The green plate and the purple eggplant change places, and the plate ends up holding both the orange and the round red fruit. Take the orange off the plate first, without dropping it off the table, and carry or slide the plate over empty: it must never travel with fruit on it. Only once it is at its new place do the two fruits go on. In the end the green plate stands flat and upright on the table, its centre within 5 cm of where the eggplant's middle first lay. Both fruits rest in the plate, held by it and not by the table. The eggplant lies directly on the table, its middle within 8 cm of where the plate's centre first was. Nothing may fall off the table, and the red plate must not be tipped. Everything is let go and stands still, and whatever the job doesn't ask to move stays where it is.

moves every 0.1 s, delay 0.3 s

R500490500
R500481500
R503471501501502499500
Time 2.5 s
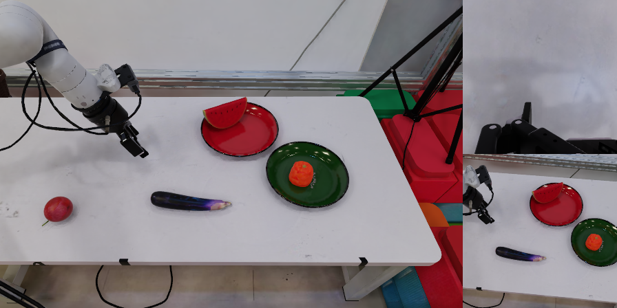C550 R433649384528595514547499412089e336578344

R503468500501504499500
R508470500501505499500
R512474499501505500500
R509485499
R503495500
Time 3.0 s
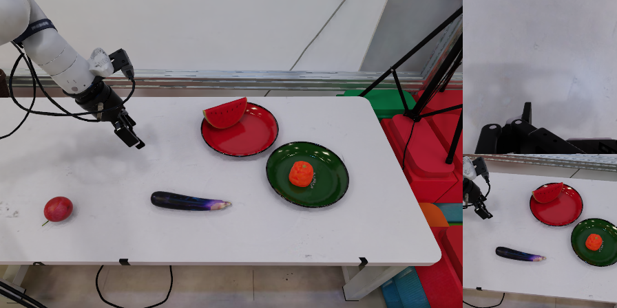C550 R434637383529595513544499410089e338574344

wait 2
R502499501e501499501
R510497503e507495504
R522495505e517488509
R533493506501500501500e527482513
R543493506502501501500e536478516
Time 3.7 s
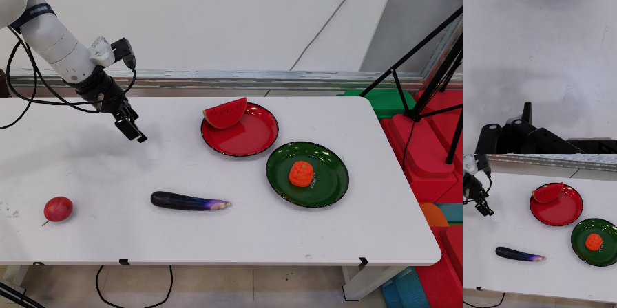C550 R437632383529595513541500409089e343569346

R554493505502502501500e544476518
R562494503e553475519
R570496499502502501500e560476518
R575500494502503501500e566478516
R580504487501504501500e570481513
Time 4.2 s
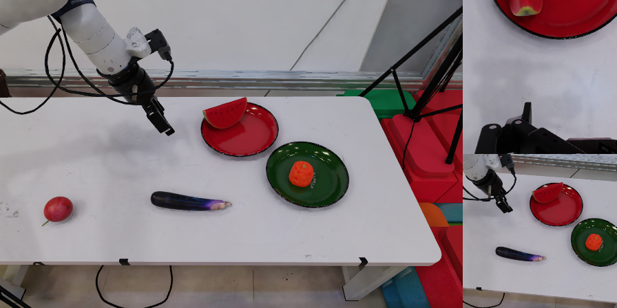C550 R458629386529595515541502409089e359560352

R582507481500504500500e572485510
R581510476500504500500e572489506
R578513471500504500500e570493503
R573515467500504500500e567497499
R566515466499504499500e560500497
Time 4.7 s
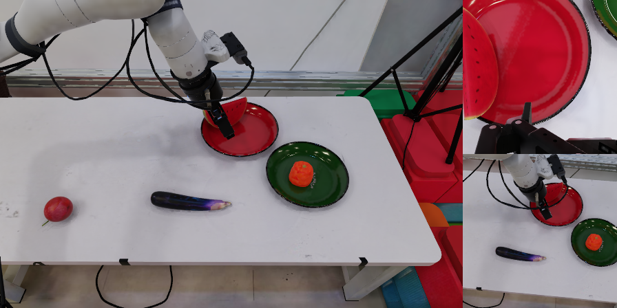C550 R497629381530594515537503407089e391551359

R557514467499504499500e552501495
R545513471499503500500e543502494
R533510477e532502495
R520507486499501500500e519502497
R508503494e506501499
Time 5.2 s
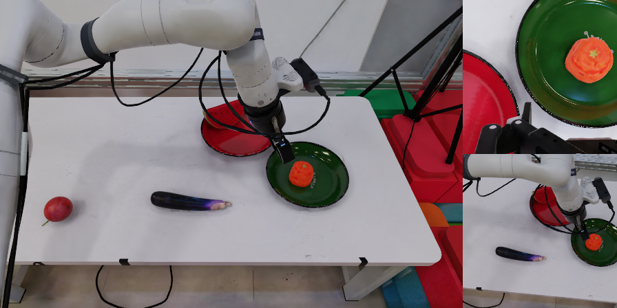C550 R530636366532594512532501405089e420550358

hold
hold
hold
hold
R504504501
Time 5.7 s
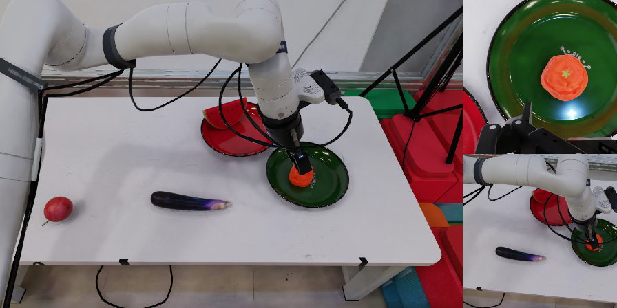C550 R537638361532594510531500405089e429551357

R507508502
R509511502
R508511502
R507511502
R507511502
R506512501
R506513501
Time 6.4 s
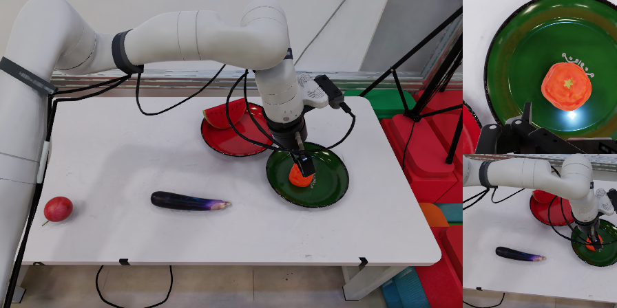C550 R540642362532594510531500405089e431553357

R505513501
R505513501
R504513501
R504513501
R505513501
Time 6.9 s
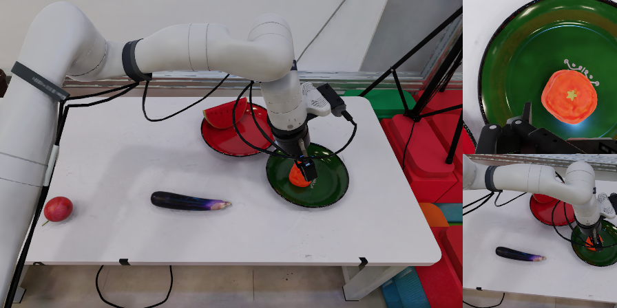C550 R543649363532594510531500405089e434556358

R505513500
R503510500500500500490
R502506500500500500490
R501503500500500500460
R501501499500500500460
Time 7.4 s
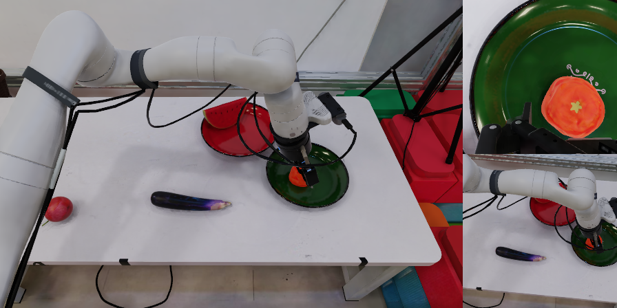C550 R545655364532594510531500405087e436559358

R501500500500500500460
R501500500500500500460
R500500500500500500460
R500500499500501500460
R500491499
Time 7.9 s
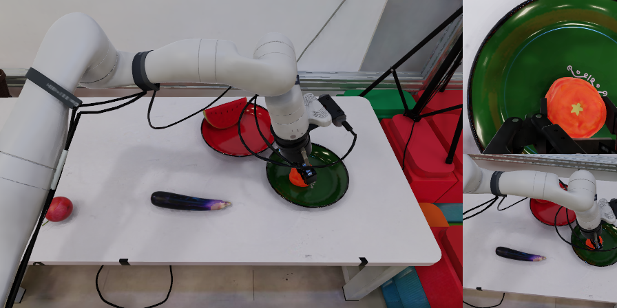C550 R546656364532594510531500405059e437560359

R500483500
R500473500501504499490
R498469497501508499490
R494471495500509500490
R492475494500508500490
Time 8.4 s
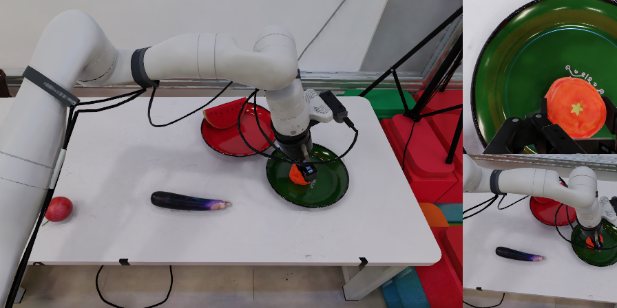C550 R545652363532594510529500404059e436559358

R495486496500504499490
R499494499
hold
hold
hold
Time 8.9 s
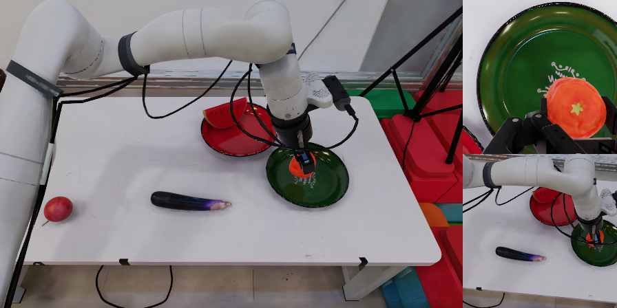C550 R543641361534594506517500401059e432555358

R498500497500501500490e498500500
R491500489499503500490e492500502
R482500479499505500490e483500505
R473500472500506500490e475500506
R467501468500508500490e470500507
R463501467500508500490e467501506
R462502468500508500490e467501506
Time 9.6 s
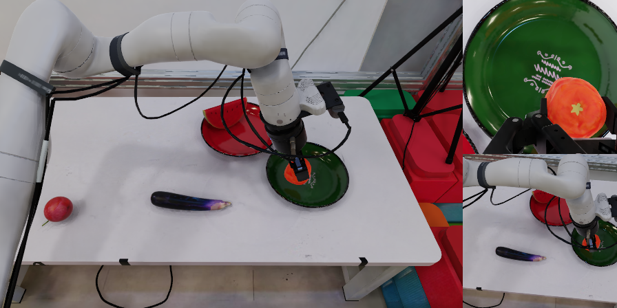C550 R538642354534594504512500401059e428555359

R465502472501507500490e471501504
R472502479501505499490e476502503
R483501488500504499490e484501502
R493500497e493500501
hold
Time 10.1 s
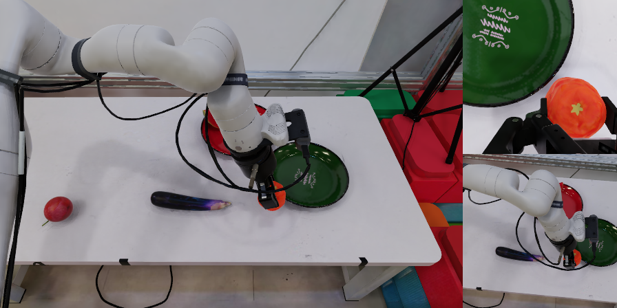C550 R520643338534594499498500400059e414555362

hold
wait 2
R500505500
R500511500
R499514500
R499514500
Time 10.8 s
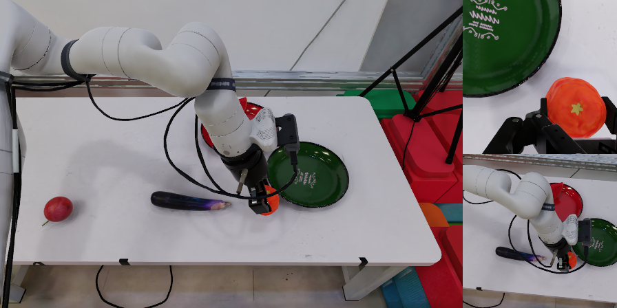C550 R517643336534594498496500400059e410556362

R500514500
R500514500
R500514500
R500514500
R499512499
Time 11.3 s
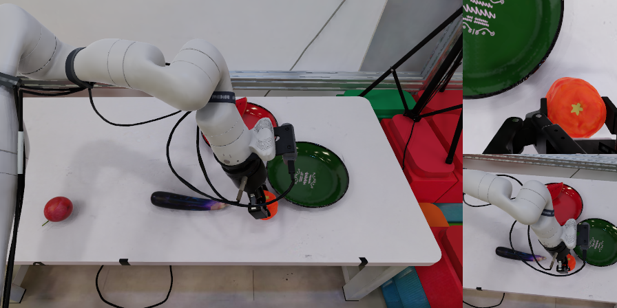C550 R517650336534594499496500400059e410559363

R499509499
R500506500
R500504500
R500502500500499500522
R500501500500499500522
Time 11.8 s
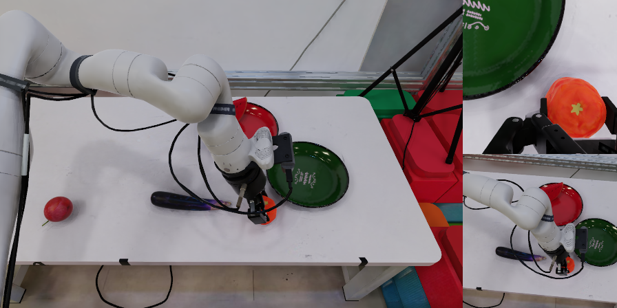C550 R517655336534594498495500400059e411562364

R500501500500500500519
hold
hold
hold
hold
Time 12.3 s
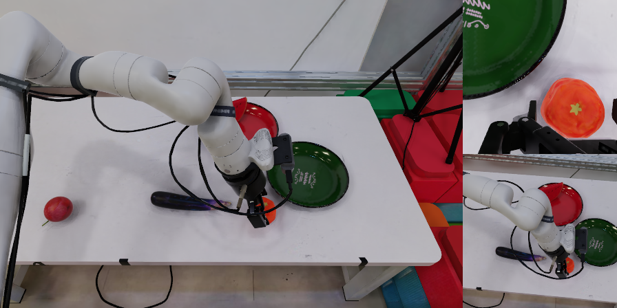C550 R517656336534594499496500400080e411562364

R497492500
R494484500
R493475502501500501500
R492471502501501503500
R492473501501502508492
R492477501501503513492
R497487499501502509495
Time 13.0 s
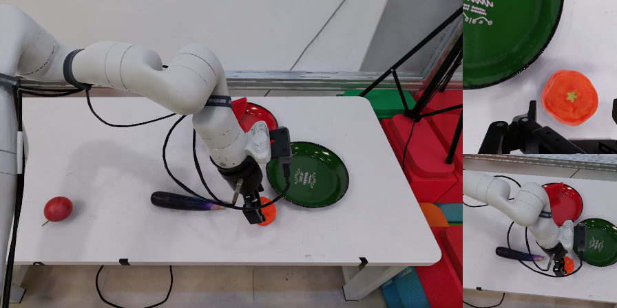C550 R514650336532595499496500400080e410558363

R501496499
hold
hold
hold
R474502507501501504500e485495499
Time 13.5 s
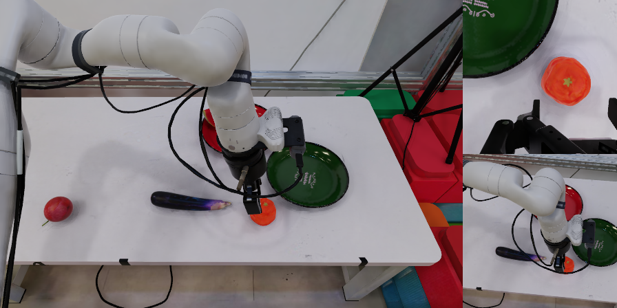C550 R512642336520598499493501400073e416550359

R416508519503503512500e452485496
R373510521502503518500e426481491
R393506513500501514500e436487490
R453501504499500505500e468495495
R491499501
hold
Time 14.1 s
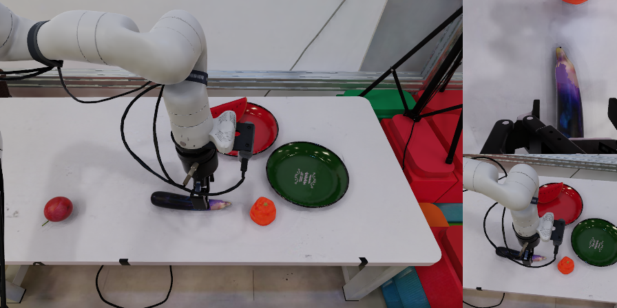C550 R477646342502600501488501401073e401546357

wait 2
R500505499
R500511498500498500500
R499515498
R499515499500499500500
R499515499
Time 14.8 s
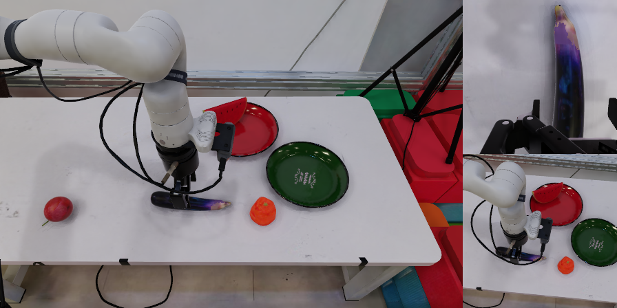C550 R470647342500600500489500401072e394545356

R499515500500499500500
R499515500
R499515499
R499509499
R499505499500500501483
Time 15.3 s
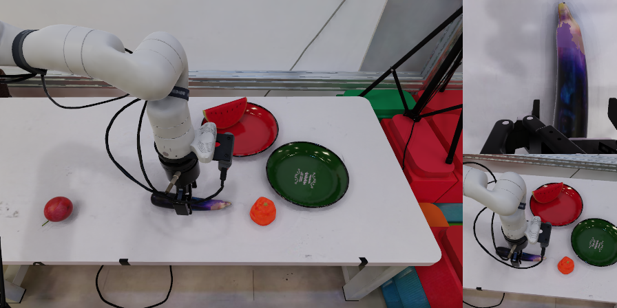C550 R470654342500600501491501400072e394548358

R500504500500500501483
R500504500500500500460
R500502500500500500460
R499501499500500500460
R499500499500500500467
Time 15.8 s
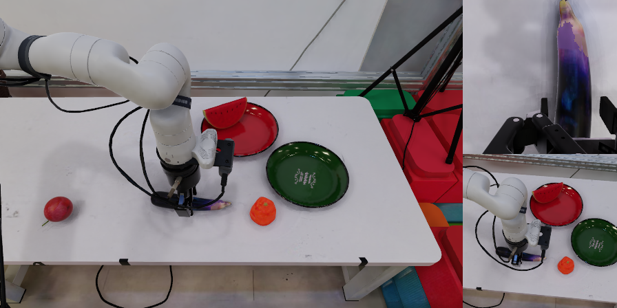C550 R470658342500600501491501400051e395550359

R499500500500500500467
R499500500500500500467
R500494499
R500487499
R501480501500495500490
R501477503500489500490
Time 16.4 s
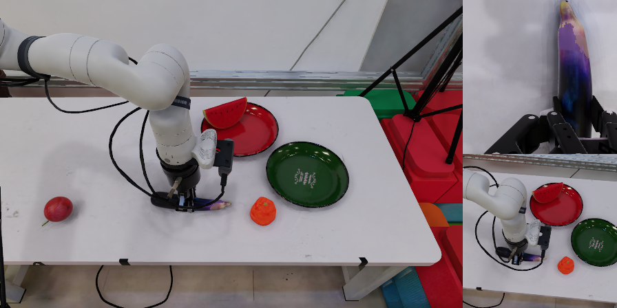C550 R470658342500600501491501400033e395549359

R499479506500485500490
R497482508500483500490
R498490505500490500490
R500496502
hold
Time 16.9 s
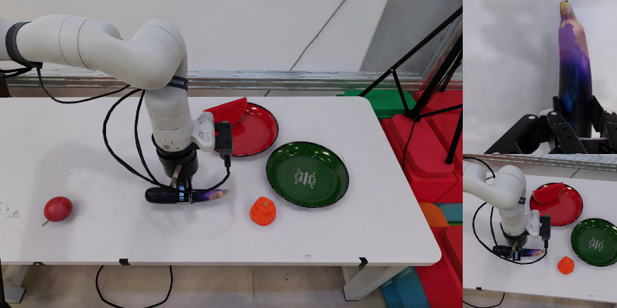C550 R469649343499600500509500400033e393545356

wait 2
R497501512500495499490e493502500
R486503541501484499490e478509502
R468507571501473499490e462517502
R450513584500467499490e454522501
R442517575499469500490e456523500
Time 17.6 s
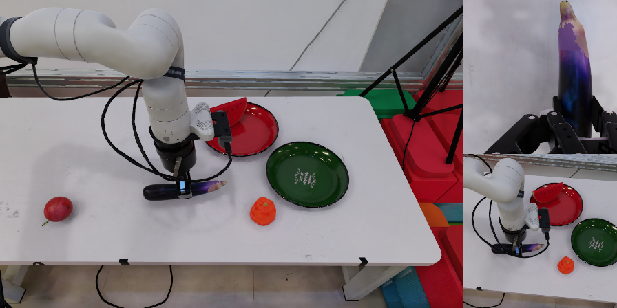C550 R467647348500600500520500402033e390544355

R454514548499479501490e470517499
R480507519499491500490e488507499
R497501503
hold
hold
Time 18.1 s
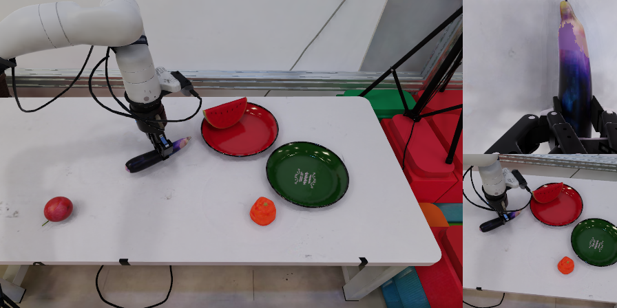C550 R446653380499600500561501421033e373553356

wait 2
R500505500
R500510500
R499511499
R499509499
R500506500
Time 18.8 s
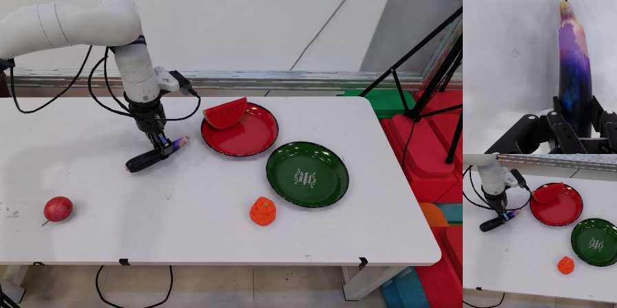C550 R446654381500600500562500421033e373553356

R499505500
R499503500500500500527
R500502500500500501527
R500501500500500501523
R500500499500500500506
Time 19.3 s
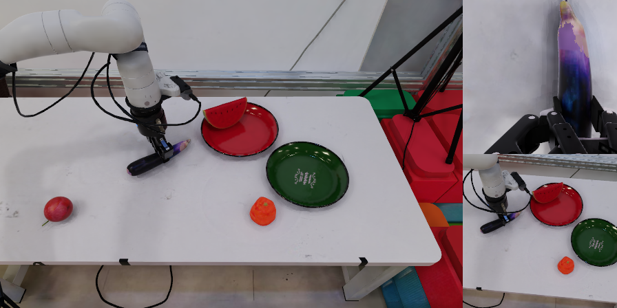C550 R446657381500600500562500421035e372554356

hold
hold
hold
R500492500
R500484500
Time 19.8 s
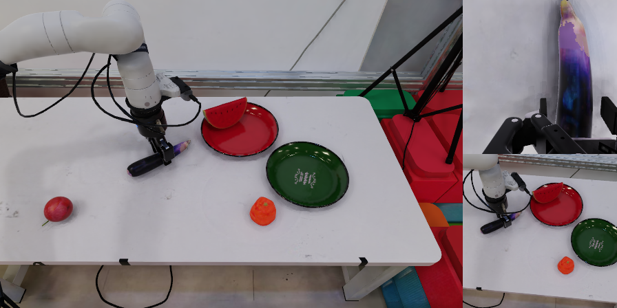C550 R446658381500600500562500421059e373554356

R502476501503504501466
R502472501506507501466
R506474499510510502478
R509478497512512502495
R507487497507508501500
R502495499502503500500
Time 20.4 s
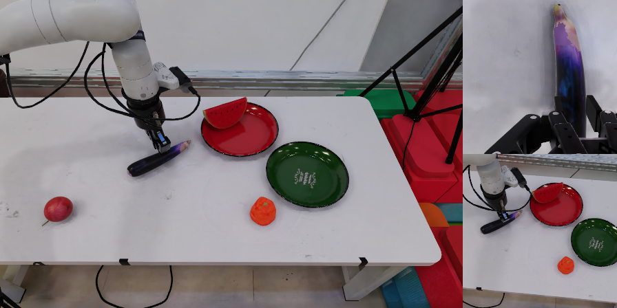C550 R446648381498600506556506418029e373550354

hold
hold
hold
hold
R502499501e504499500
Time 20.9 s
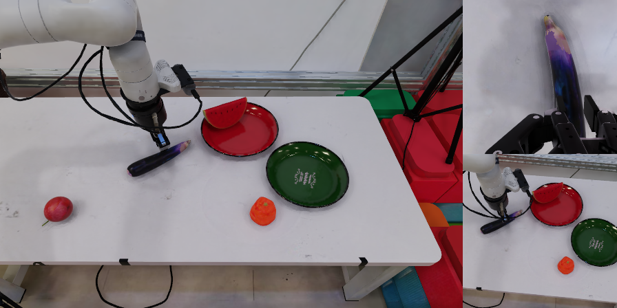C550 R448644380498599514548514414026e374545352

R506498502502501502500e511496501
R512496503505503504500e522492502
R520494503507505506500e533489503
R527493503508506507500e543487503
R535493501509508507500e551487501
R542492499511510507500e558487499
R549493495512511508500e565488497
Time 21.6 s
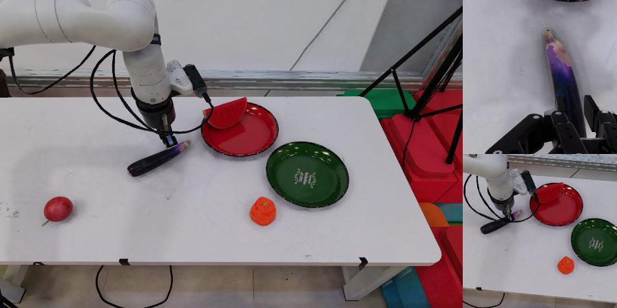C550 R454641382493597522543523413026e384542353

R556494489513512508500e572491493
R562496483513514506500e575495489
R566499476512515505500e575498485
R568502469512515505500e576502480
R570505462511516503500e576506476
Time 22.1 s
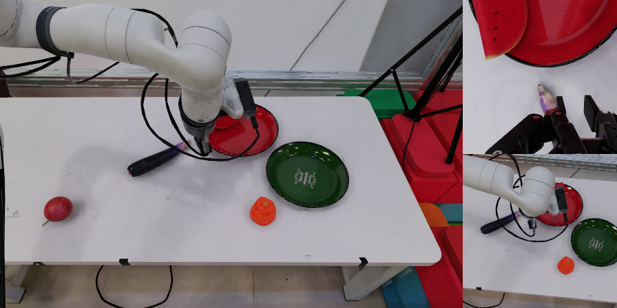C550 R478637380488589544524546414026e415537351

R568508455510516502500e572510473
R563511451509515501500e567512470
R560513446508515501500e562514468
R553514445506514500500e555516468
R546514447504513499500e546515470
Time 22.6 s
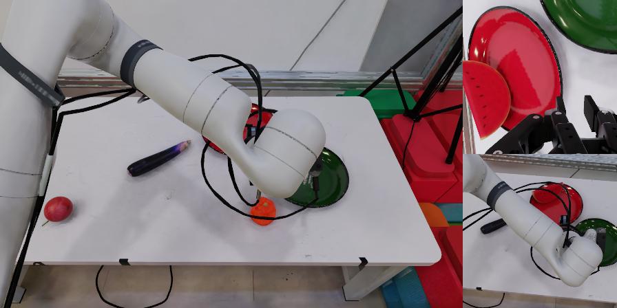C550 R512638363498578563501563422026e450539340

R537513452503511499500e538514472
R528511459503509500500e531512476
R520509468502507500500e522510481
R512506481501504500500e512506489
R504503492e505503496
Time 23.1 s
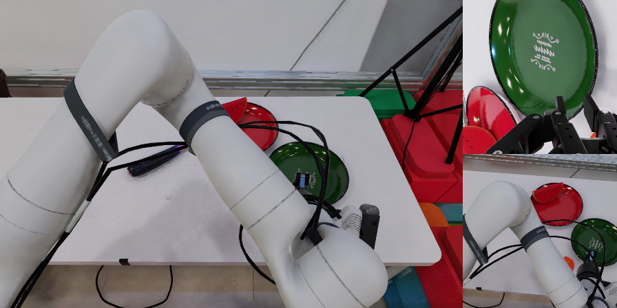C550 R536644337514571569485570430026e474545325

R501501498
hold
hold
hold
R500504503
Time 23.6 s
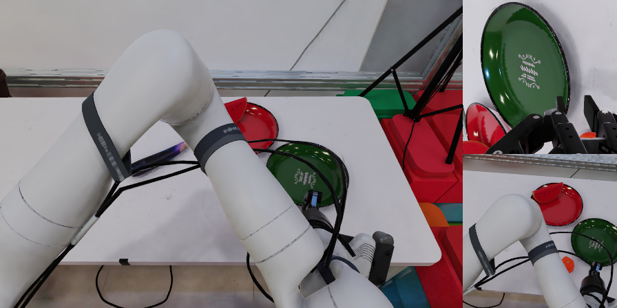C550 R540646331518570569482571432026e479548321

R501508507
R501510509
R501510509
R501510509
R501510509
R502509509
R502509509
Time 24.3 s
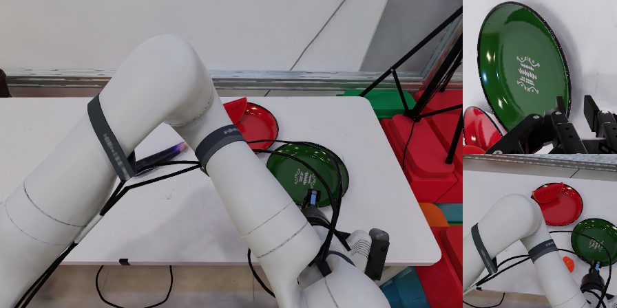C550 R541650334518570569482571432026e480551323

R502509509
R501509509
R501507508
R501505506
R500503503500500500474
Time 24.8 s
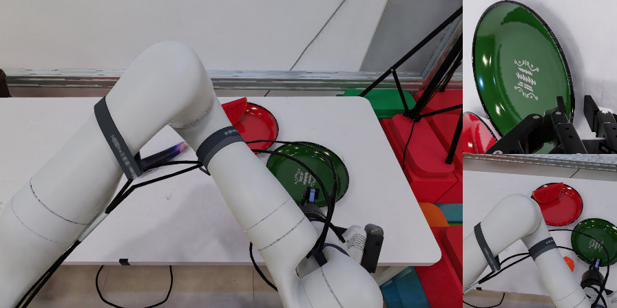C550 R542654338518570569482571432026e479554325

R499501501500500500474
R499500501500500500487
R499500500500500500494
R499500500500500500494
R500501500500500500494
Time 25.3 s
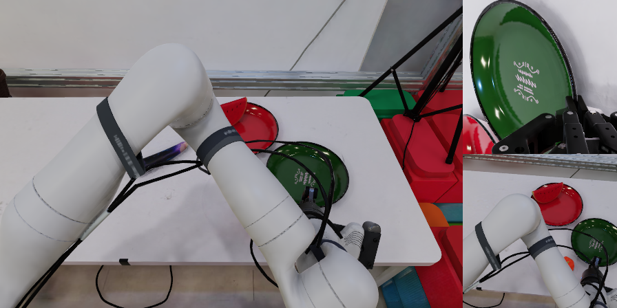C550 R542656340518570569482571432007e479554326

R500489500
R500477500
R499464502500495499494
R498457503501490499494
R495452501501487499494
R492450498501487499494
R487449497501487499494e494464471
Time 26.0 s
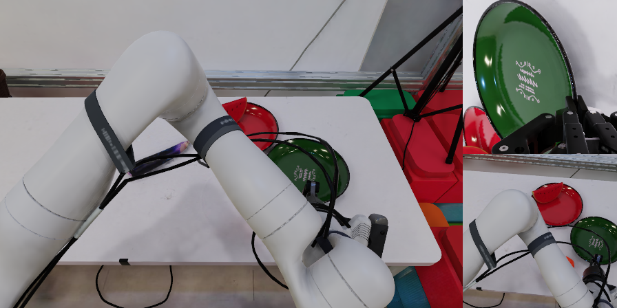C550 R541647340514571569484570430007e477549324

R483449496501487500494e491460467
R480450496502488500494
R478453496502488499494
R479461495501490499494e487469473
R481467495501492499494e485468470
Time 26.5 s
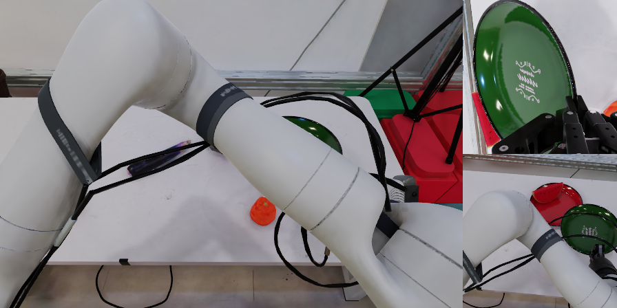C550 R534624337498572570501570428007e475535312

R490478499502496499494
R498490501
R500498501
R500498502
R500497502
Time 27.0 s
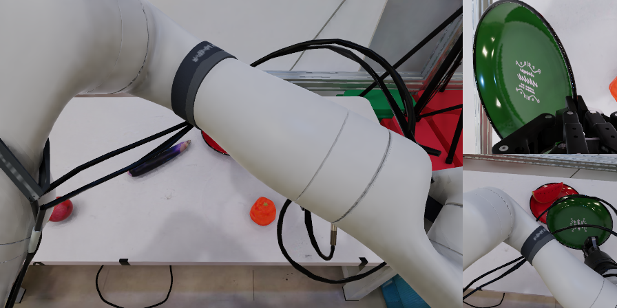C550 R525609335489571569511570430007e470523303

R500497501
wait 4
R499502500e502502500
R496507500499498500494e503504502
R492514499499495500494e505507504
R487521498498493500494e507509506
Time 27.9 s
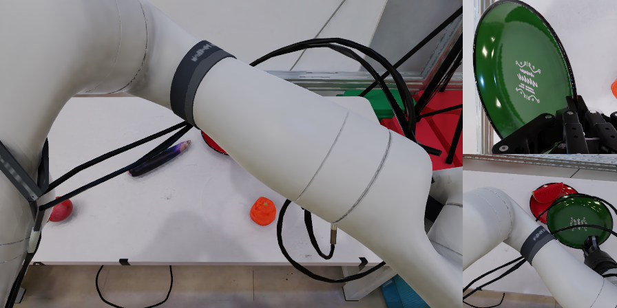C550 R525609335489571570511571430007e470523303

R484527496498491500494e507512508
R480531496498490500494e508514511
R477533495498489500494e508516512
R474535493497488501494e508517513
R472535492498487501494e509518513
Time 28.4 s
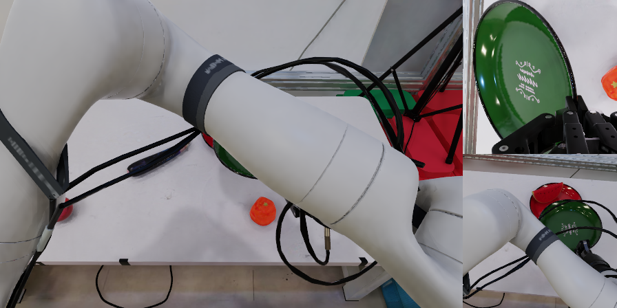C550 R520618334482572567521569431007e472527306

R470534491499487501494e509520513
R469533490499487502494e509520513
R469531490500487502494e509520512
R470529490500488502494e508520511
R472526489500490503494e508519510
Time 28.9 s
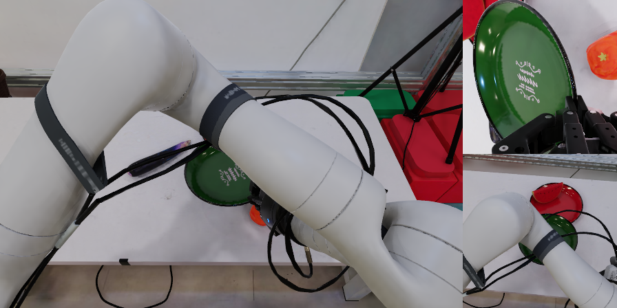C550 R506634330467574559537567436007e477536312

R474521490501490503494e507518508
R476517491501492502494e506515507
R480514492501494502494e504512506
R485511494501495502494e503510504
R490506496500497502494e503507503
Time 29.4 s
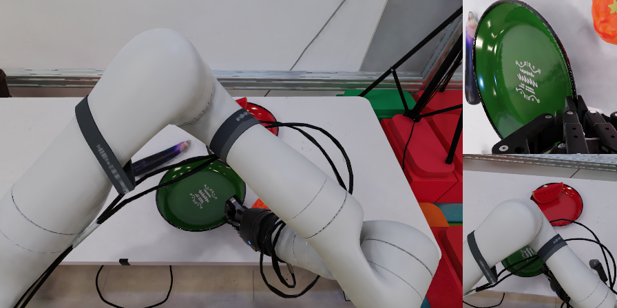C550 R493647326454572552548569446007e480545316

R495502498e501503502
R497501499
R498501499
R498501499
R498500499
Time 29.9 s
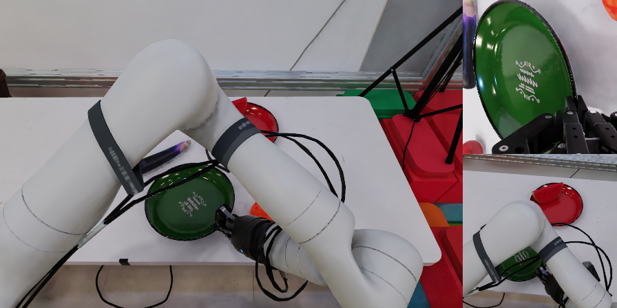C550 R488651324450571550550571450007e482548318

R498500499
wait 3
R499505500
R499510500
R500511500e503490487
R501508500e502486482
R501503501
R501503500
R501502499500500500519
R501502499500500499519e500495494
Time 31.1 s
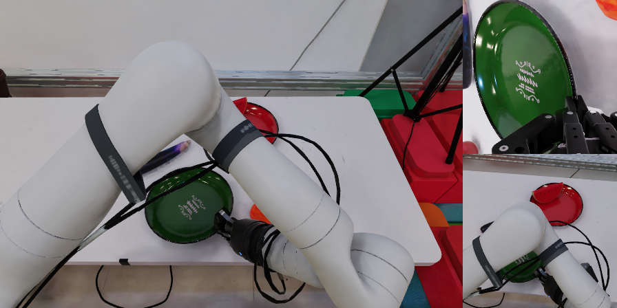C550 R487655324449571550550571450007e483546315

R501501499500500499514e500495495
hold
R501502499
R502502498
R501502498
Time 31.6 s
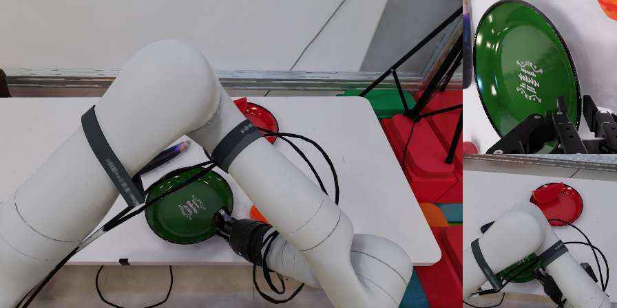C550 R487655324449570550550571451024e483545313

R507493493
R512484488
R512477493495501495540
R509474499489502490540e460462515
R509474506488502488540e453461520
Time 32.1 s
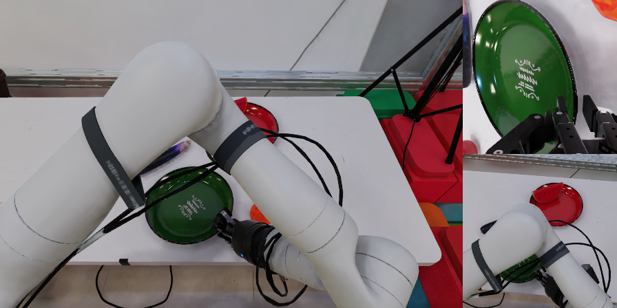C550 R489653322449571550550571450024e482544313

R511476507490501489532
R506487504494500494520
R502496502498499498508
hold
hold
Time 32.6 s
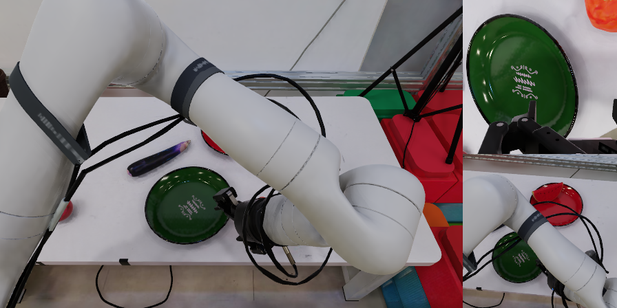C550 R494642322462584539557554438084e468532318

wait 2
R504501500498501499500e497501504
R513503501493502495500e489506518
R525505505486503491500e478512536
R533504511482503487500e468520548
R535502517481502484500e461526553
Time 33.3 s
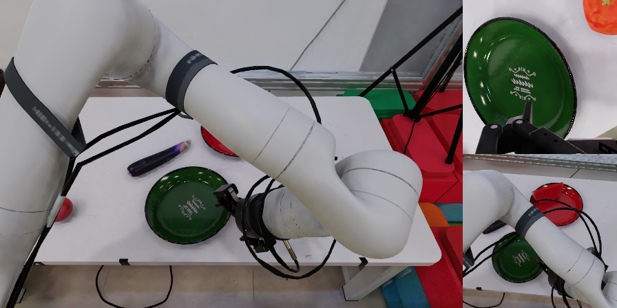C550 R496642322465586536557550435088e465532322

R533500523482501483500e457529552
R527498528484500484500e458530546
R519498527488500487500e464526535
R510499519493499491500e476517521
R504500508497499496500e490507509
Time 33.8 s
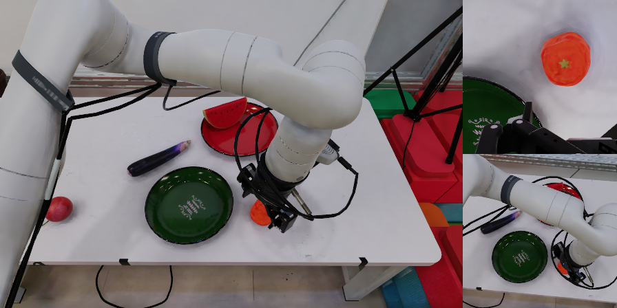C550 R512643329489599509560513421088e450542343

hold
hold
hold
hold
R501505500
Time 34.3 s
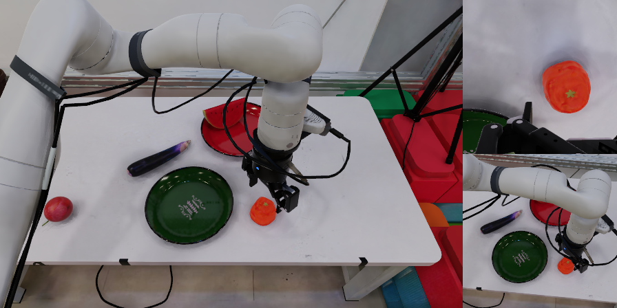C550 R516643336500600500561500421088e441549352

R501510501
R500513502
R500513502
R500513501
R500513501
R499513501
R499513501
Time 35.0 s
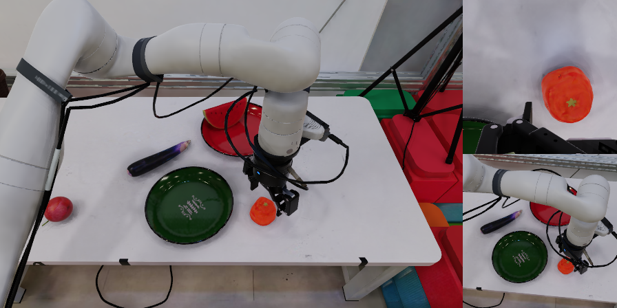C550 R517648336500600500561500421088e442552353

R499513501
R499514501
R499510500501500501491
R499507500501500501491
R499503500500500500460
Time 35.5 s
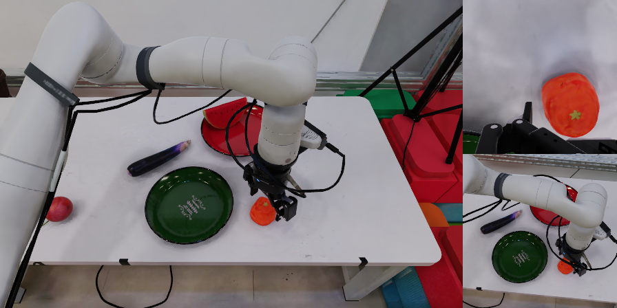C550 R517654336500600500561500421088e442555354

R499502501500500500460
R499500501500500500460
R499500500500500500460
R499500500500500500460
R499500500500500500460
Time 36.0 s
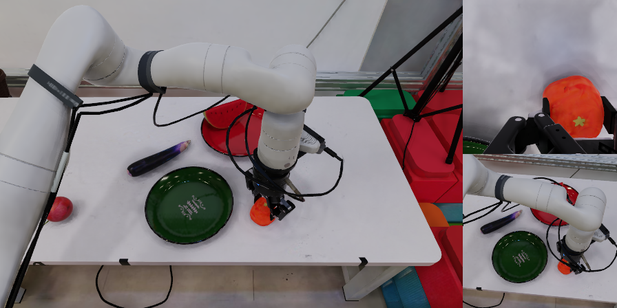C550 R517657336500600500561500421054e442556355

R500491500
R500482500
R500472501500501500490
R498468501500502500490
R493467502501503499490
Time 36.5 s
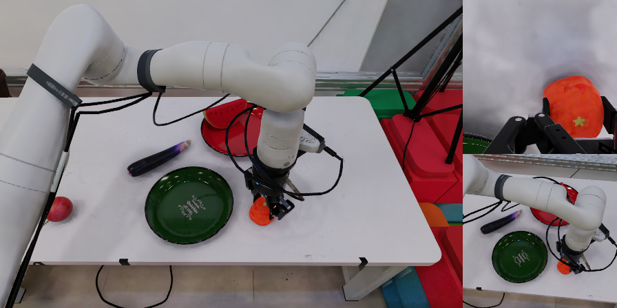C550 R517655336499600500561500421054e442555354

R489467502501504499490
R486470503500503500490
R486475503500502500490
R491486502
R497495501
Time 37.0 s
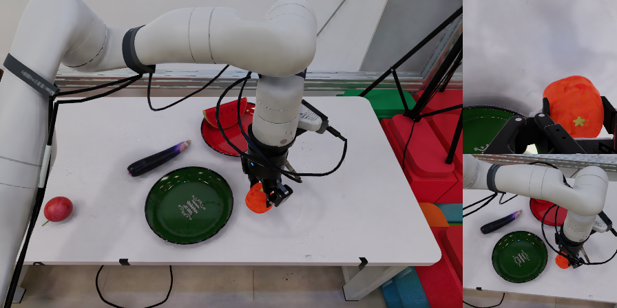C550 R513639336500600500557500418054e438548352

hold
hold
R497502502e496498500
R488507507501502500490e485492500
R475513513503504500490e472486500
R462518515503505500490e460481499
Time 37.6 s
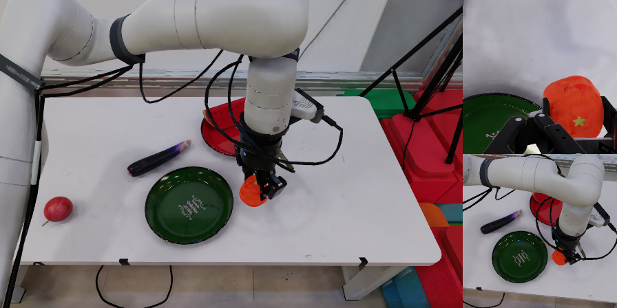C550 R510634337500600500556500417054e434544352

R454522513501504500490e453479497
R450524509499503500490e451481495
R452523504498502500490e455484494
R460519499498501500490e463488494
R475511498e477493496
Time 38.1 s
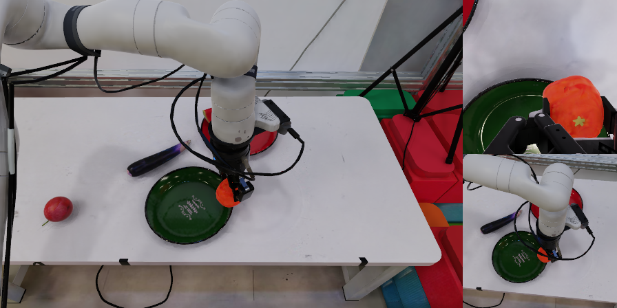C550 R494644342499600503548503412054e419537351

R490503499e489497498
hold
hold
hold
hold
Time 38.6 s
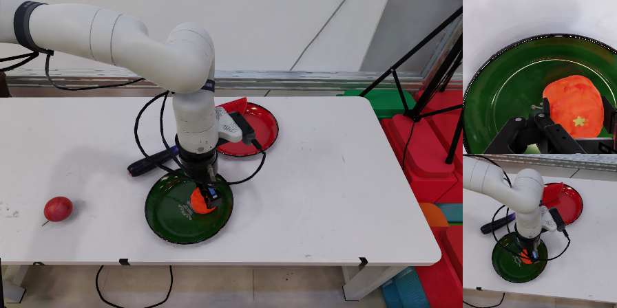C550 R480651342499600500547501412054e406533349

R500505500
R500510500
R500511500
R500509500
R500506500
R499504500
R500502500500501500522
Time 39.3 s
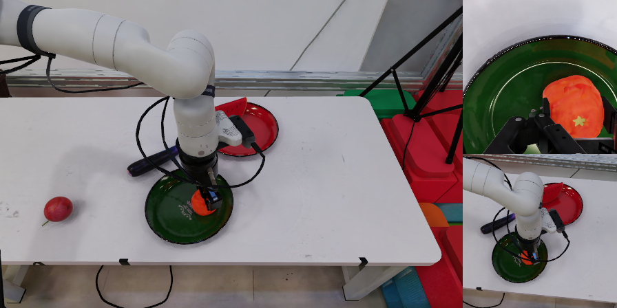C550 R480654342500600501547501412054e406534350

R500501500500501500522
R500501500500500500519
hold
hold
hold
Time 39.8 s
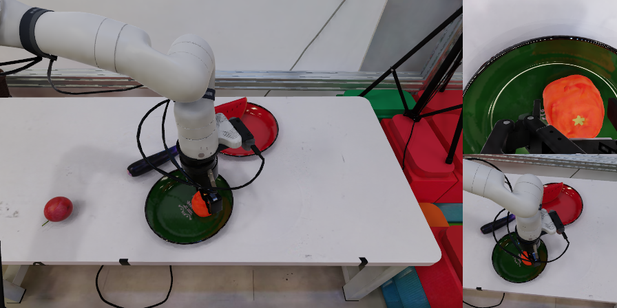C550 R480655342500600501546501411073e407534350

hold
R500492500
R500483500
R501475501
R501472501500499499500
R498474500500491499514
R494478500500484500514
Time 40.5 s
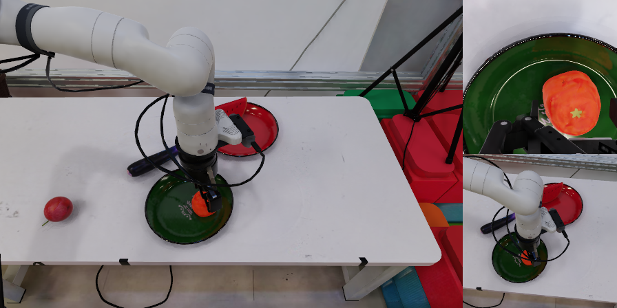C550 R480651342499600500546501411075e406533349

R495487501500490500508
R499495501
hold
hold
hold
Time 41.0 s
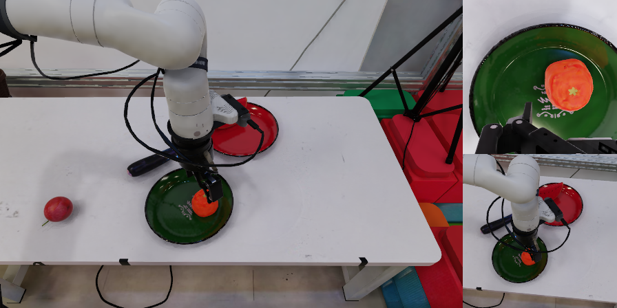C550 R478641342500600500558500419088e402528345

R497499503e498498499
R487496509502499501500e491495495
R474491516504498502500e481491490
R461487522505496502500e470487485
R450484526506495502500e460485480
R440481526506494503500e453485475
R433480523506493503500e448487471
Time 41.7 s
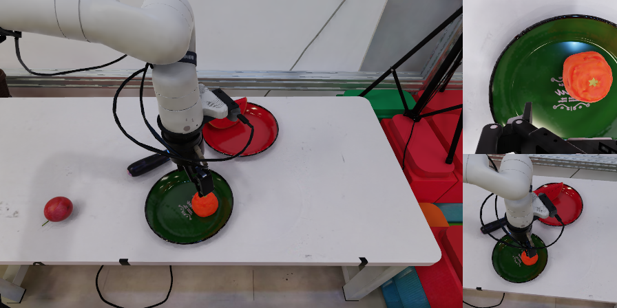C550 R471639346498600504560504420088e396525342

R427482517505492502500e442491467
R425485510503492501500e438496464
R426489502502493500500e437502462
R429495494500494499500e438508462
R435501486499495498500e440515464
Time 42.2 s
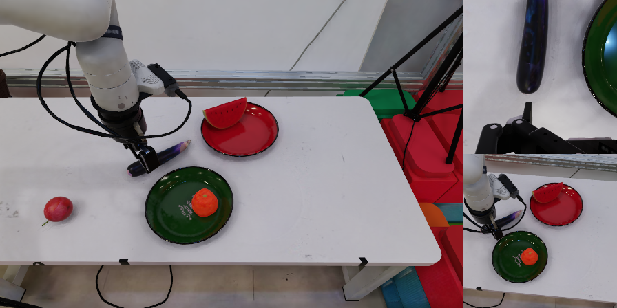C550 R437631357491599512569515429088e372520328

R443507481498496498500e444521467
R452512477497497497500e449525470
R461516475496499496500e454528473
R469517474495500495500e459530477
R477517475496501496500e466529482
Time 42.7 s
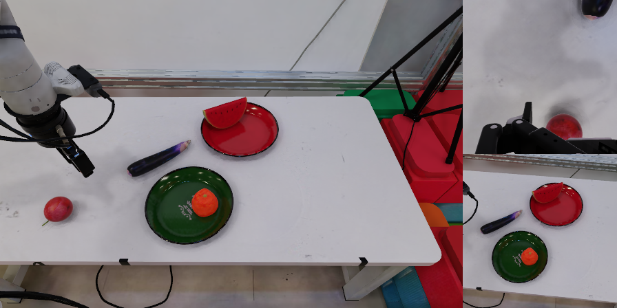C550 R403631352491599510575513435088e342525310

R485517478496502496500e473527487
R490515482497502496500e479523490
R494511487498502497500e485517493
R497506492e492510497
R499502497e498504500
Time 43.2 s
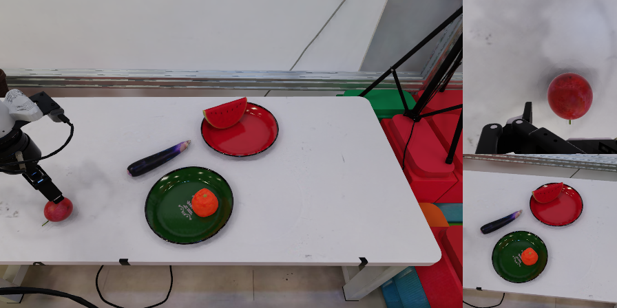C550 R389640339498600502575503434088e324538300

hold
hold
hold
hold
R500505501
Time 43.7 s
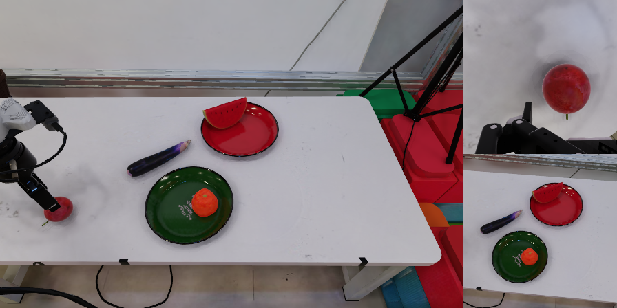C550 R388642337500600501574501433088e320543299

R501510502
R501513501
R501514501
R500513500
R500513499
R500513500
R501513500
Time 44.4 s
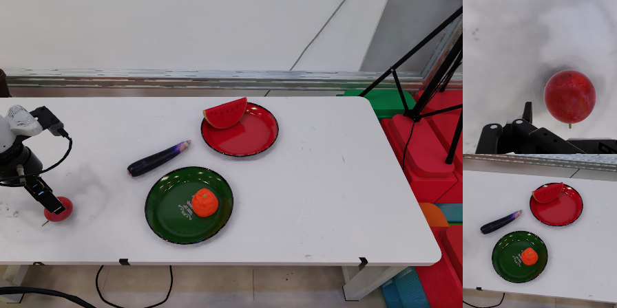C550 R388647337500600501574501433088e320545301

R501513499
R500513499
R500510499499500500491
R500507499499500500491
R500504500500500500460
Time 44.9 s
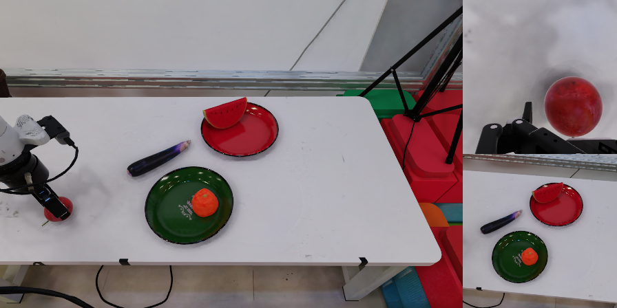C550 R388654338500600501574501433088e319548303

R500502500500500500460
R500500500500500500460
R500500500500500500460
R500500500500500500460
R500500500500500500460
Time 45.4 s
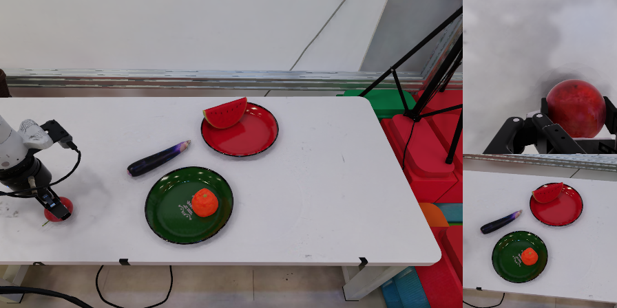C550 R388656337500600500574500433057e319550304

R500491500
R500482500
R502474501500504500490
R504471501500508500490
R508474502501509500490
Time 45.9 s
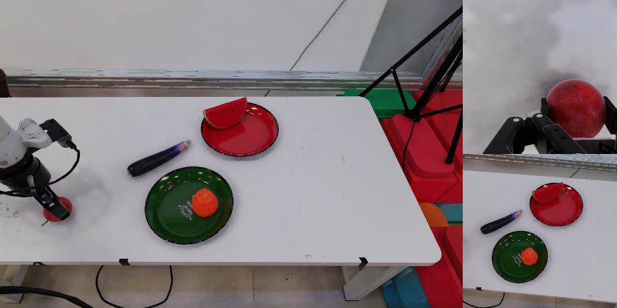C550 R388654337500600500574500433057e319549304

R511477502501509500490
R507487501500505501490
R501496500
hold
hold
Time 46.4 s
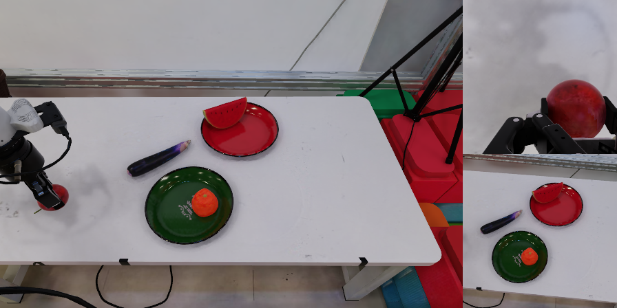C550 R392642338500600501564500423057e322542302

hold
R502499502e502498501
R507496505501499500490e508490502
R515492510502499501490e518480505
R523489515503500502490e529470509
R532489518503501502490e539465514
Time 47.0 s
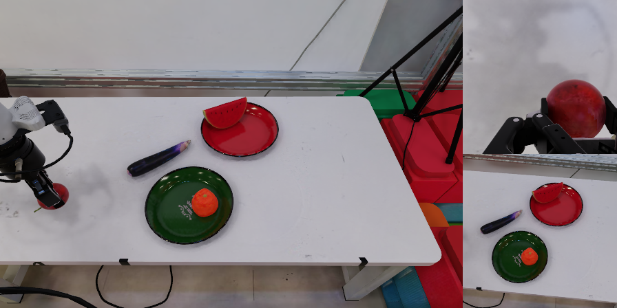C550 R393641338499600501564501423057e325539303

R542491518502502502490e548463519
R552496516502503502490e558464524
R560502513501505502490e565467528
R566508507500507502490e569474530
R569514499499508501490e571482531
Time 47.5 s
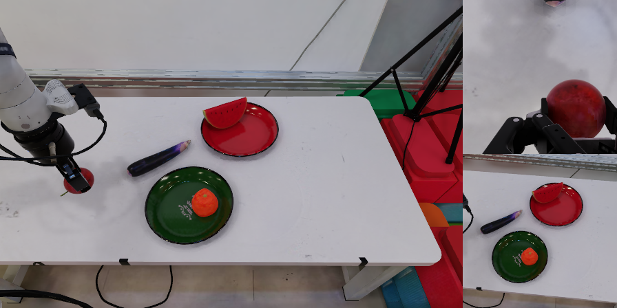C550 R410636346498600505563505422057e343525309

R569519491497509500490e568489530
R564522486496508500490e563496527
R555521483496507500490e554500523
R541518483497506499490e540503517
R524511489498504499490e523502509
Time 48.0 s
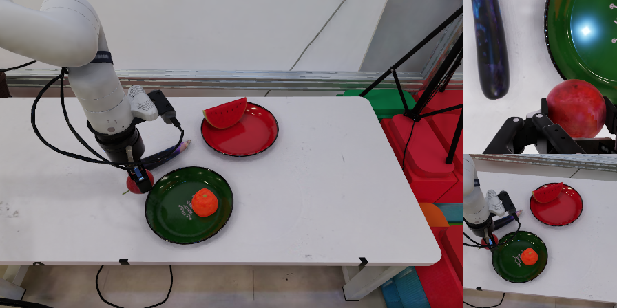C550 R445641346499600504552504415057e375515323

R508505495e510501504
R502501499
hold
hold
hold
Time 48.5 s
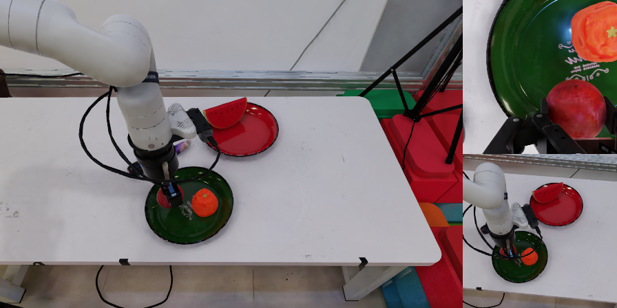C550 R459647341500600500546500411057e390515330

R500505500
R500511500
R499514500
R499513500
R499510499
R499508499
R499506500
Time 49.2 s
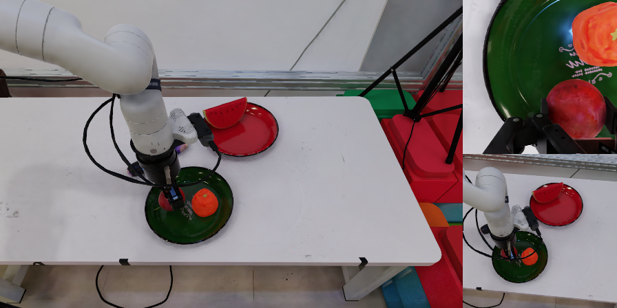C550 R460651341500600500546500411057e392516331

R499505500
R500502500500500501522
R500501500500500501522
R500500500500500500518
hold
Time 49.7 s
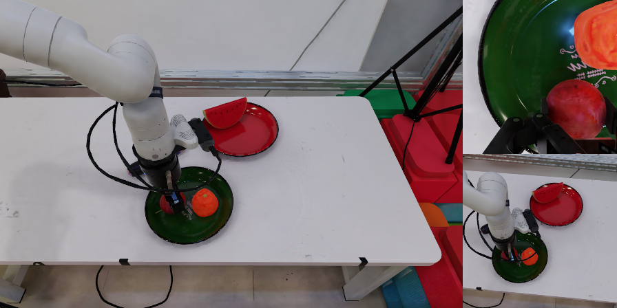C550 R460654341500600500546500411059e393517333

hold
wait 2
R500490500
R500480500
R501470502501498498494
R500466503502496497494
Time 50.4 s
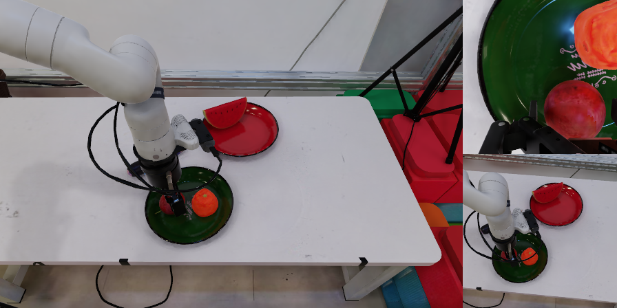C550 R459654341499600500546500411078e393516332

R499468508504495495500
R498472512504494494500
R498485508502497496500
R499495503
hold
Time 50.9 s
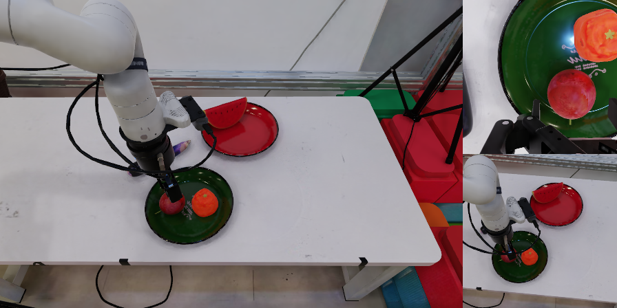C550 R459640343504600504551501414073e385513326

hold
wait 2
R498502511501499499500e495503502
R493506538502496496500e482512508
R482512567503494493500e467523515
R469519579504492492500e459530517
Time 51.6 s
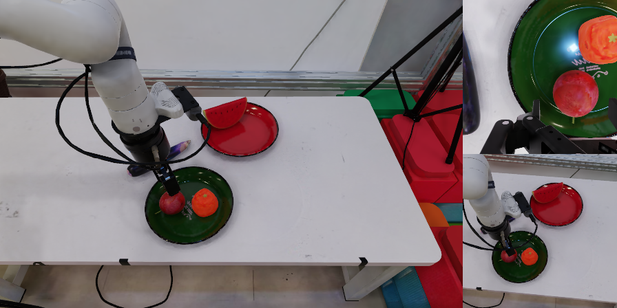C550 R458637345507600505553501415073e379514325

R462523571503492494500e461530514
R471518546502495497500e474522510
R488509519501497498500e489510504
R499502504
hold
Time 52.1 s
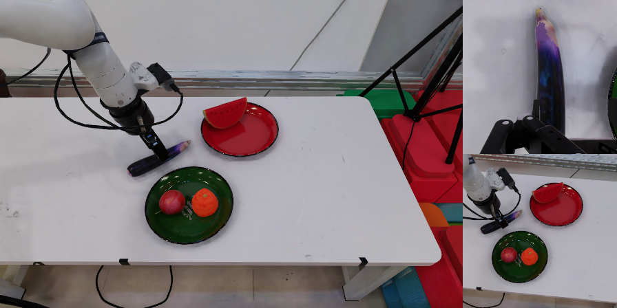C550 R446645377515598513561501420073e366523330

hold
hold
R501506499
R502511499
R501514500
R501515501
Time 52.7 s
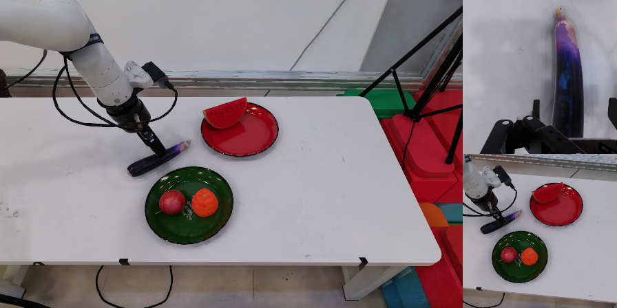C550 R444646380516598514562500421073e363526331

R502515501
R502515501
R502514501
R501514501
R501511501500500501483
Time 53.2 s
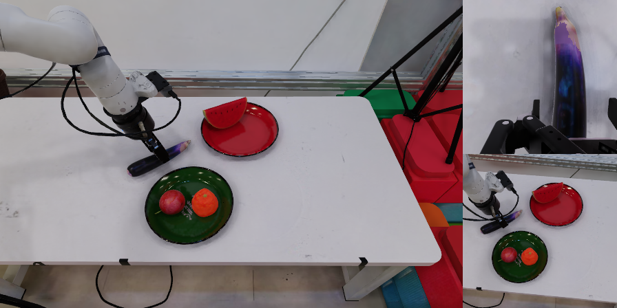C550 R445653380517598514562500421073e365527334

R500507501499500501483
R500503500500500500460
R501501501500500500460
R500500500500500500460
R500500501500500500467
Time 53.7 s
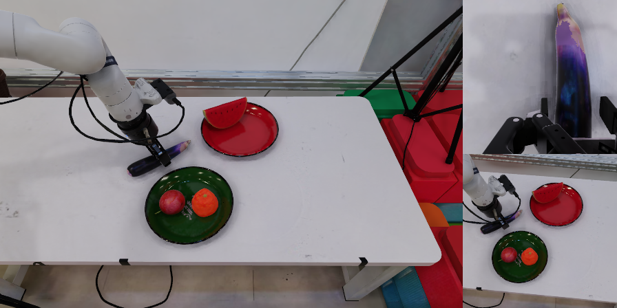C550 R446658380516598513562500421051e367528336

R500500500500500500467
R500500500500500500467
R500490500
R500480500
R503470502
R504466501500502500490
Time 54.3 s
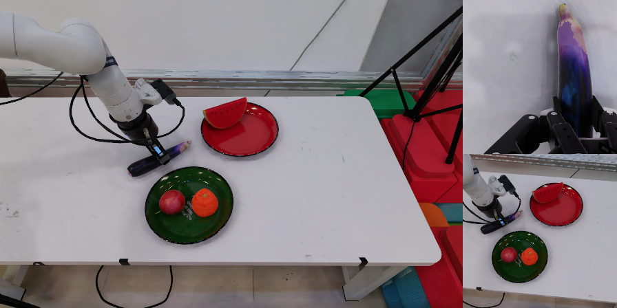C550 R446658380516598513562500421033e367528336

R508462500501503500490
R512460499501503500490
R516461498500503500490
R519463498500503500490
R519469498
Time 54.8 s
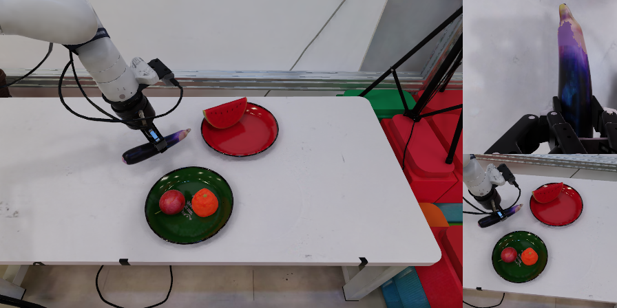C550 R448642380516598512559500420033e367524332

R518473498501502500490
R510486499
R504495500
hold
hold
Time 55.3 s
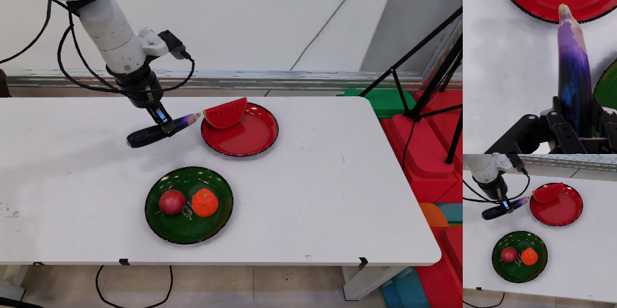C550 R456626379517598512556500417033e373519329

R504500503e505500502
R517499509502500501490e520499507
R537499516504500503490e541498514
R558503519504501504490e562500519
R576510516504503503490e578506522
R592519507503504503490e588514522
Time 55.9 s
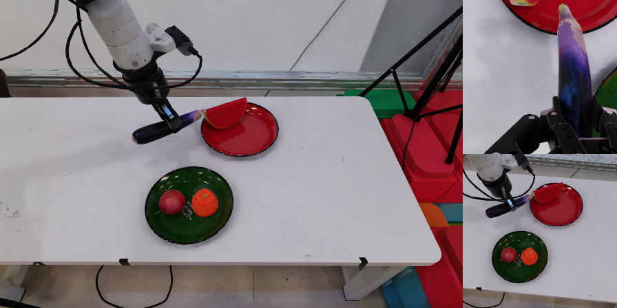C550 R462625382516598514556503418033e380519331

R605528494502505502490e595525521
R610539478500506500490e596534517
R607546464497506499490e590541510
R597547455495505499490e582544505
R581544451495504499490e568542500
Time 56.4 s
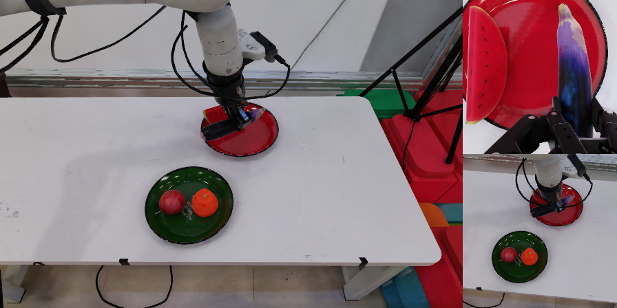C550 R506633385514597519553509415033e419526341

R560535457495503499490e549534497
R535522472497502499490e529521497
R513509489e510508499
R503501498
hold
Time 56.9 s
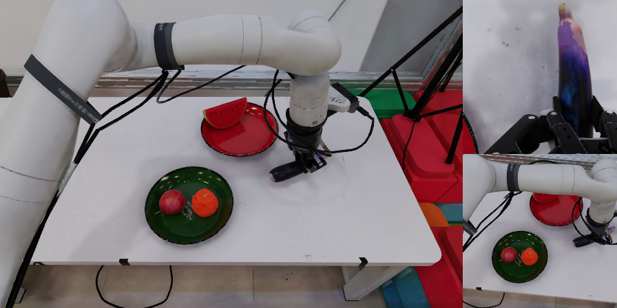C550 R547652365518598511547501412034e453544342

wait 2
R500505500
R500510500
R499511499
R499509500
R499506501
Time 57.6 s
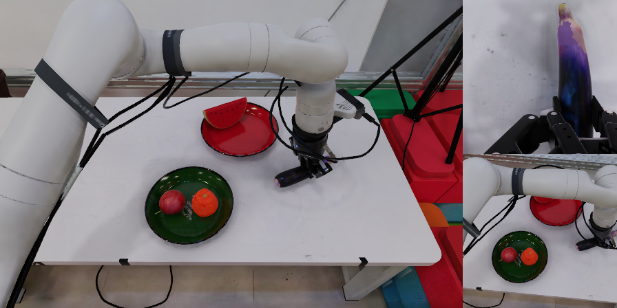C550 R549654364518598510547501412033e455546342

R499504501
R499502501500500500527
R499501501500500500527
R499501500500500500523
R499501500500500500506
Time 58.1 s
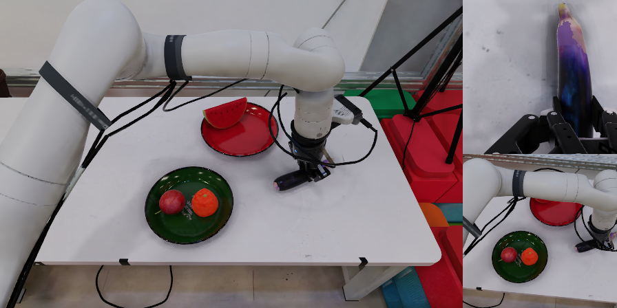C550 R549657363518598510547501412035e456548343

hold
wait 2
R498489499
R496478498
R498465499500500500529
R499460500500500500529
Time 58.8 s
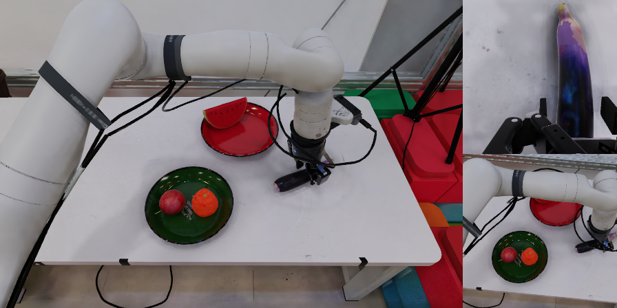C550 R549657363518598510547501412060e455547343

R501459499500500499518
R501460498
R501464499
R502469500
R502484499
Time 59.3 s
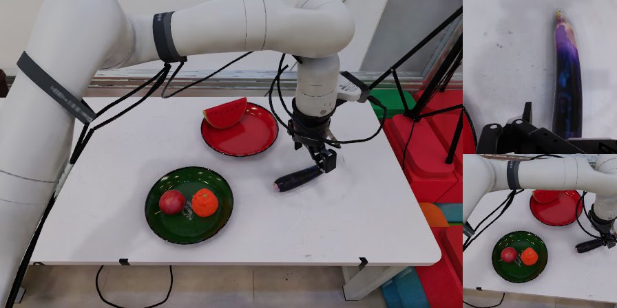C550 R547640363518598510547500412088e453541340

R502495499
hold
hold
hold
hold
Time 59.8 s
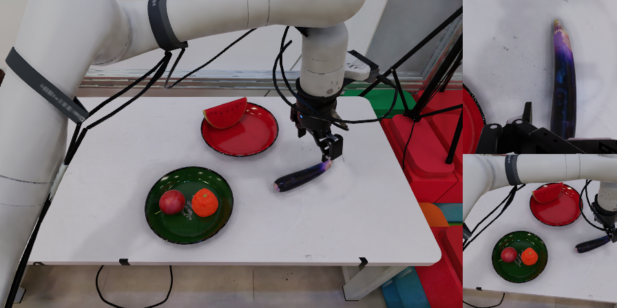C550 R547630363518598510547500412088e454537337

hold
hold
hold
hold
hold
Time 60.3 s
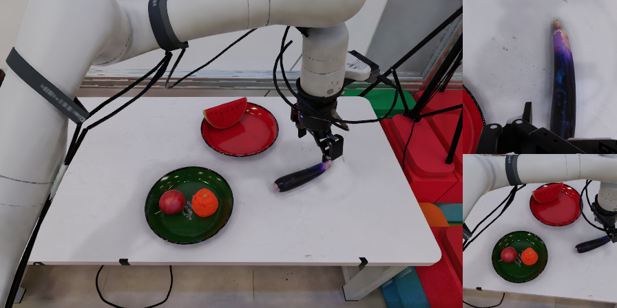C550 R548630363518598510547500412088e454537337

hold
hold
hold
hold
hold
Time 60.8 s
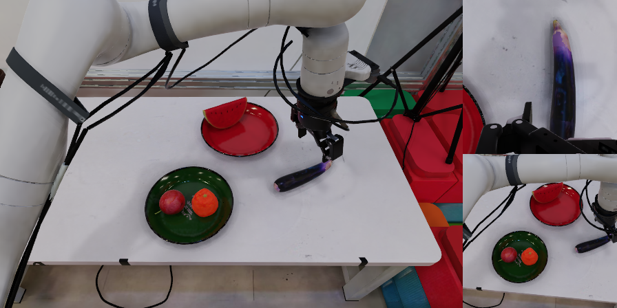C550 R548630363518598510547500412088e454537337

done
